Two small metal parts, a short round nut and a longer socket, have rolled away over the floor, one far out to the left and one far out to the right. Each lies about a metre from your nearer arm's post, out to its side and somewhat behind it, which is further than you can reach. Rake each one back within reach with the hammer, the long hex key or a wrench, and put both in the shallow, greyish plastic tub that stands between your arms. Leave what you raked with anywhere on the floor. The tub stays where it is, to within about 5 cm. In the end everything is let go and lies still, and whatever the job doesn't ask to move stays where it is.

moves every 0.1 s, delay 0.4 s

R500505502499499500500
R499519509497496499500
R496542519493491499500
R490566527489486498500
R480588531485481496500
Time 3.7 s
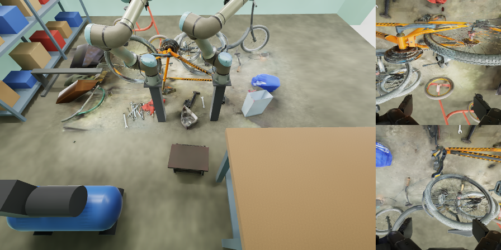C555 R592654646502587548400503499087 L406654643497587549400498498088

R467607529483478494500
R453623521482474492500
R440633506481472491500
R432637487480469489500
R429636466480467487500
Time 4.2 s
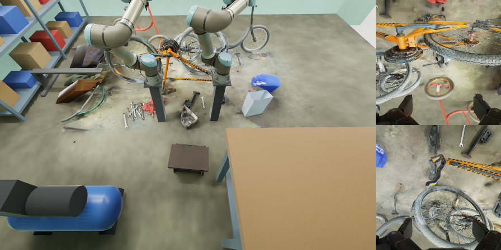C555 R590674654497593538401504483087 L406654643497587549400498498088

R455585471488478491500
R459579459489478490500
R462580445489476488500
R455602419485468484500
R471582418488471484500
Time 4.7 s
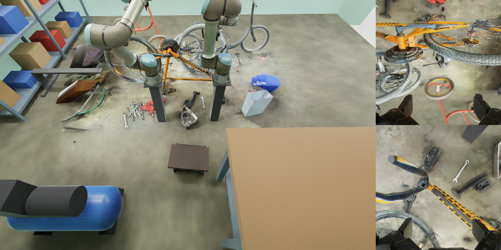C555 R563734656501600507420505440087 L406654643497587549400498498088

R484564423490474486500
R494547433493477488500
R500532449495483491500
R502518468497489494500
R501508487498495497500
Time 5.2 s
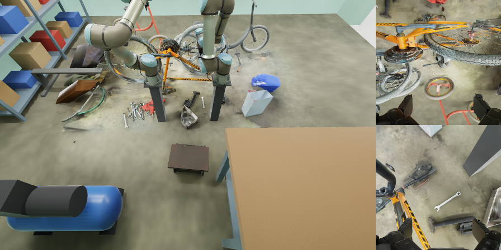C555 R544772630521597491451503413087 L406654643497587549400498498088

R501502497
hold
hold
hold
R498502501500499500500
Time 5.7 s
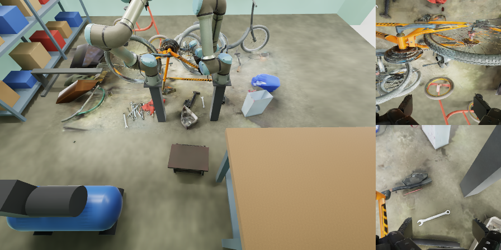C555 R542786609536593490474500403087 L406654643497587549400498498088

R493509505500495501500
R484518511499488502500
R476529515498481504500
R468540516498476505500
R463550515498471505500
R459559511498467505500
R458565505498464504500
R459571496498463504500
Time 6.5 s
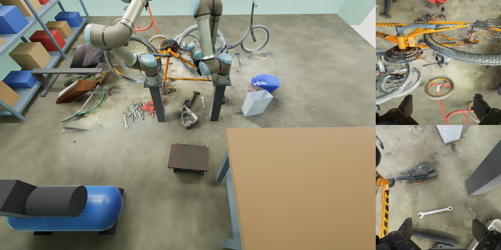C555 R536793614534594495491498400087 L406654643497587549400498498088

R462574487498462503500
R467575479499462503500
R474573472499462503500
R481568467500464502500
R488561464500467502500
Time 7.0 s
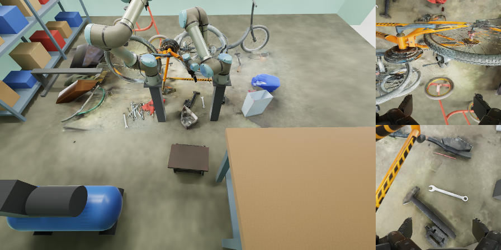C555 R520818618527596508538497408087 L406654643497587549400498498088

R494552465501471501500
R498542468501476501500
R501531475501482500500
R501519483500489500500
R501508493500495500500
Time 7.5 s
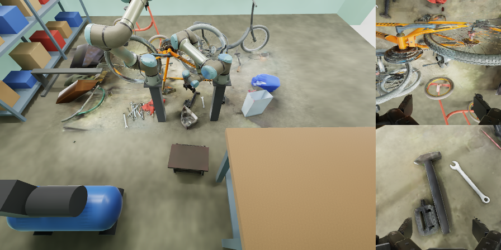C555 R507852604514597521585499448087 L406654643497587549400498498088

R499502498
hold
hold
hold
hold
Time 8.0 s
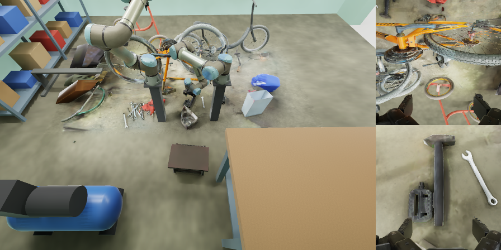C555 R507863596509597524595499467087 L406654643497587549400498498088

R500511498497500500500
R500537492488499501500
R499567485477499503500
R496584479469499506500
R493582478468500510500
R491566481472501511500
R493541487482502509500
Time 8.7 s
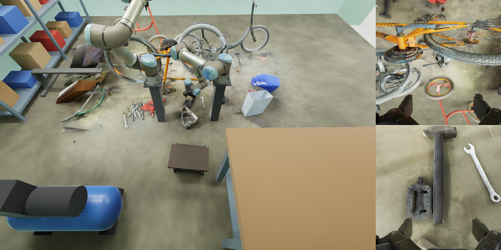C555 R507868595508598520595498468087 L406654643497587549400498498088

R496517494492501504500
R500504498
hold
hold
hold
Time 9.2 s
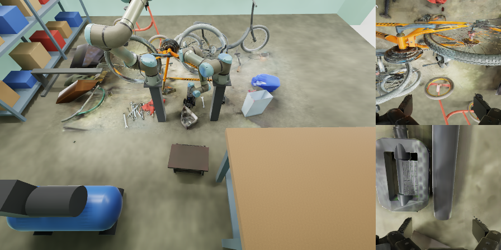C555 R503900586493597476595499468087 L406654643497587549400498498088

R500503503500501500460
R500507504500501501460
R505506504500500501460
R509503501500499500471
R512499500500498500487
R512500498499498500495
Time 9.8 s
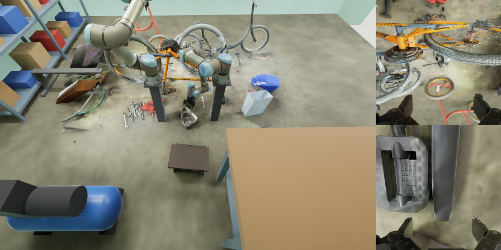C555 R503901586492597475595500468078 L406654643497587549400498498088

R512500498
R509500498
R506500501
R503500504500499499500
R503500506
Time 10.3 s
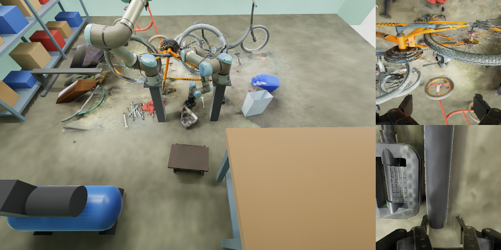C555 R507903587492596475595501470042 L406654643497587549400498498088

R502499507
R501499508501499500500
R500499508
R500499508
R500499507
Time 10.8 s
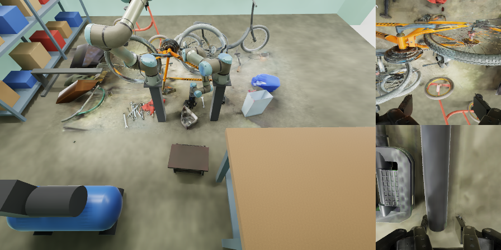C555 R510903588493596474596500471042 L406654643497587549400498498088

R501500506
R500500506500499501500
R500499505
R500499504
R500499505
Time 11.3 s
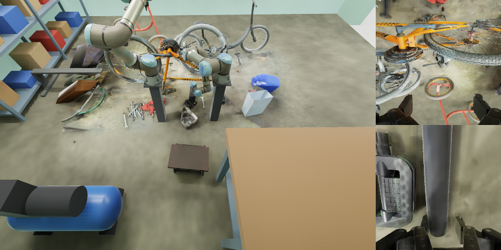C555 R510903590493597475596500472042 L406654643497587549400498498088

R500499504
R500499505
R500499505
R500499505
R500499505500499500500
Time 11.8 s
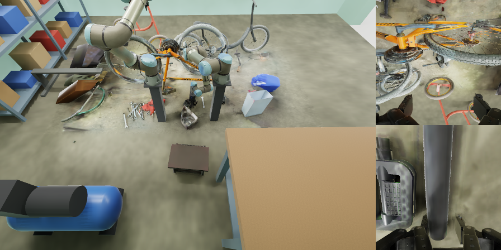C555 R511903591492596475596500473042 L406654643497587549400498498088

R500499505
R500500506
R500500505
R500499504
R499499502
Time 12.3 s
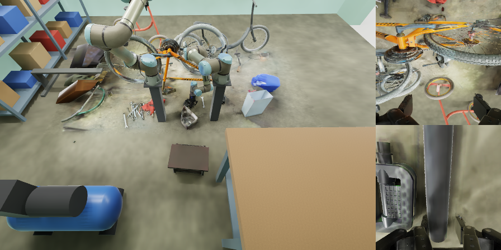C555 R511903592493596474596500473042 L406654643497587549400498498088

R499499502
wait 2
R500499501500500500460
R500499501500500500460
R500500500500500500460
R501500499500500500471
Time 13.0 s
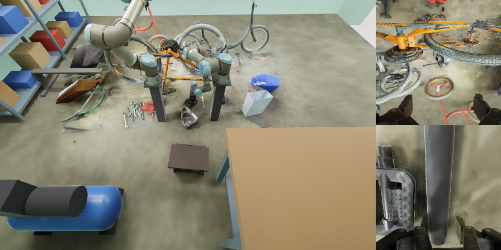C555 R511903593493596474596500473042 L406654643497587549400498498088

R500500499500500500471
R500500499500500500471
hold
hold
hold
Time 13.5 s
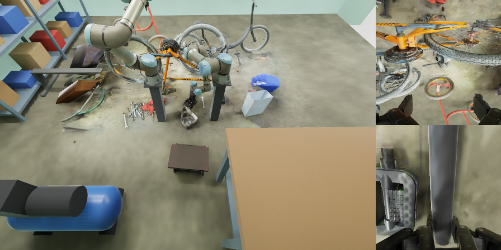C555 R511902594493596474596500474029 L406654643497587549400498498088

hold
R500478507500501499490
R500457514
R499439521501502499490
R498439522
R498438520
R498438520501501500490
R499438517
R499438516
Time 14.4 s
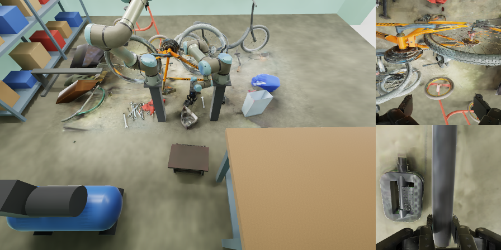C555 R511888598493596475596499472029 L406654643497587549400498498088

R500437512501501500490
R499437511
R500436505
R500436502501500500490
R501436495502499500490
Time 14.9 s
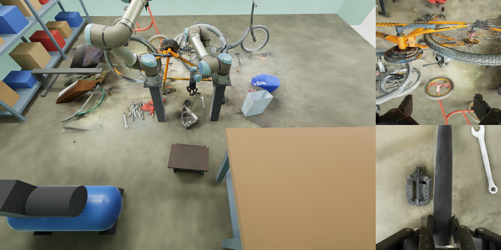C555 R511860605493597475596499471028 L406654643497587549400498498088

R500437492
R500439486502497500490
R501440483501496500490
R502442476502494500490
R502442474502493500490
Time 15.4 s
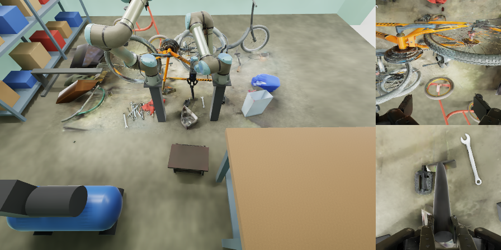C555 R511831605494597477596499471026 L406654643497587549400498498088

R501445469502492500490
R501446468501492500490
R502449464501491500490
R503449463502490500490
R503452461502489500490
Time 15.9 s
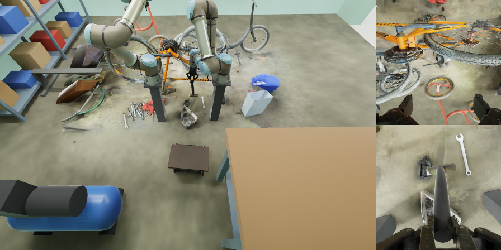C555 R512804595496598479598500479026 L406654643497587549400498498088

R502452460502489500490
R502455458502489500490
R503455456502488501490
R503457455502488501490
R503457455502487501490
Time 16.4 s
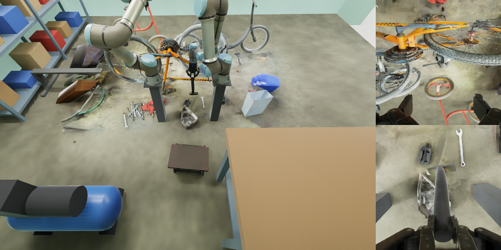C555 R512783580499598480600499492026 L406654643497587549400498498088

R502458453502487500490
R502458454502487501490
R502459453502486501490
R502460453502486501490
R502460451502485501490
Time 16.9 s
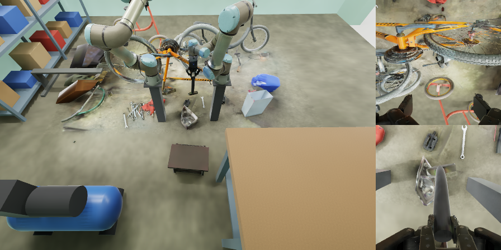C555 R513762557503598482599499513026 L406654643497587549400498498088

R502460451502485501490
R502461450501485501490
R502461450501485501490
R502462450501484501490
R502461450501484502490
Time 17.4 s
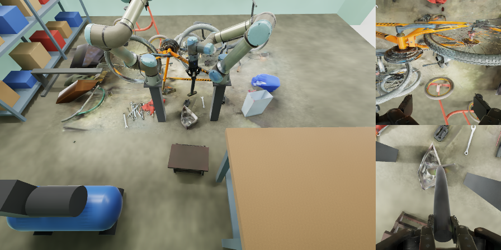C555 R513743535506599486594499535026 L406654643497587549400498498088

R502476469501490501490
R501489487501496501490
hold
hold
hold
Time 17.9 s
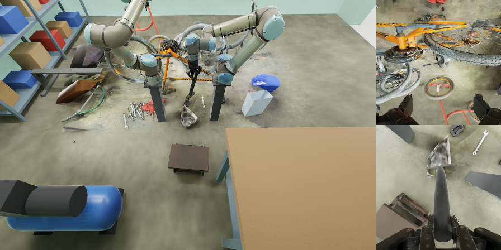C555 R514727512508599490583500556026 L406654643497587549400498498088

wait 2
R499500499
R500502495
R501505489
R504509482
R507513475501500499490
R511516469
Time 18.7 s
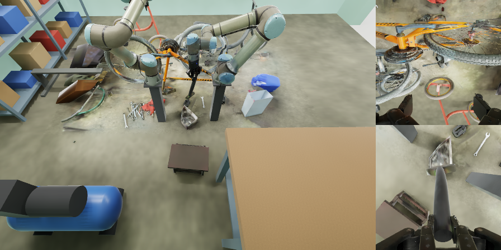C555 R514725510507599491582499558026 L406654643497587549400498498088

R515519464503500499490
R520521461
R526524456503500500490
R532527454
R541529452502500501490
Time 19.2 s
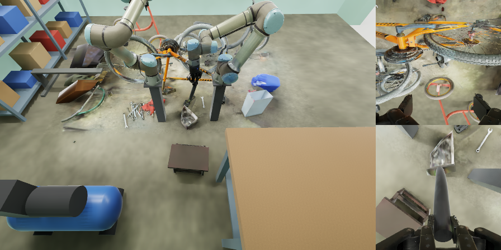C555 R516730500508599492582498558026 L406654643497587549400498498088

R549531453502501501490
R558532454
R565534458502501501490
R573535464
R580536471502500501490
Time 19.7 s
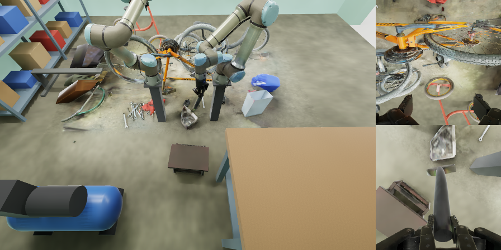C555 R528741479507600495582497557026 L406654643497587549400498498088

R585536479
R589536488501500501490
R590536498
R590535508500501502490
R588534518
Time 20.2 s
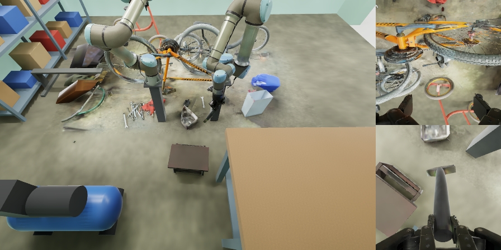C555 R559757460505600497582497557026 L406654643497587549400498498088

R585532527
R579530534499500500490
R572528539
R565526544
R557524546500501500490
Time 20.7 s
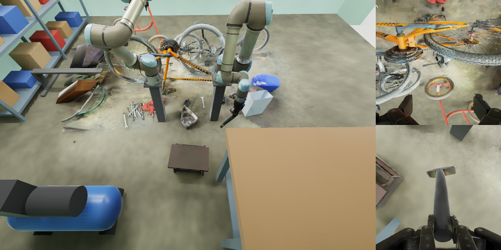C555 R600772459503600497583499556026 L406654643497587549400498498088

R549522547
R540519545499501500490
R533516542
R526513537499500499490
R519511530
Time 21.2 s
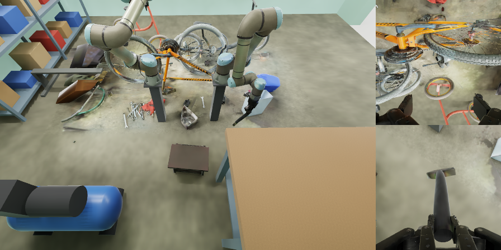C555 R632784476503600496583500555026 L406654643497587549400498498088

R512508523
R507505515
R503502507
R500501503
hold
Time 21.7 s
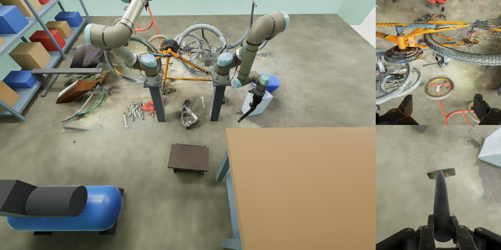C555 R646790491504600494584500555026 L406654643497587549400498498088

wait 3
R502501499
R508503492499499500490
R519506483498498499490
R530509473496497498490
R542511465496496497490
R552513460495496496490
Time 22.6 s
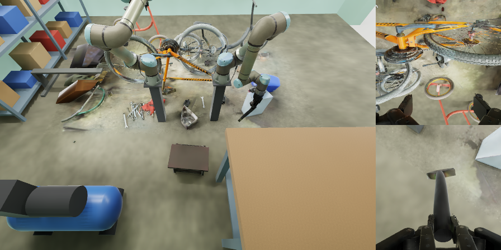C555 R648791494504600494583500555026 L406654643497587549400498498088

R562516457494495496490
R571518456493494495490
R580520455493493494490
R586521458493493494490
R593523463493492493490
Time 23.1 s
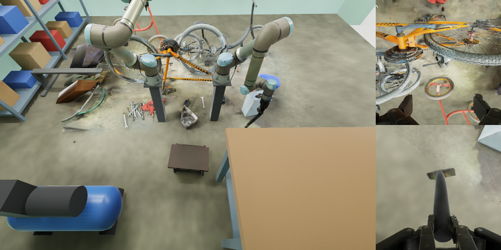C555 R661795481507599489581500559026 L406654643497587549400498498088

R598523468492492493490
R602524475492492492490
R604523483492492492490
R603523491493491491490
R601521499493491491490
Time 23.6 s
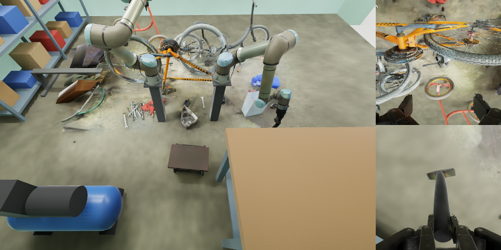C555 R697804460517596479574501567026 L406654643497587549400498498088

R598520508494491491490
R593519516494492491490
R587517522494492491490
R579515528495493491490
R572513532495493492490
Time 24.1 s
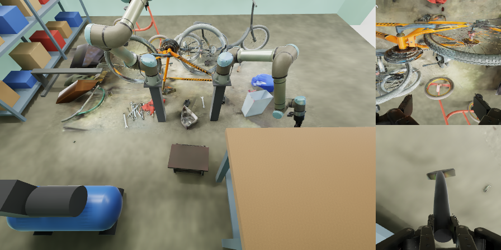C555 R743815450533590470565501576026 L406654643497587549400498498088

R563511533496494492490
R554510533496494493490
R545507532497495493490
R537505529498495495490
R529503525499496495490
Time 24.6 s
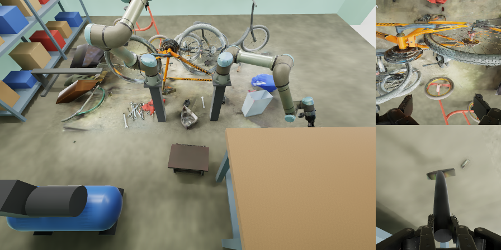C555 R782823459549581467555501583026 L406654643497587549400498498088

R521502519499497497490
R512501512499498498490
R506499505
R502499501
hold
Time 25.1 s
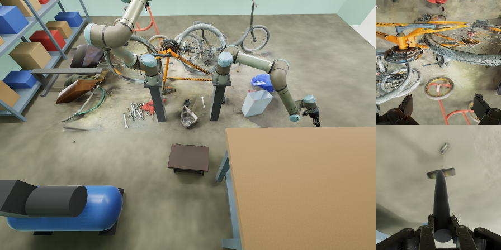C555 R803826471558575468548500588026 L406654643497587549400498498088

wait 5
R500506501
R500512502
R499517502
R499516502
R499515501
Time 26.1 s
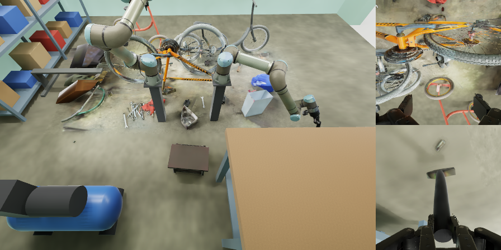C555 R806827474560573468547500588026 L406654643497587549400498498088

R500515501500501499490
R500516502
R500516502
R494511503
R489508503
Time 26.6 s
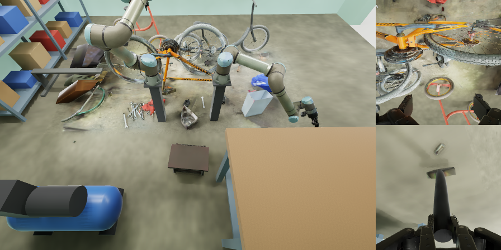C555 R806833475560573468546500589026 L406654643497587549400498498088

R485505504
R487501502
R489501501
R489502501
R488502501
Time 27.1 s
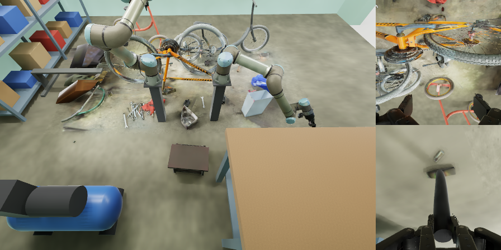C555 R804840477560573468547500588026 L406654643497587549400498498088

R485503502
R485503502
R489502501
R488500501
R487498501
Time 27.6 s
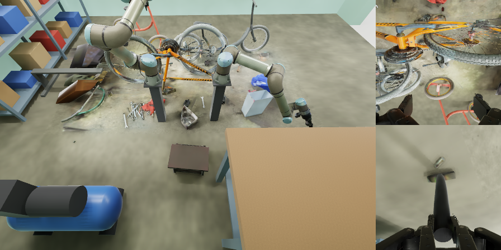C555 R798842479561573468547500588026 L406654643497587549400498498088

R484498503
R486497503
R485497503
R485497502
R485497502
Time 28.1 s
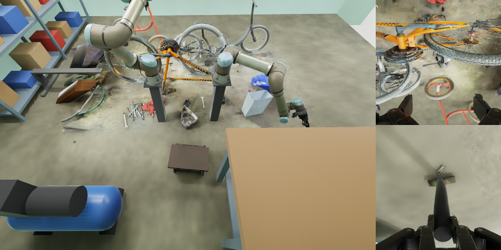C555 R792843481560573468547500588026 L406654643497587549400498498088

R488496501
R488496502
R487496502
R485497503
R485497502
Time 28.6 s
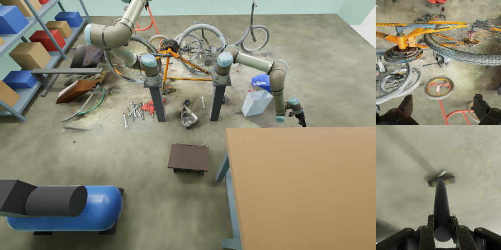C555 R785843483560573468547500588026 L406654643497587549400498498088

R486497503
R486497502
R485497503
R488497502
R488496502
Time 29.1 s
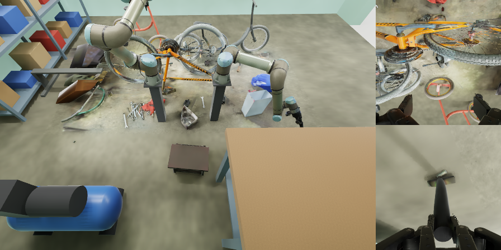C555 R779843485560573468547500588026 L406654643497587549400498498088

R487496502
R485497502
R485497503
R486497503
R485497503
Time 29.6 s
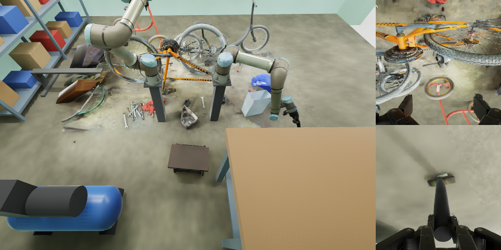C555 R772843488560573468547500588026 L406654643497587549400498498088

R485497502
R487497502
R488497502
R487497502
R485497503
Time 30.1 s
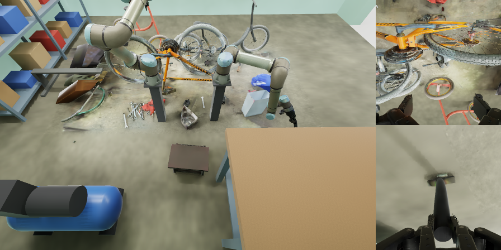C555 R765843490560573468547500588026 L406654643497587549400498498088

R485497503
R486497503
R485497502
R485497503
R488497502
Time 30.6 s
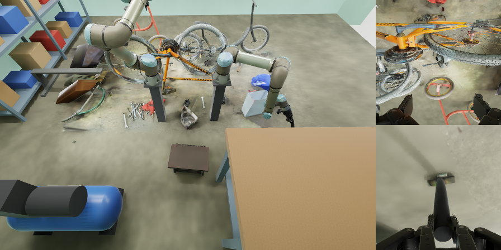C555 R758843492560573468547500588026 L406654643497587549400498498088

R488497502
R487497502
R485497503
R485497503
R485497503
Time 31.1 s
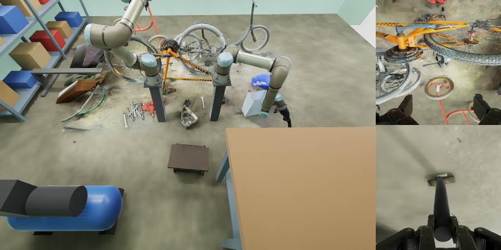C555 R752843494560573468547500588026 L406654643497587549400498498088

R485497503
R485497503
R488497502
R488498502
R487498502
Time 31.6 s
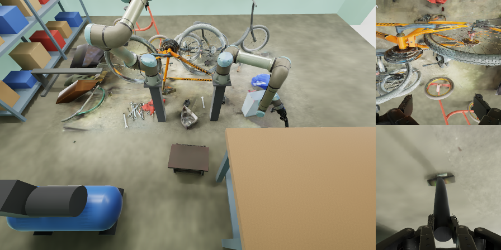C555 R744843497560573468547500588026 L406654643497587549400498498088

R484498503
R484499504
R484499504
R484500504
R483500504
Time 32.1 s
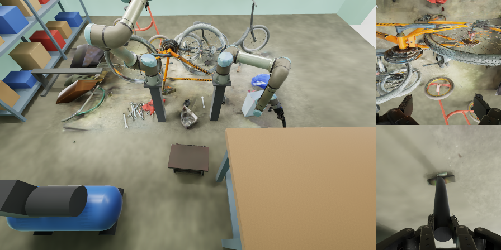C555 R739843498561573468547500588026 L406654643497587549400498498088

R486500503
R489487502
R492474501
R485454504501501502490
R478445506502503503490
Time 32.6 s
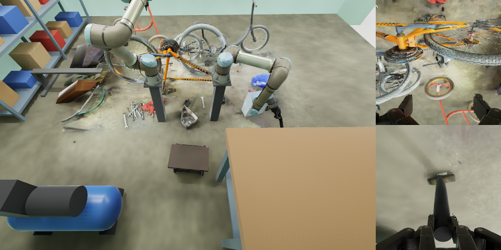C555 R732842501561573468547500588026 L406654643497587549400498498088

R470440505503505505490
R469442502503506505490
R467443495503507506490
R466444490504508506490
R465446483504510507490
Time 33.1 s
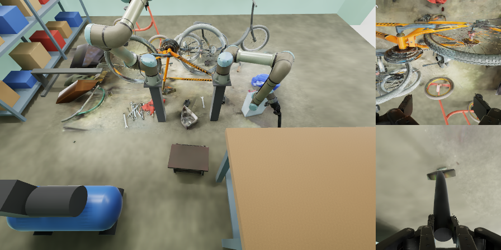C555 R724827504558575468549499587026 L406654643497587549400498498088

R464448480504511507490
R463451474505512507490
R462452471505513506490
R462455467506515506490
R463457465506516506490
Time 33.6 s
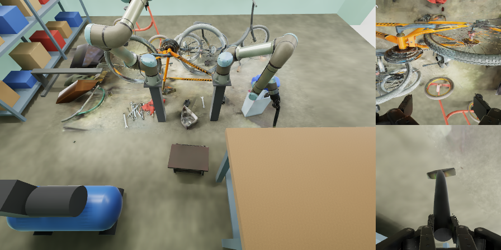C555 R709802501546582467559499581026 L406654643497587549400498498088

R463459462507517506490
R463460461506517506490
R462462460507518506490
R462463459507519505490
R464464458508520504490
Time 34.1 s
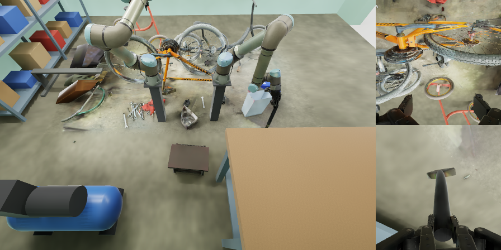C555 R691782488530590467575499566026 L406654643497587549400498498088

R465464458508520504490
R466466458509520504490
R467467459509520503490
R479480475506513501490
R491490490502506500490
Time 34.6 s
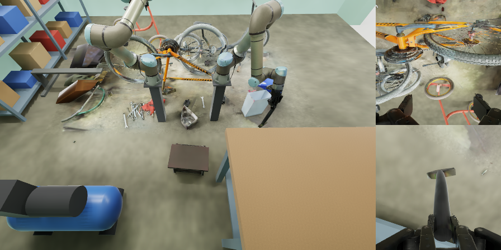C555 R674766471513595472591499541026 L406654643497587549400498498088

hold
hold
hold
hold
hold
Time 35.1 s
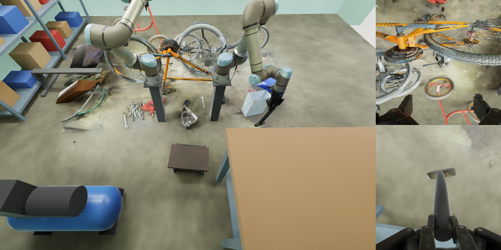C555 R663756459505598480598499521026 L406654643497587549400498498088

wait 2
R496500496500502500490
R482501485500509501490
R461502469500519502490
R438503455499530503490
R419504447499538504490
R399504445498546505490
R382504449498551506490
R368502457496555506490
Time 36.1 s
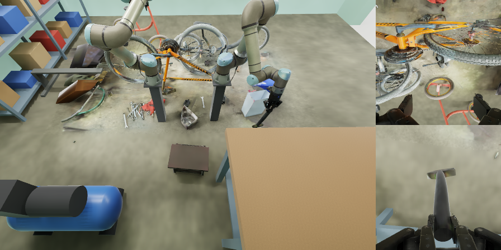C555 R654756453501598479600500506026 L406654643497587549400498498088

R359502470496557507490
R354501486496558508490
R355500502496558508490
R362498515495556509490
R372497527495552510490
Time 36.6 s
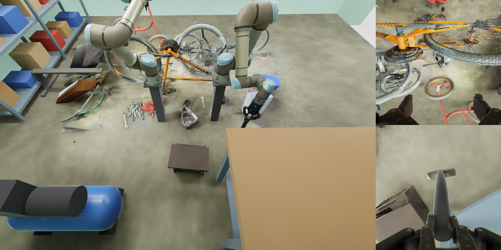C555 R610757434480596482581506442026 L406654643497587549400498498088

R387497536496547510490
R403497540497541509490
R423498538498534507490
R444498532498526506490
R466499520499516504490
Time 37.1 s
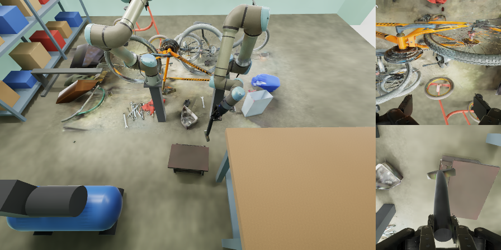C555 R541756440458591506496505400026 L406654643497587549400498498088

R486500510500507502490
R496501502
hold
hold
hold
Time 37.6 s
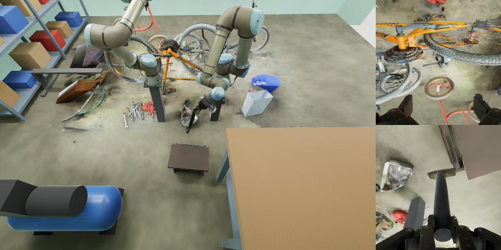C555 R514755455455587523454500411026 L406654643497587549400498498088

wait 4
L496501499500498500500
L486505494500494500500
L470512487499487500500
L453519478498480499500
L440524468498474499500
L430529456498468498500
L426533444498463499500
L423537431498458499500
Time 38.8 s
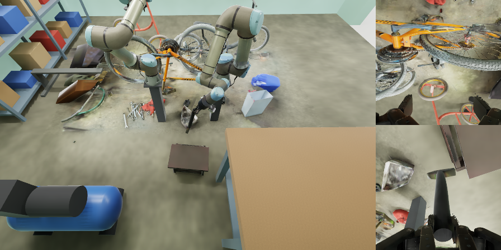C555 R513755455455586524453500412026 L399656640493588548401498488088

L426540417499455499500
L431543403499453499500
L441544393500451499500
L454545384499449500500
L469545379500448501500
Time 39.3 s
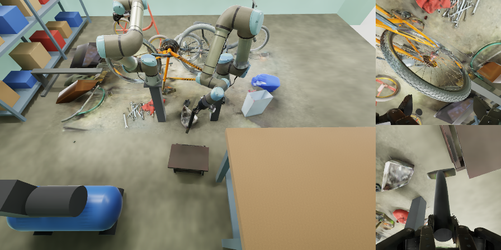C555 R513755455455586524453500412026 L365671618471589534422499437088

L484545377499449501500
L499544379499450502500
L513542384499452502500
L526540391499454503500
L535537401499458503500
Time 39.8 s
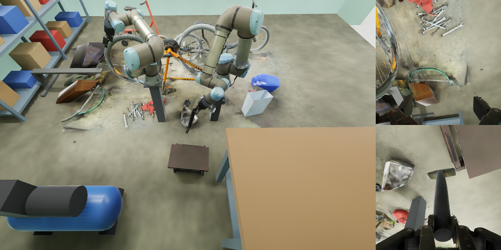C555 R513755455455586524453500412026 L341691568456590503490498400088

L540533414499461503500
L543530428499466503500
L542526442498470503500
L537521455498476503500
L529515468499482501500
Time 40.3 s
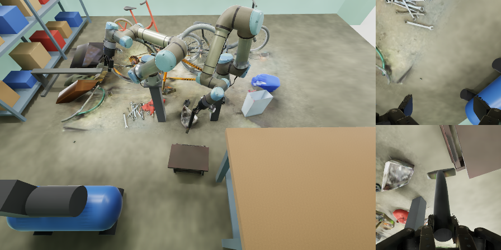C555 R513755455455586524453500412026 L347710518463588470560498420088

L518509481500489501500
L508504492500496500500
L502501498
hold
hold
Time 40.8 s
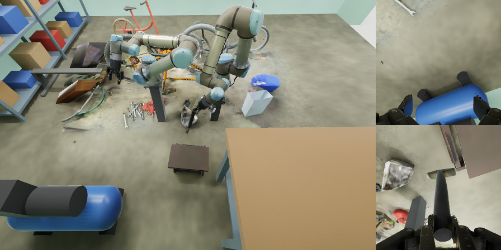C555 R513755455455586524453500412026 L363719494475586456587499450088

hold
L500500499500499500500
L500501495499497500500
L501501488499493501500
L502502480498490501500
L505504472498487501500
L508506466498484500500
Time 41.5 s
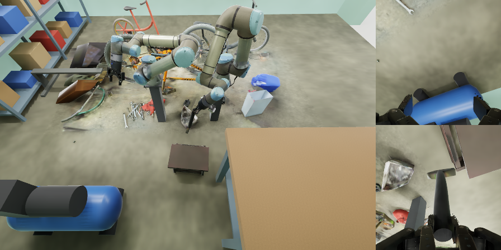C555 R513755455455586524453500412026 L364720493476586455588499452088

L513508459497481501500
L519511453497479501500
L526515447496477501500
L536519443497476500500
L547523440496474499500
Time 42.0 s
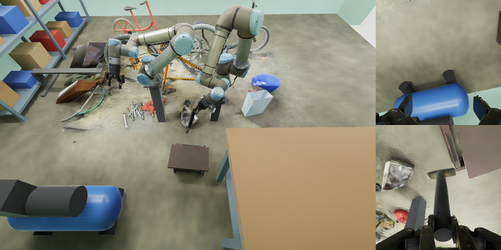C555 R513755455455586524453500412026 L365722481484584449595500470088

L559527440496473499500
L571531443496471498500
L583534449496471498500
L594536457496471498500
L603538468496471498500
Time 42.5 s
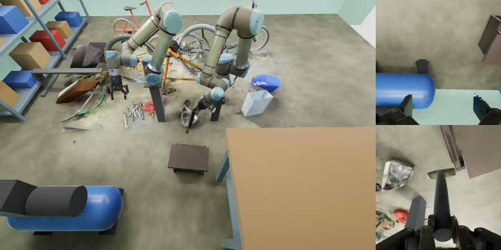C555 R513755455455586524453500412026 L380729456504581442600500507088

L610539481496471497500
L612540494497472497500
L612539507497473497500
L609538520498474497500
L603535531498475497500
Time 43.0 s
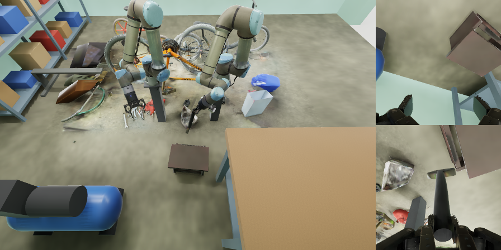C555 R513755455455586524453500412026 L419745434533577445586500551088

L594532539499477497500
L583529544499479497500
L570526546499482497500
L557522544499484498500
L544517539500487498500
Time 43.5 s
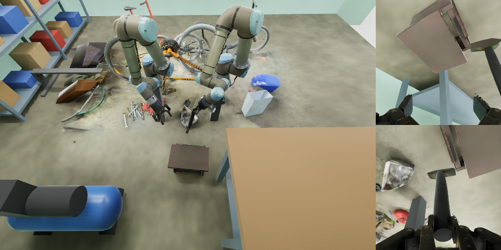C555 R513755455455586524453500412026 L464761436555573459560500580088

L532512530500491499500
L519507518500495499500
L508503508
L501501502
hold
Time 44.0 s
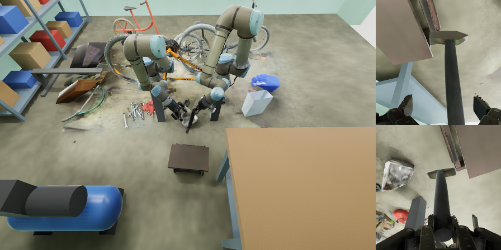C555 R513755455455586524453500412026 L498772456567570476534500594088

hold
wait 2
L512491497500499500469
L523481494500499500469
L532473490500499500471
L531474490500499500487
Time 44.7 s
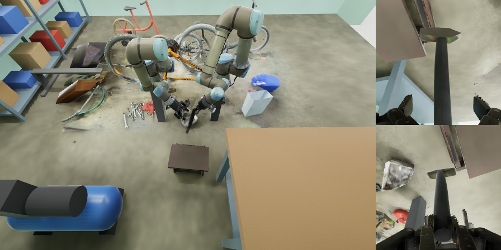C555 R513755455455586524453500412026 L501774459568570478531500595088

L521483493
L509492497
hold
hold
L500499500500500500460
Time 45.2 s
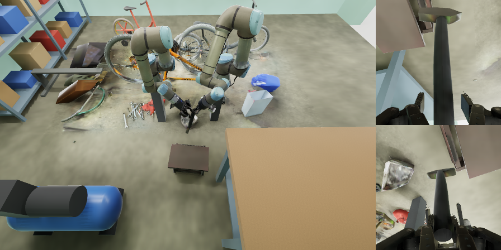C555 R513755455455586524453500412026 L511765455569570479530499595057

L500499500500500500460
L500500500500500500460
L500500500500500500462
L500500499500500500471
L500500499500500500471
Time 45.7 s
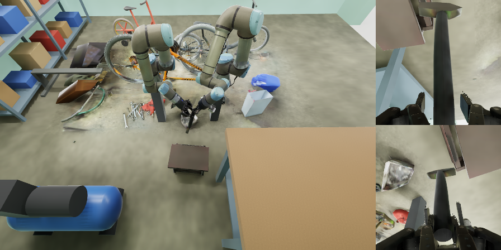C555 R513755455455586524453500412026 L513764455569570479529499596047

L500500499500500500471
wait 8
R500500501500500500531
R501499501500500500531
R502497500500500500531
R503496500500500500522
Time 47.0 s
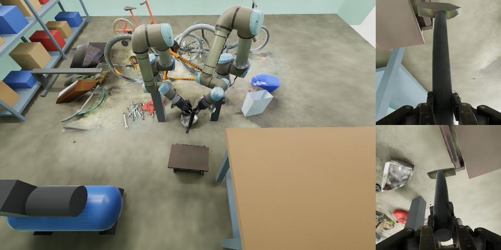C555 R513755455456586523453500412026 L513764455569570480529499596030

R512477494500500500510
R521459490
R528444485
R528446486
R518465491
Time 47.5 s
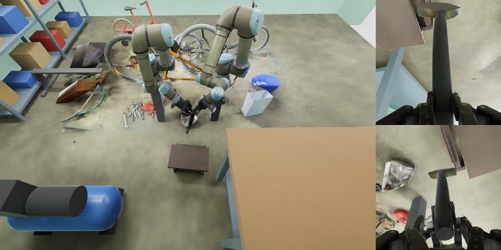C555 R514754455456586524453500412057 L513764455569570480529499596030

R508485496
hold
hold
hold
L496501495500502500490
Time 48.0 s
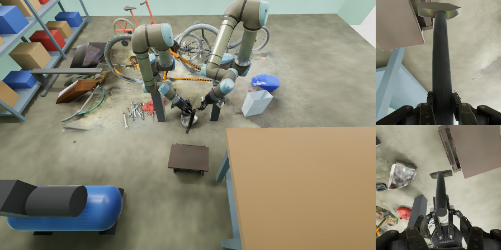C555 R523734450456586524453500412057 L513764455569570480529499596030

L484503483500505503490
L465507465502509506490
L445510449503513509490
L424510438505517511490
L405509435506521514490
L386506437508523515490
L372503447509524516490
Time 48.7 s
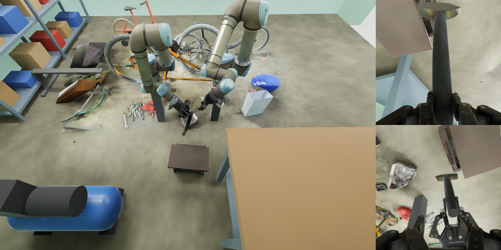C555 R523734450456586524453500412057 L507765450565572477534499594030

L360498460511524515490
L354492477513524515490
L353487494514524514490
L359482511515523513490
L370479525515521511490
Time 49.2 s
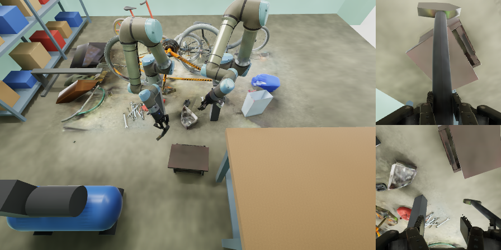C555 R523734450456586523453500412057 L455769422537588469566499575030

L385476535515519509490
L403476541513516507490
L423478540511513505490
L444482533509509504490
L467489521506506502490
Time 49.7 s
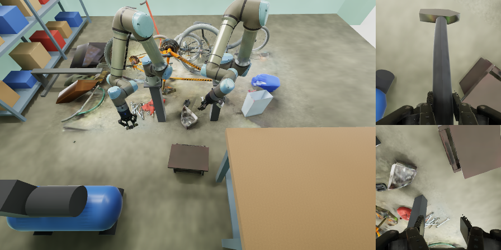C555 R524734450456586523453500412057 L397763425511598481587500549030

L486495510502503501490
L497499503
hold
hold
hold
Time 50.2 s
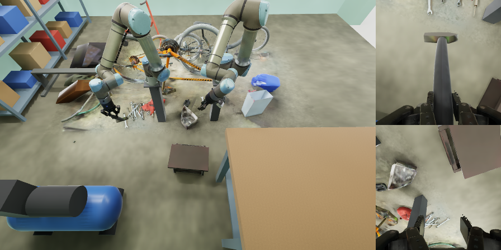C555 R524734450456586523453500412057 L364754442502600497595499531030

hold
hold
hold
hold
hold
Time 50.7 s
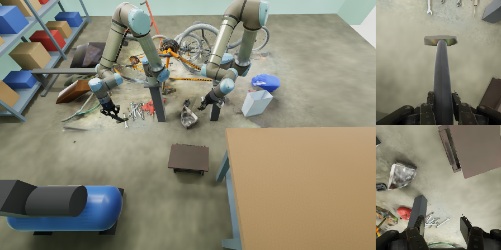C555 R524734450456586523453500412057 L363754442502600496595500531029

hold
hold
hold
hold
hold
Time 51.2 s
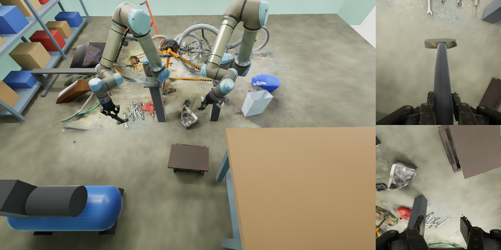C555 R524734450456586523453500412057 L363754442502600496595500531029

hold
hold
hold
hold
L496500498
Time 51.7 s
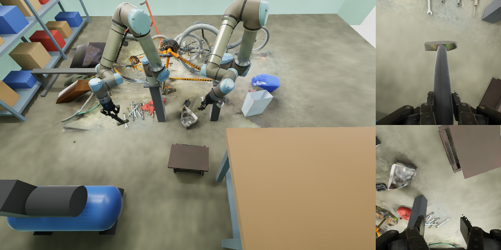C555 R524734450456586523453500412057 L363754442502600496595500531029

L484501491499503501490
L466502481498507502490
L446505473497512503490
L428508466495515504490
L412512463494519505490
L398517462493522505490
L386524464492524505490
L375531469490526506490
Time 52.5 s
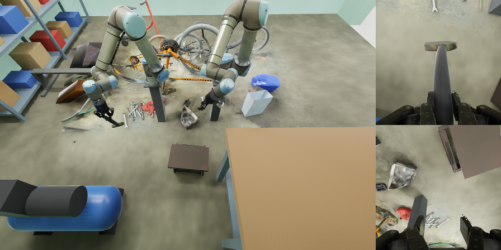C555 R524734450456586523453500412057 L350755436498600494598503521029

L368538477489527507490
L365545487489529507490
L364552498488529507490
L367558510488530507490
L372562522487529507490
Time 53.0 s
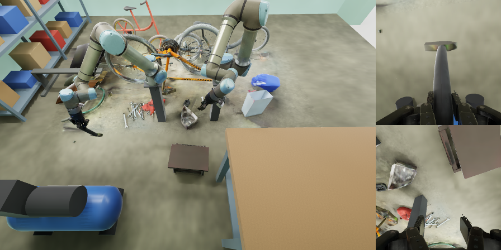C555 R524734450456586523453500412057 L299764422484597484598513484029

L382565533487529507490
L393567542486528507490
L406567549486526507490
L419565554487524507490
L433561557488523507490
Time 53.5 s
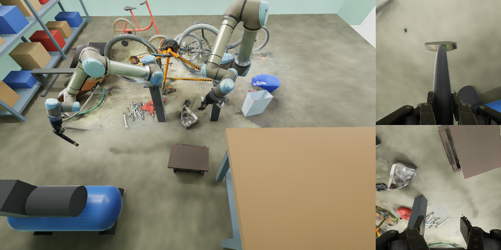C555 R524734450456586523453500412057 L239788427464591478578517439029

L446556556488521506490
L458550554489518506490
L469542547491515505490
L478534540493512504490
L485525530494509503490
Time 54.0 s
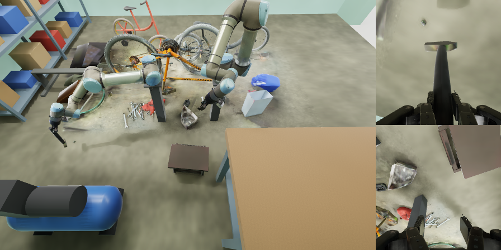C555 R524734450456586523453500412057 L201817451444581479546509412029

L492516520496505502490
L497507508
L499502503
hold
L500502501
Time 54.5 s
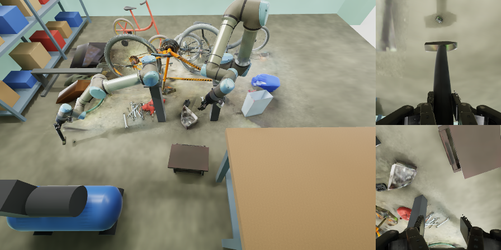C555 R524734450456586523453500412057 L190833470435574482526500404029

L500502501
hold
hold
hold
L501506499
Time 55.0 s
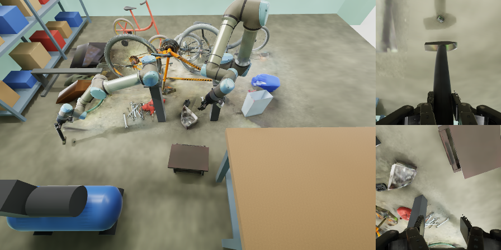C555 R524734450456586523453500412057 L189834471434573482525499403029

L502512498
L503516498500501500490
L503513497
L503513497
L503514497501501500490
L503516497
L502513497
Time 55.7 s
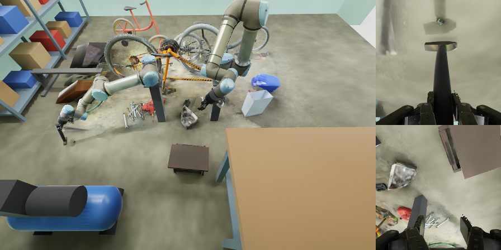C555 R524734450456586523453500412057 L190838471434573483525499403029

L507508500
L512505503
L516503504
L512500504
L513501505
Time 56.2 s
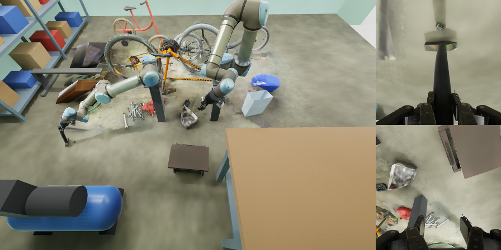C555 R524734450456586523453500412057 L191844470434573484523500403029

L512501505
L513502506
L513502506
L514502506
L514502506
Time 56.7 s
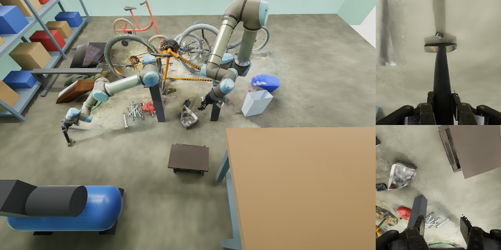C555 R524734450456586523453500412057 L198847472434573484524500403029

L514502506
L512502506
L512500506
L513499506
L515499506
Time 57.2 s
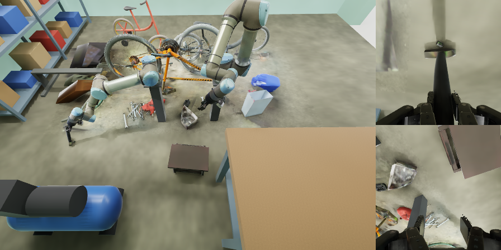C555 R524734450456586523453500412057 L204848474434573484524500403029

L515498506
L514497506
L514497506
L514497505
L513497505
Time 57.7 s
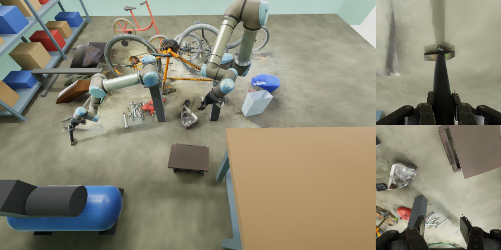C555 R524734450456586523453500412057 L210849476434573484524500403029

L513497505
L513497505
L514497505
L514496505
L514496506
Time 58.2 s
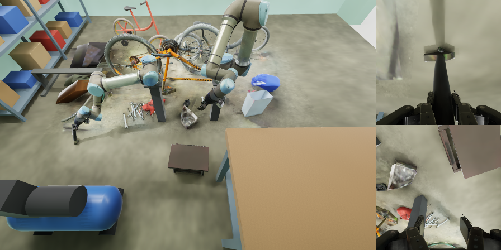C555 R524734450456586523453500412057 L218849479434574484523500403029

L514496506
L513497506
L512497505
L512497505
L513497505
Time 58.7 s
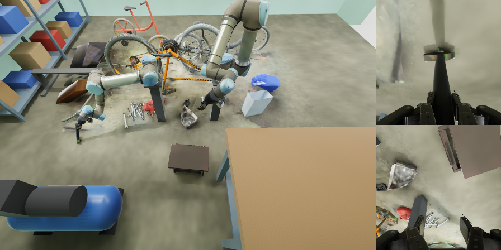C555 R524734450456586523453500412057 L225849481434574484523500403029

L514497505
L514497505
L514497505
L514496506
L514497506
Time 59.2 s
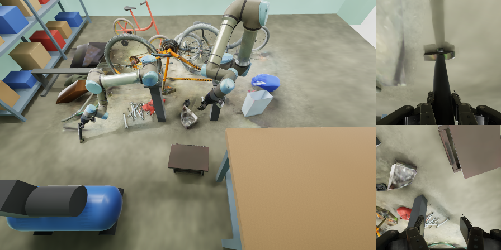C555 R524734450456586523453500412057 L231849483434574484523500403029

L513497505
L513497505
L513497505
L514497506
L514497506
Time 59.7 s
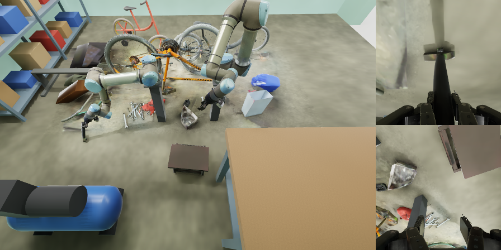C555 R524734450456586523453500412057 L238849485434574484523500403029

L514497506
L514497505
L514497505
L513497505
L513497506
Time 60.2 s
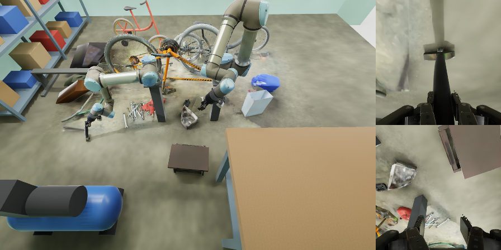C555 R524734450456586523453500412057 L245849488434574484523500403029

L513497505
L514497505
L514497505
L514497506
L514497506
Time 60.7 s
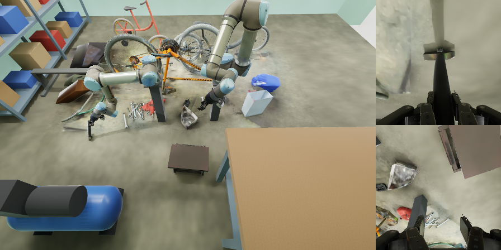C555 R524734450456586523453500412057 L253849490434574484523500403029

L514498506
L513498505
L510485504
L507472502
L511466504501506495490
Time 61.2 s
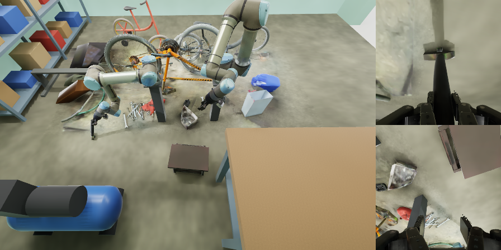C555 R524734450456586523453500412057 L260848492434573484523500403029

L516472507502511491490
L517484505502516489490
L511491500501518491490
L507495496501520492490
L508495497500520492490
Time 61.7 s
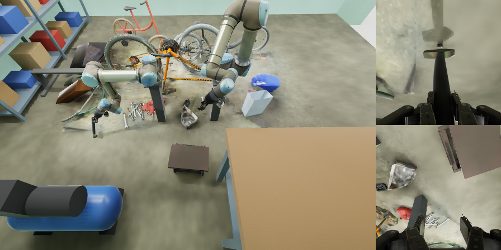C555 R524734450456586523453500412057 L265840494436576487520500402029

L507495497500520492490
L507495497499520493490
L507495496499520493490
L507494497498520493490
L507494496498520492490
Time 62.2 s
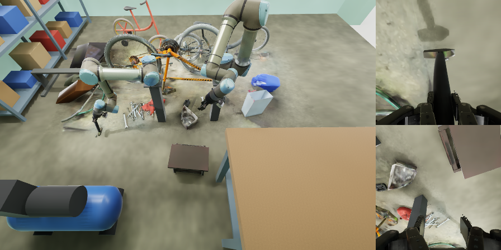C555 R524734450456586523453500412057 L270837494446584504493500400029

L507494497497520493490
L508494496497520493490
L508495496496520493490
L507494495496520493490
L507495496495520494490
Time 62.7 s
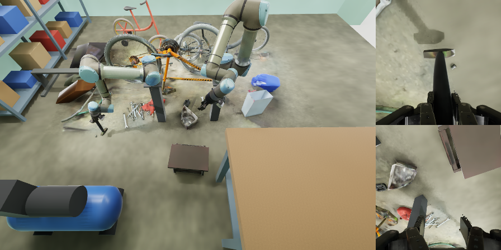C555 R524734450456586523453500412057 L275836493462591517459500409029

L507494496495520495490
L507495496495519495490
L504496498496512497490
L504496498496511497490
L504496498496512497490
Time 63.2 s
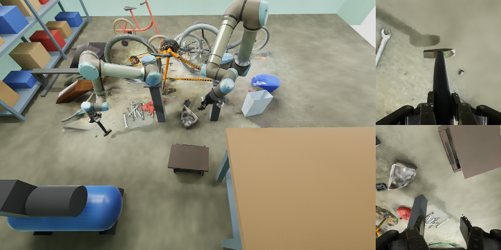C555 R524734450456586523453500412057 L278834492477595520435500424029

L505496497496513497490
L503496498496512498490
L504496498496511498490
L504496498496511497490
L504497498497509498490
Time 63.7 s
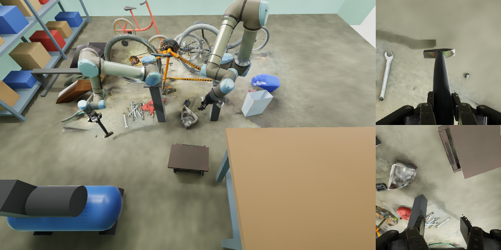C555 R524734450456586523453500412057 L281833490488598517418500443029

L503497499497508498490
L502497499498508499490
L503497499498507499490
L503498498498507499490
L503497498497506499490
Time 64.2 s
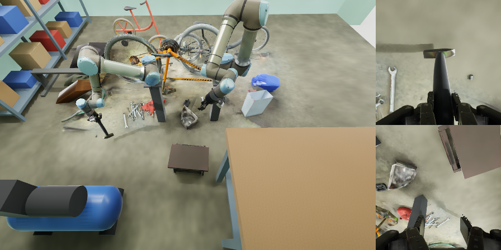C555 R524734450456586523453500412057 L283832489494599513410500457029

L502498499497506499490
L502497499498506500490
L502498499498506500490
L502497499498506499490
L502497499497506499490
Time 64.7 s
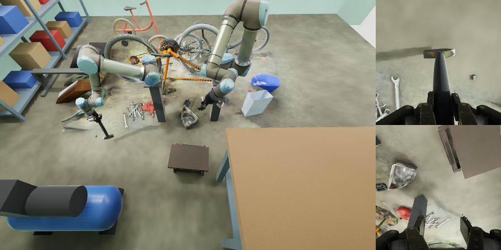C555 R524734450456586523453500412057 L284832488497600509405500468029

L502497499497506499490
L502497498497506500490
L501497499498505500490
L501498499499503500490
hold
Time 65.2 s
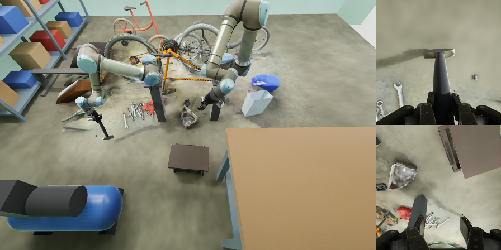C555 R524734450456586523453500412057 L285831488499600506403500477029

hold
hold
L499504502
L499510504
L498515506
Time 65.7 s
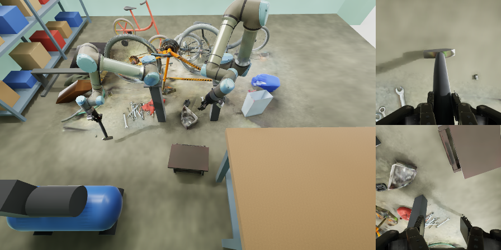C555 R524734450456586523453500412057 L286831488499600503402500482029

L499517507
L499516506
L499516506
L499516506
L499516507
L500516507
L499516506
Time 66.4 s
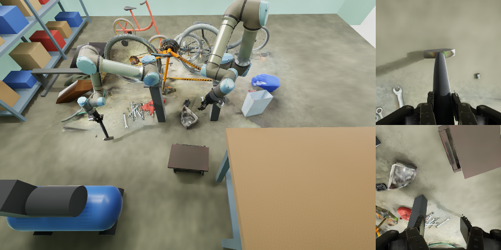C555 R524734450456586523453500412057 L285837490499600503402500482029

L498512510
L497508513
L497504516
L498505516
L498505517
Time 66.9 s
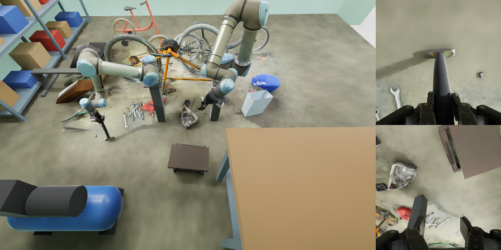C555 R524734450456586523453500412057 L285843493499600503402500482029

L498505515
L499504515
L499504515
L498504516499500500490
L498505516
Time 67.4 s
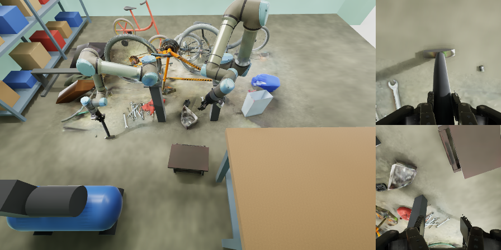C555 R524734450456586523453500412057 L283845499499600503402500482029

L498505516498500500490
L499505515
L498505515498500499490
L498505515
L498506516497500499490
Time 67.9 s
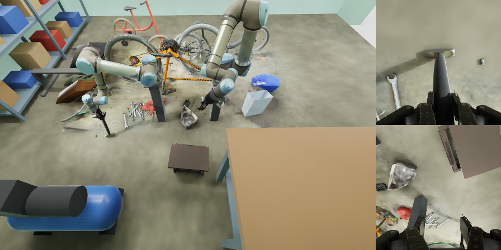C555 R524734450456586523453500412057 L282847506499600502402499482029

L498506516497500499490
L498506516497500499490
L499505514498500499490
L499506514498500499490
L498506515497500499490
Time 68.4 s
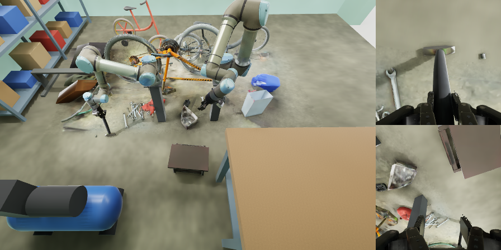C555 R524734450456586523453500412057 L281848512499600499402499482029

L498507516497500499490
L498507516497500499490
L498508515497500499490
L498507514497500499490
L499508513497500499490
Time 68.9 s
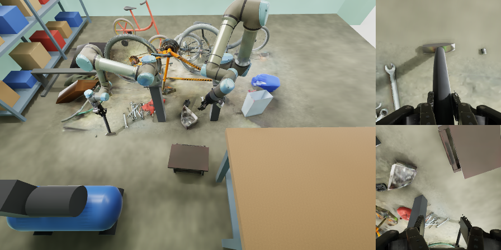C555 R524734450456586523453500412057 L280850520500600494402499483029

L499508513497500499490
L498509514497500499490
L499509515497500498490
L498509515497500498490
L499509513497500499490
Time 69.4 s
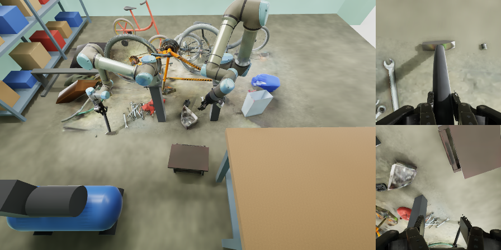C555 R524734450456586523453500412057 L279853526501599490402499483029

L499509512497500499490
L499510512497500499490
L499511513496500499490
L499511513496500499490
L499511513496500499490
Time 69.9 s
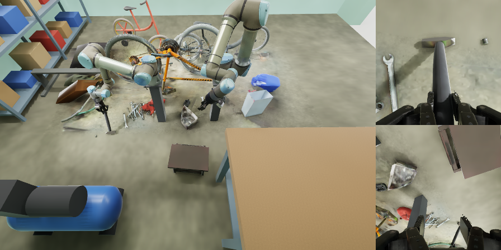C555 R524734450456586523453500412057 L277856532502599485402500483029

L499510512497500499490
L499511512497500499490
L499511512497500499490
L499513512497500499490
L499513512497500499490
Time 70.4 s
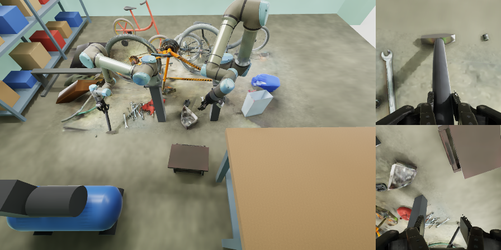C555 R524734450456586523453500412057 L276860538503598478401499483029

L499513512496500499490
L499511511496500499490
L499511510496500499490
L499513509497500499490
L499514510497500499490
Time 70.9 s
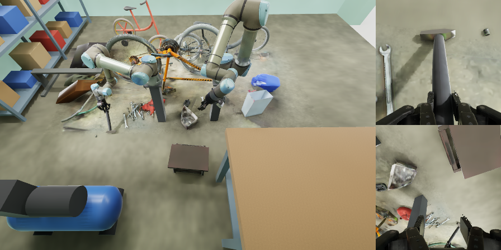C555 R524734450456586523453500412057 L275865543504596474401499483029

L500514510497500499490
L500514510496500498490
L500513509496500499490
L499513509496500499490
L500514508497500499490
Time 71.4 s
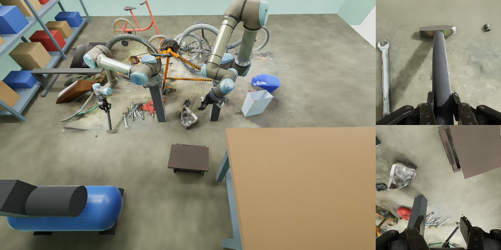C555 R524734450456586523453500412057 L275870548505595468401499483029

L499515509497500499490
L500515508496500499490
L500515509496500499490
L500514508496500499490
L500515507497500499490
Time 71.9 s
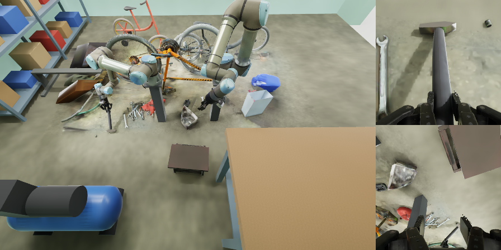C555 R524734450456586523453500412057 L274876552506593463401499483029

L500515506496500499490
L500516506497500499490
L500515506496500499490
L500514505497499499490
L501513505497499499490
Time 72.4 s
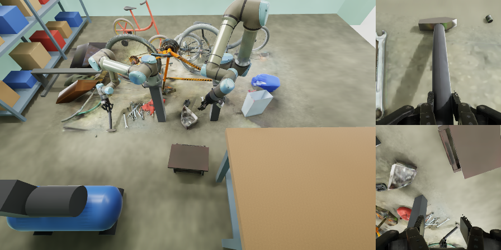C555 R524734450456586523453500412057 L273881555507590458401499483029

L501511504498500499490
L502510503498500499490
L501509502498500499490
L501509502
L501509502498500499490
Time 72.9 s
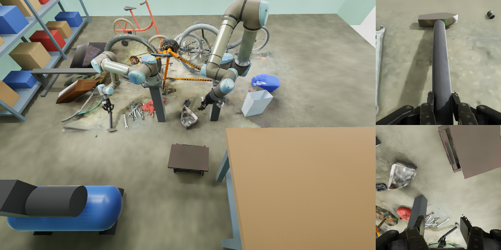C555 R524734450456586523453500412057 L273888558508588453402499483029

L501508502
L501508502498500500490
L501507501
L501506501498500500490
L501505501
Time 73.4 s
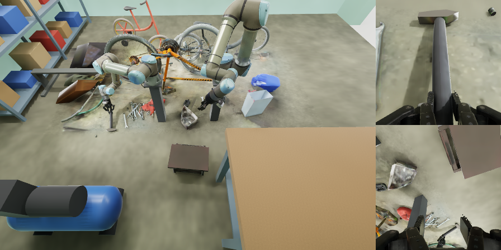C555 R524734450456586523453500412057 L273891559509586450402500483029

L502505501
L502505500499500499490
L502505500
L502505500
L502504500
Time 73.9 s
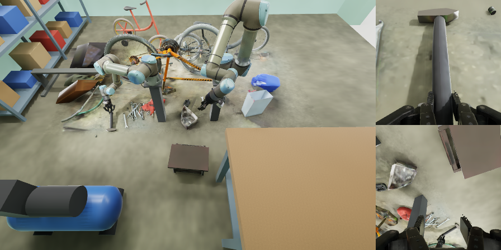C555 R524734450456586523453500412057 L272893560508585448402499483029

L502504501
L502504501499500500490
L501505501
L501505500498500499490
L501504500
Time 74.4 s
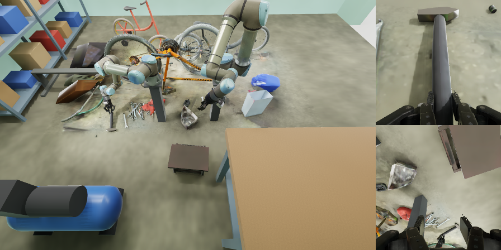C555 R524734450456586523453500412057 L272895560509585448401500483029

L502504500
L502504500
L502504500
L502503500
L502502500
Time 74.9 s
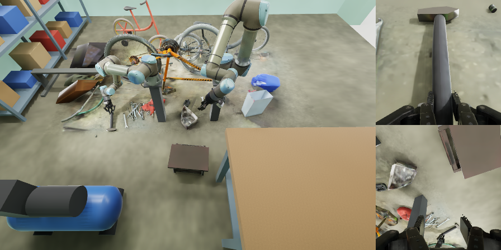C555 R524734450456586523453500412057 L272896561509584446401500483029

L502502500
L502501500
L502501500
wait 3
L501500499500500500520
L501500499499500500520
L500498499500500500520
L499496500500500500512
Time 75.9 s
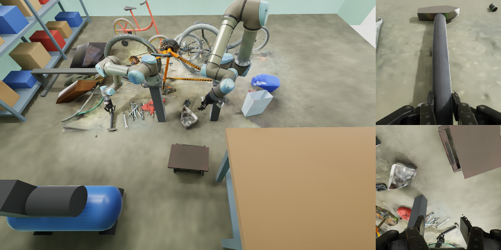C555 R524734450456586523453500412057 L273897561509584446401500483029

L498488498501494503500
L495480496502489505500
L495474495503484507500
L495474495504484507500
L493476488504483508500
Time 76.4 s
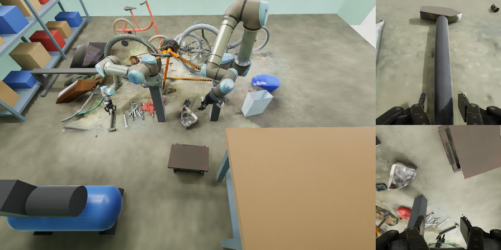C555 R524734450456586523453500412057 L274897560510583446402500482049

L490478480504482508500
L489480475504481508500
L489480475504480508500
L489480475504480508500
L489480475504480509500
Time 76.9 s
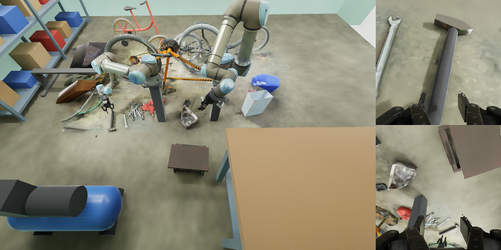C555 R524734450456586523453500412057 L272887557514587453409492459049

L489480475504481509500
L489480475504481509500
L489479474505481508500
L489479474505481508500
L489480474504481508500
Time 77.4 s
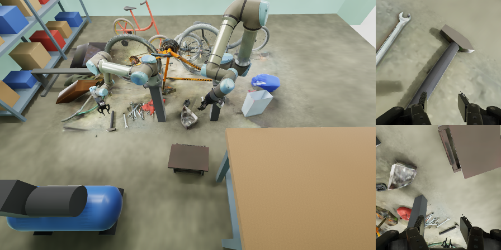C555 R524734450456586523453500412057 L268879547516591462425486435049

L489480475504480508500
L489480475504480508500
L489479475504481509500
L488480474504481509500
L489479474504481509500
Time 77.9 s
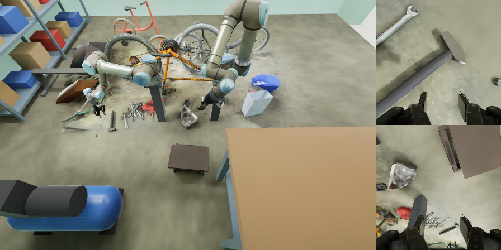C555 R524734450456586523453500412057 L263870534514596475453484413049

L488479474504480508500
L489479474504481508500
L488480474504480508500
L489480474504481508500
L489479474504480508500
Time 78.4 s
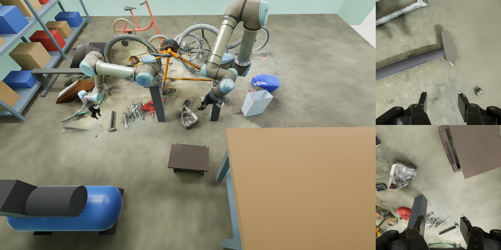C555 R524734450456586523453500412057 L259862523508599485484486402049

L489479473504481509500
L489479473504480509500
L489479474504481508500
L493485483502488505500
L496492492501495503500
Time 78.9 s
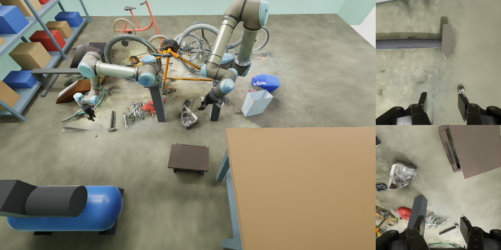C555 R524734450456586523453500412057 L254854511500600493516493402049

L498498499
L497498500
L498498499
L499498499
L499498499
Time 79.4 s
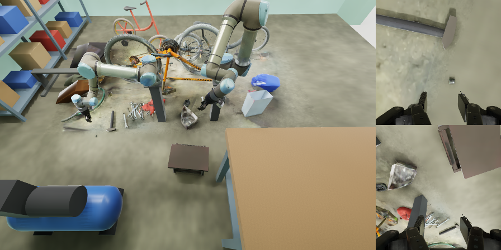C555 R524734450456586523453500412057 L251849504492600496536499407049

L499498499
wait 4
R505503497500497499500
R521511487501490497500
R545523473503480493500
R572534463504471490500
R596543459505462487500
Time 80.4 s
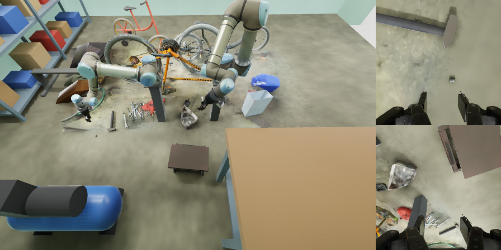C555 R524734450456586523453500412057 L250848504492600496536500407049

R618550462506455485500
R636556473508449485500
R649558487509445485500
R598537497505464491500
R599537509506463490500
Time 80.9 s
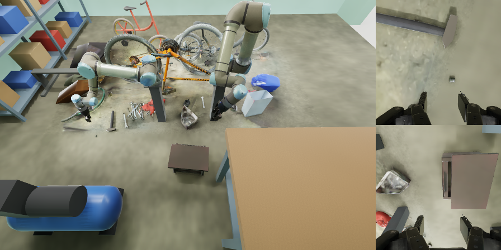C555 R551747435461592510493508401057 L250848504492600496536500407049

R611541523506459490500
R598537522506463491500
R590534531504466492500
R591534542505464491500
R615544562506454489500
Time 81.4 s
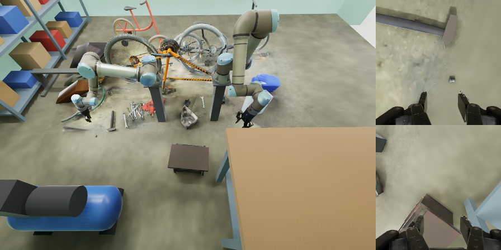C555 R604768429478597498560512421057 L250848504492600496536500407049

R590535559506461491500
R566527549504470494500
R539516533502482496500
R517507515501492498500
R503502504
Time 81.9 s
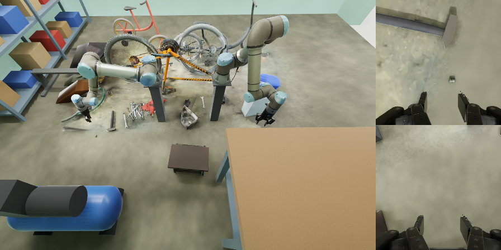C555 R652786447495600498596504473057 L250848504492600496536500407049

hold
hold
hold
R503502498
R511507495500497500500
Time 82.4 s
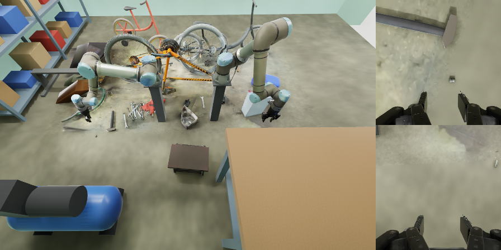C555 R666791457500600500600500496057 L250848504492600496536500407049

R524515490499492500500
R537524488500487500500
R548533485500484500500
R557542486500481500500
R566552490500477500500
R572561497500474501500
R576569504500473501500
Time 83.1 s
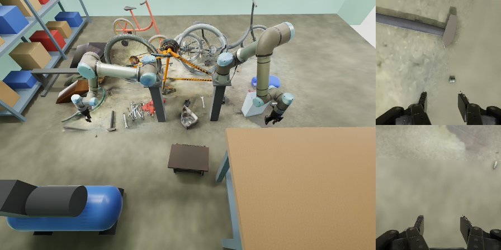C555 R675797453501600500600499506057 L250848504492600496536500407049

R576576513500472500500
R575581522500471500500
R571585533500470500500
R565587542500470500500
R556587548500471500500
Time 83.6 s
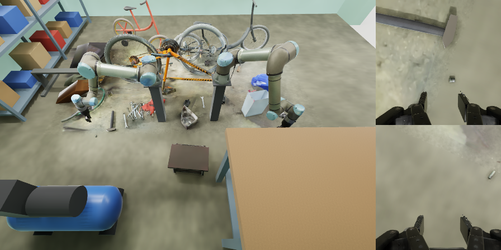C555 R706823449500600500590500543057 L250848504492600496536500407049

R547585554500472500500
R538581557500473501500
R528575557500475501500
R520566554500478500500
R512556549500481500500
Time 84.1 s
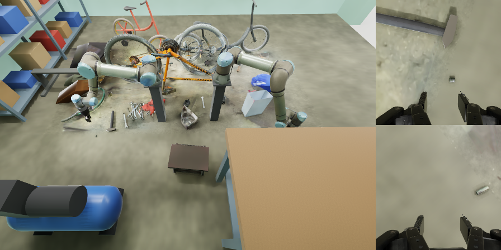C555 R737862464501600500561500579057 L250848504492600496536500407049

R508545542500485500500
R504533532500489500500
R501520519500493500500
R500509509500496500500
R501502502
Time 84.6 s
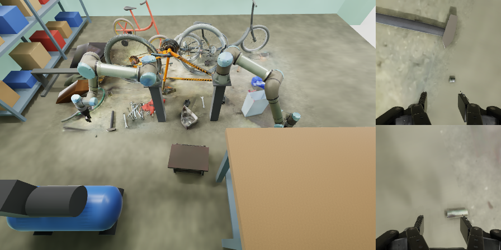C555 R749891485501600500532500595057 L250848504492600496536500407049

R500501501
hold
hold
hold
hold
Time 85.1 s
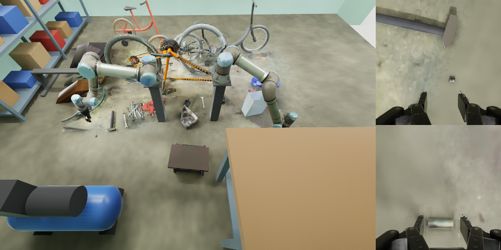C555 R751900494501600500521500598057 L250848504492600496536500407049

hold
R501502500
R501502500500501500500
R501503500
R500502500
R501503499
R501502499
R501503499500501500500
R501502499
R501502499
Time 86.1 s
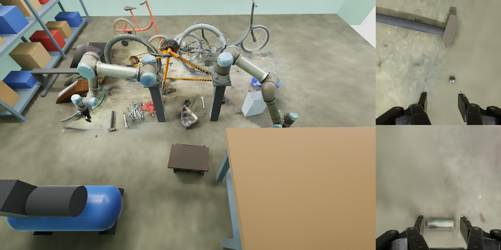C555 R751901494501600500522500598057 L250848504492600496536500407049

R501502499
R501503499500501501500
R501503499
R501502499
R500502500
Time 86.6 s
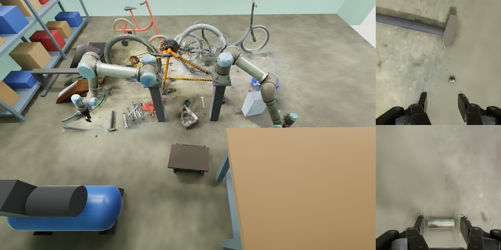C555 R752902493501600500522500597057 L250848504492600496536500407049

hold
hold
hold
hold
R500500499500501500460
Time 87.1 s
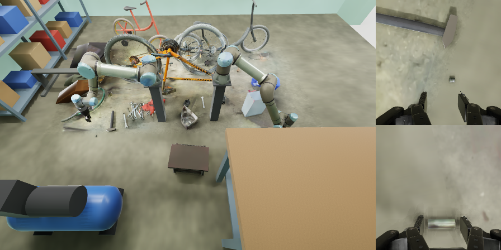C555 R752903493500600500523500597057 L250848504492600496536500407049

R500500500500501500460
R500500500500501500460
R500500500500500500460
R500500500500500500460
R500500500500500500460
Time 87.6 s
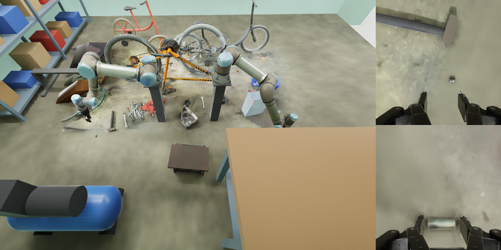C555 R752903493500600500523500597056 L250848504492600496536500407049

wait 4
R494480499500506500490
R488460498500512500490
R472450493500514500490
R460456489500512499490
R448462489500510500490
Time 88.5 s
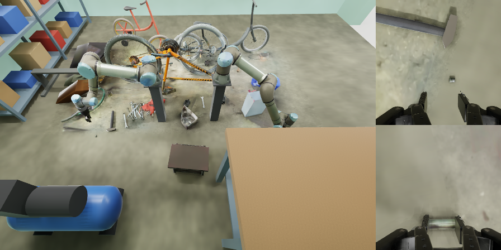C555 R752903493500600500525500597040 L250848504492600496536500407049

R449461489500510500490
R450461489500510500490
R449462489500510500490
R449462490500510499490
R449462489500510500490
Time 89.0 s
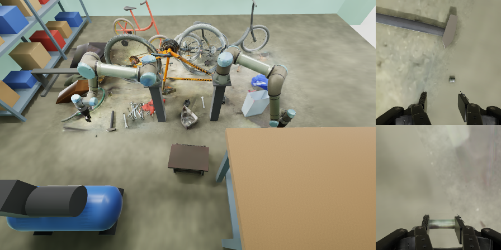C555 R734885492499600501542500591040 L250848504492600496536500407049

R449462489500510500490
R449462489500510500490
R448462490500510499490
R448462489500510499490
R449462489500509500490
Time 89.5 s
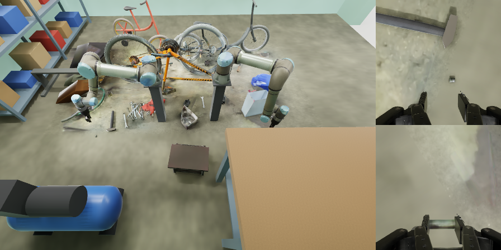C555 R710868489499600501555500583040 L250848504492600496536500407049

R449462489500509500490
R449462490500509500490
R448463490500510500490
R448463490500510500490
R448463489500510500490
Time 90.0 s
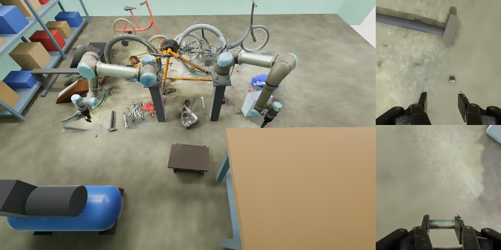C555 R686852486499600502567499574040 L250848504492600496536500407049

R447463489500510500490
R448463489500510500490
R447463490500510500490
R448463490499509500490
R447463490499509500490
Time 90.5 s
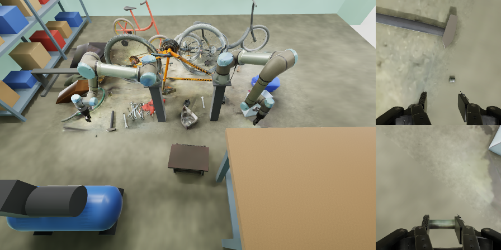C555 R661836483499600503578499563040 L250848504492600496536500407049

R447463490500510500490
R447463489500510500490
R447463490500510500490
R467476493500506500490
R485489497
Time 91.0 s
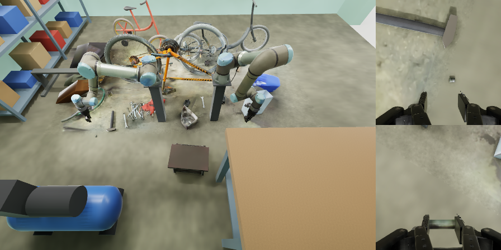C555 R637819480499600503586500551040 L250848504492600496536500407049

hold
hold
hold
R498500498
R492503492
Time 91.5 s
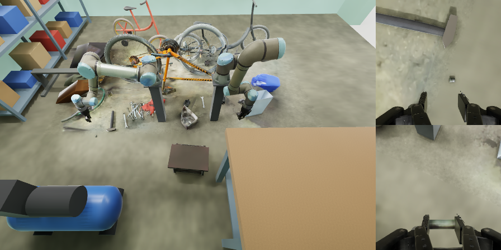C555 R621809478499600504591500542040 L250848504492600496536500407049

R483507485499502500490
R472512478499503501490
R461516473499504502490
R450520470500504502490
R439524469500505502490
R429527472501505502490
R419531477501506503490
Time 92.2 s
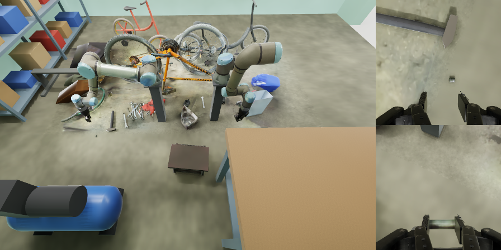C555 R616811474499600503592500540040 L250848504492600496536500407049

R412534484501507503490
R406536494501507503490
R402538504502507502490
R400540517503507502490
R402541529504508502490
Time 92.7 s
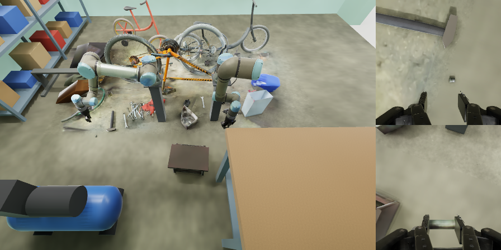C555 R582823462495600504595504532040 L250848504492600496536500407049

R407541542504508502490
R414541552504508501490
R423542561504508501490
R434541568505508500490
R445539572505508499490
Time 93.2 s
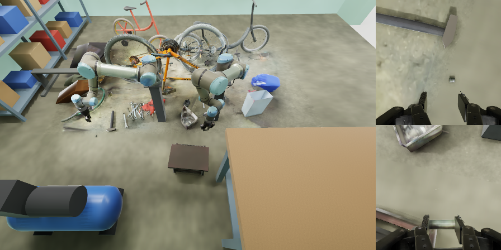C555 R538841469492599509598506521040 L250848504492600496536500407049

R456537574505507498490
R467535572504507498490
R477532569504506498490
R486529563503506498490
R492525556503505498490
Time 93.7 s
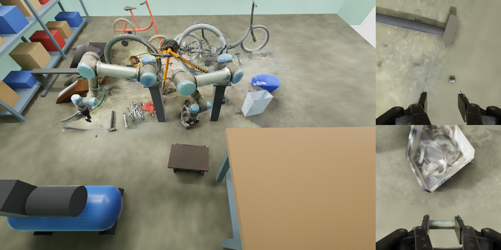C555 R508859500494598517599505509040 L250848504492600496536500407049

R497521547502504498490
R500517538502503498490
R501513528501503499490
R501508517
R501503507
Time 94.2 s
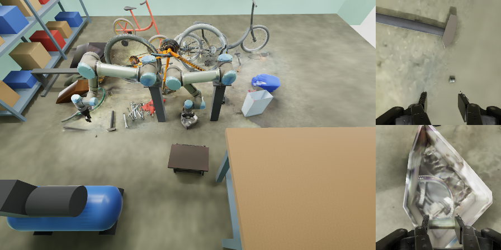C555 R500872529499598522600501500040 L250848504492600496536500407049

hold
hold
hold
hold
R500516501
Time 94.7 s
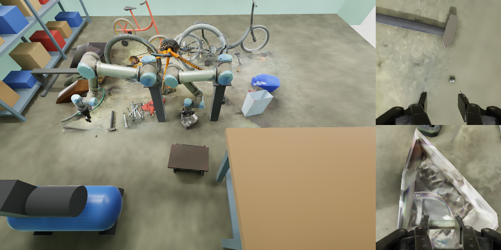C555 R501876539501597523600500497040 L250848504492600496536500407049

R501549504
R504578506
R507572506
R505538503
R502510501
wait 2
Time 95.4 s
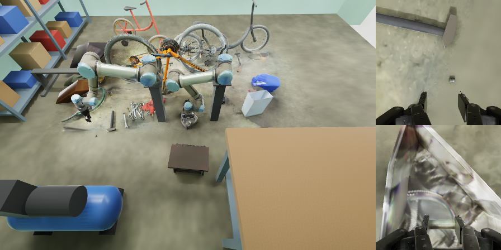C555 R501891540500597523600500497040 L250848504492600496536500407049

hold
R500500500500500500515
R499499500500500500515
R499497500500500500515
R499495500500500500511
R500474500
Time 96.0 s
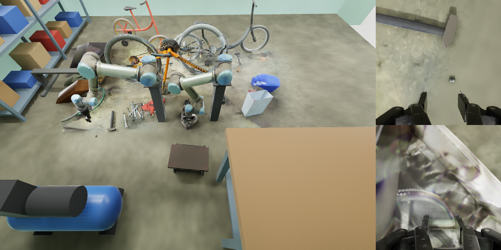C555 R503901540501597523600500497040 L250848504492600496536500407049

R499453500
R499436500
R498436500
R500446481499498500500
R502458461499496500500
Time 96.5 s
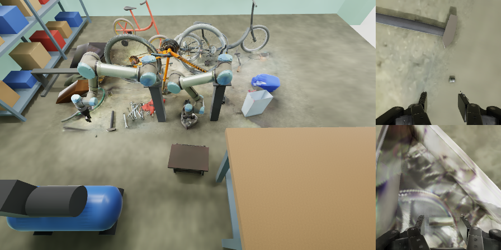C555 R503898540501597523600500497055 L250848504492600496536500407049

R506466447498495500500
R509466448498495500500
R513466449498495500500
R516466449499495500500
R520466451499495500500
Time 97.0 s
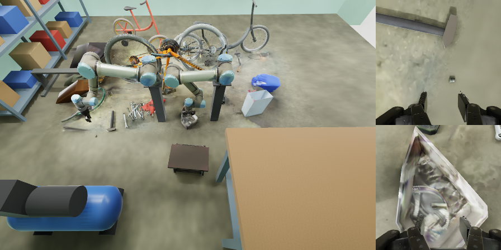C555 R503871532501597522600499500055 L250848504492600496536500407049

R522465452498495500500
R526466454498495500500
R528466455498495500500
R532466457499495500500
R534466459499495500500
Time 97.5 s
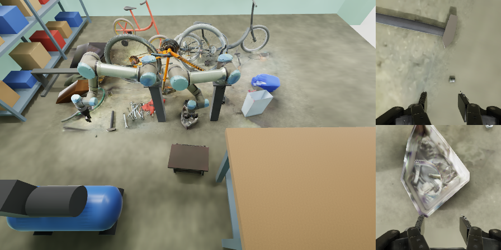C555 R509855509499598520600499508055 L250848504492600496536500407049

R537466462499496500500
R539466464498496500500
R541465467498496500500
R543466469498495500500
R545466473498495500500
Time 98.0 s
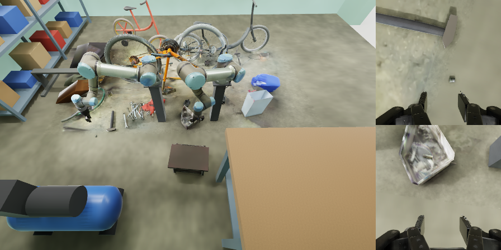C555 R521841490498598518599499515055 L250848504492600496536500407049

R547466475498495500500
R548466479499496500500
R549466481499496500500
R551466485499495500500
R552466487498495500500
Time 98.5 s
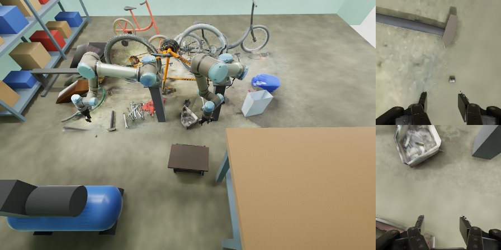C555 R542824474497599515597500522055 L250848504492600496536500407049

R552466491498495499500
R552466494498496499500
R553465498498496499500
R553466500499496500500
R553466504499495500500
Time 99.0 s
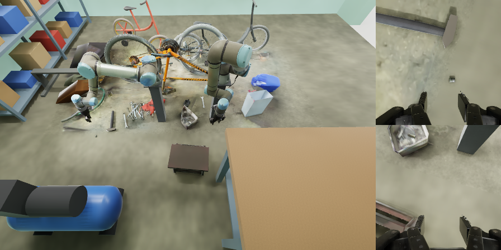C555 R562810466496599513596500529055 L250848504492600496536500407049

R552466506499495500500
R551465510498496499500
R551466513498496499500
R550466518498496499500
R550466520498495500500
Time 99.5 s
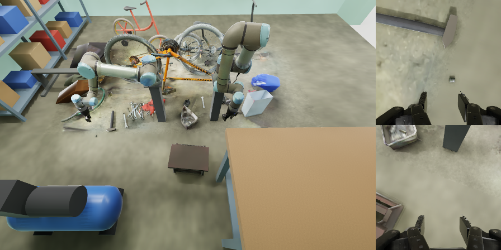C555 R588793465496599511593500536055 L250848504492600496536500407049

R531478513499497500500
R513491505
hold
hold
hold
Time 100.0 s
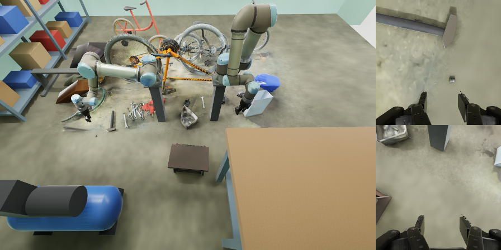C555 R611778471496600508591500542055 L250848504492600496536500407049

hold
L498504499
L493515495
L488532490
L486549485
L486560483
L488567480
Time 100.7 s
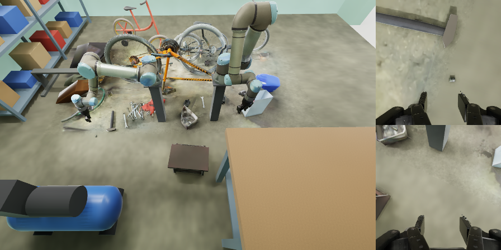C555 R612777471496600507590500543055 L250848503491600496536500407049

L492570479
L499570480
L504564482
L507555485
L508543488500499499500
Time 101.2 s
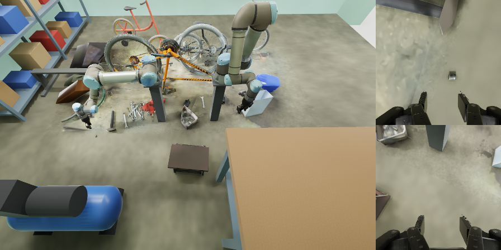C555 R612777471496600507590500543055 L243872496491600496536500407049

L507528493
L505513497
L503504500
L502502500
hold
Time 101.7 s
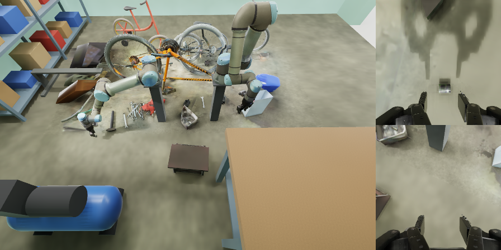C555 R612777471496600507590500543055 L243896489492600496536500407049

hold
L502501500
L501501500
L501502500500500500489
L499502500500500500489
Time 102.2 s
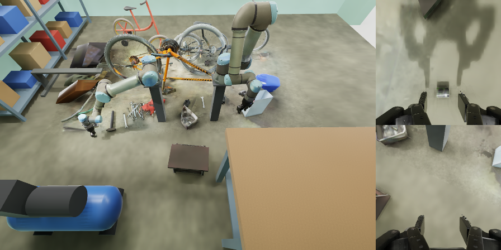C555 R612777471496600507590500543055 L244898489492600496537499407049

L501503500500500500490
L500503500
L501502500
L500503500
L500502500
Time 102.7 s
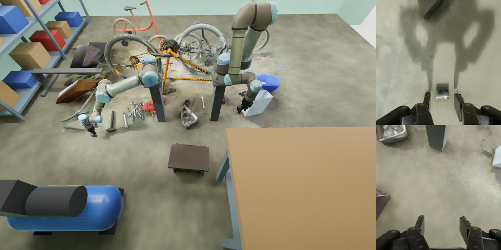C555 R612777471496600507590500543055 L244899489492600496537499407038

L499502500
L501503501
L501503500
L500503500
L499502500
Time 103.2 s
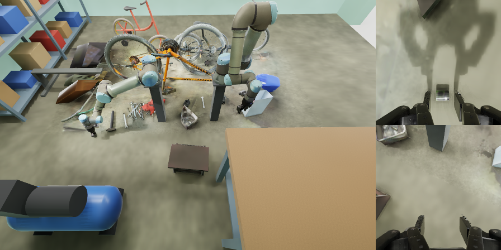C555 R612777471496600507590500543055 L244900489492600496537499407038

L500502500
L501502501
L500502500
L500503500
L499503500
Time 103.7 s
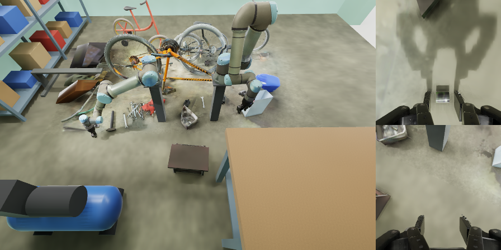C555 R612777471496600507590500543055 L244901489492600496537499407038

L500503501
L500502501
L501502501
hold
hold
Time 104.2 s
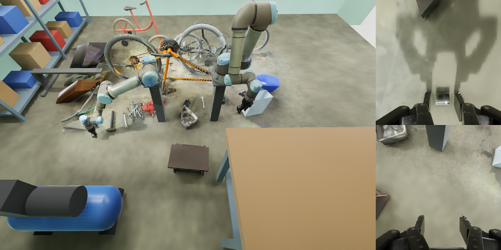C555 R612777471496600507590500543055 L245902489492600496537499407038

hold
hold
L499500500500500500463
L499500500500500500463
L500500500500500500465
L501500500500500500481
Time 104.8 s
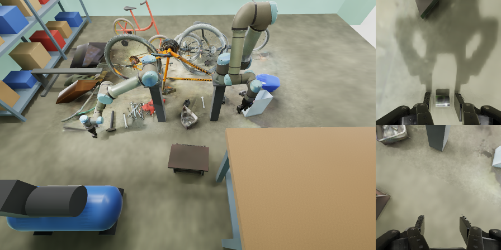C555 R612777471496600507590500543055 L245903489492600496537499407038

L500500500500500500481
L500500500500500499481
hold
hold
hold
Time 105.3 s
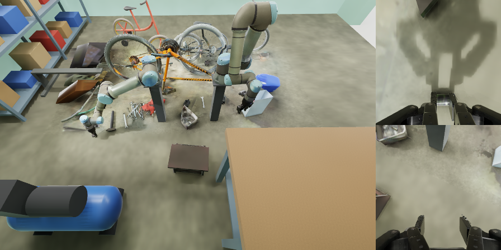C555 R612777471496600507590500543055 L245903489492600496537499407020

hold
L506480499500497501490
L512460498500494501490
L529450493500493501490
L540455489500495501490
L552462487500496500490
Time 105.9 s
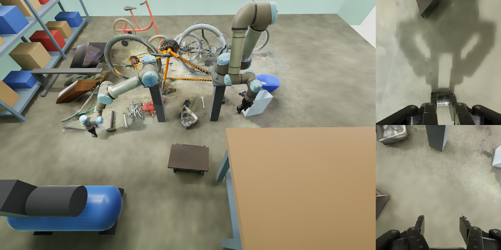C555 R612777471496600507590500543055 L245903489493600496537499407020

L551461488500497500490
L550462488499496501490
L551462488499497501490
L551462488499496501490
L551461487500497501490
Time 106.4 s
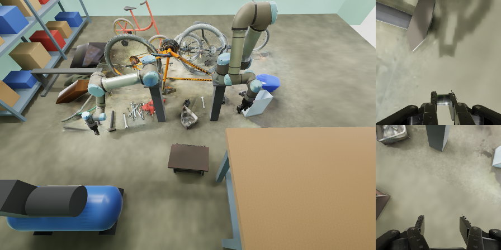C555 R612777471496600507590500543055 L262884485492600496544499410020

L552461487500496501490
L552462487500496501490
L552462488500496500490
L551462488500497500490
L551461488500497500490
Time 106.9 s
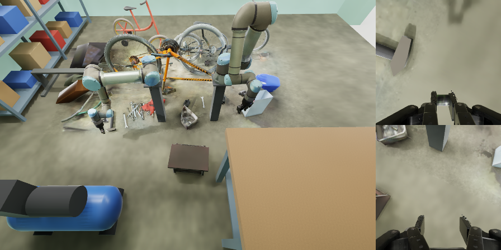C555 R612777471496600507590500543055 L286868479492599494549499413020

L551462488499496501490
L552462488499496501490
L552463488499496501490
L552462488500497501490
L552462489500497501490
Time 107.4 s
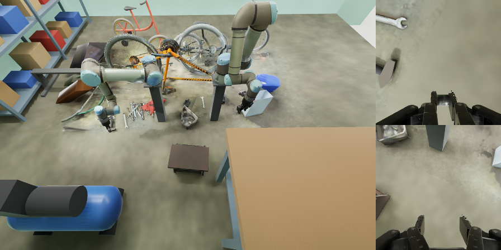C555 R612777471496600507590500543055 L310851473492599494554499416020

L552462488500497501490
L552463488500496500490
L552463488500496501490
L552463488500496501490
L553462488499497501490
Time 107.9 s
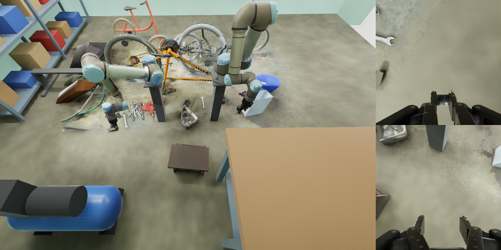C555 R612777471496600507590500543055 L334834467491599493559499419020

L552462488499496500490
L552462489499496500490
L553463488500496501490
L553463489500497501490
L553463488500497501490
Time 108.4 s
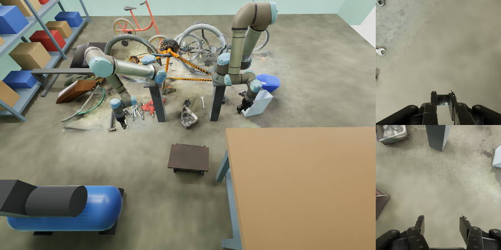C555 R612777471496600507590500543055 L358818460491599492563500422020

L553463489500497500490
L554463488500496500490
L553463489499496500490
L553463489499496501490
L534477493
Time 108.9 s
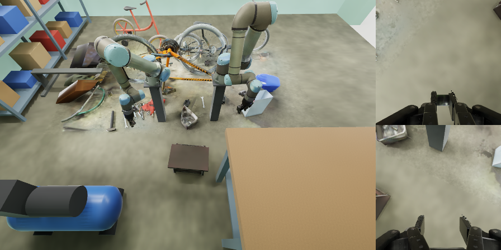C555 R612777471496600507590500543055 L382801454491599491567500426020

L515490497
hold
hold
hold
hold
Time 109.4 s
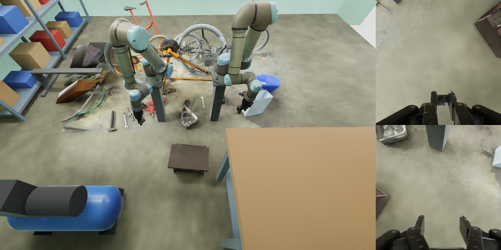C555 R612777471496600507590500543055 L402787449491599490571500430020

L503501499
L514507496500498499490
L531515492501496497490
L549525489501493496490
L565533490502491495490
L580541496502488495490
L593548504503487494490
L603555517504486494490
L608561532505485494490
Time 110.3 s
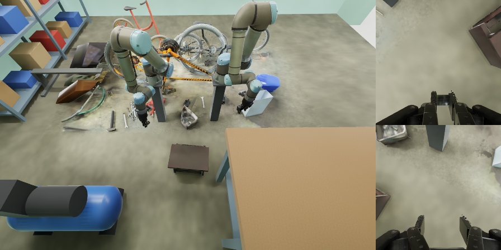C555 R612777471496600507590500543055 L411792447494599491574498433020

L609565550506484495490
L605568568507484496490
L597570585508484497490
L583570600508484498490
L567569610509485499490
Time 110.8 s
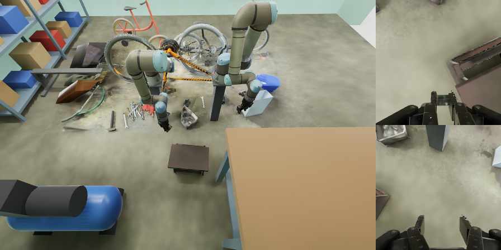C555 R612777471496600507590500543055 L454814449504600495586494449020

L548566616508485500490
L530561616508486501490
L513555612507487501490
L500549601507489502490
L490541588505490502490
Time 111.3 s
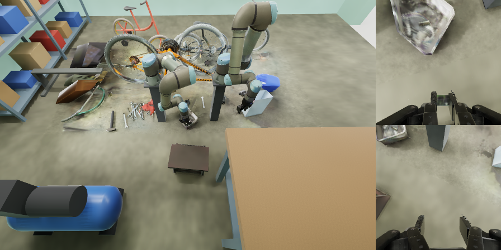C555 R612777471496600507590500543055 L497846486509599509596494472020

L485533570504491503490
L485524552503493502490
L490515531502496501490
L496506514
L500501503
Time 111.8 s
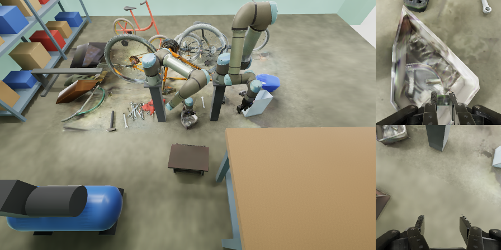C555 R612777471496600507590500543055 L505870534504598521600498490020

hold
hold
hold
L501515499
L501547499
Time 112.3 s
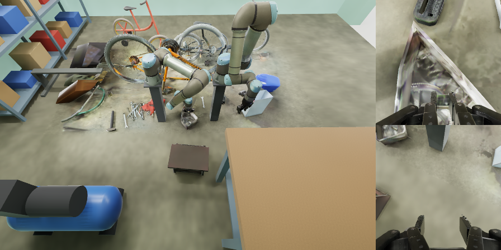C555 R612777471496600507590500543055 L502877548501597524600500497020

L498575500
L495570501
L495537501
L497510501
hold
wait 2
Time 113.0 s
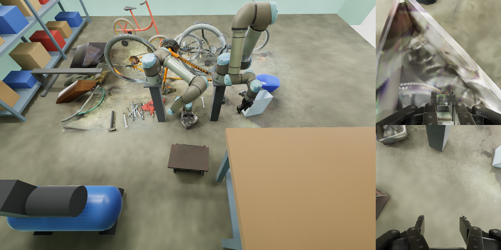C555 R612777471496600507590500543055 L502897548502597524600499497020

L499500500500500500515
L500499500500500500515
L500497500500500500515
L500495500500500500506
L500474500
L501453499
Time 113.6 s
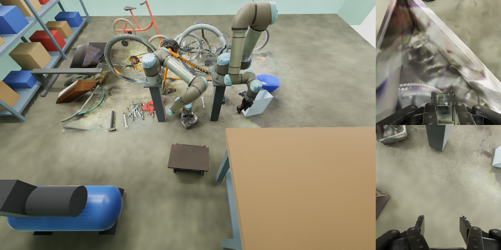C555 R612777471496600507590500543055 L501900548501597524600499497024

L502436499
L502435499
L501438490
L501441481
L502446469
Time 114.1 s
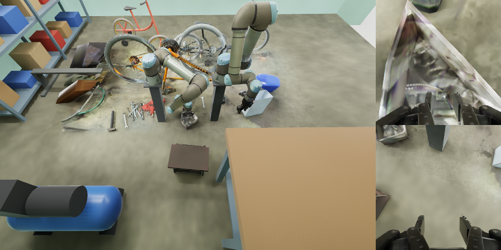C555 R612777471496600507590500543055 L501889548501597525600500497034

L502449465
L501470475
L501488489
hold
hold
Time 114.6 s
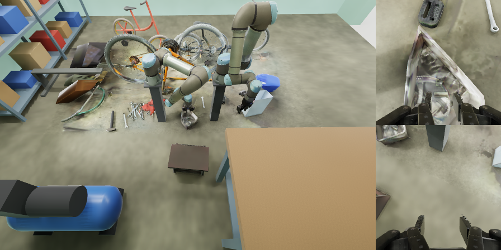C555 R612777471496600507590500543055 L501864543501597524600500497034

hold
hold
hold
hold
hold
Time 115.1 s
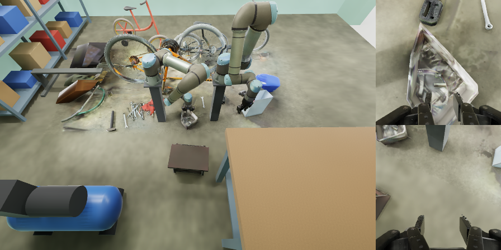C555 R612777471496600507590500543055 L501856537501597524600499497034

hold
hold
hold
hold
hold
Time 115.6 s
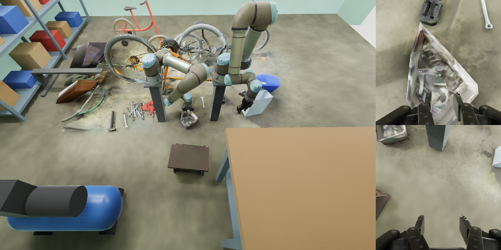C555 R612777471496600507590500543055 L501856537501597524600499497034

hold
hold
hold
hold
hold
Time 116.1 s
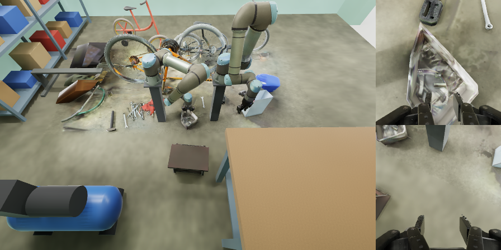C555 R612777471496600507590500543055 L501856537501597524600499497034

done
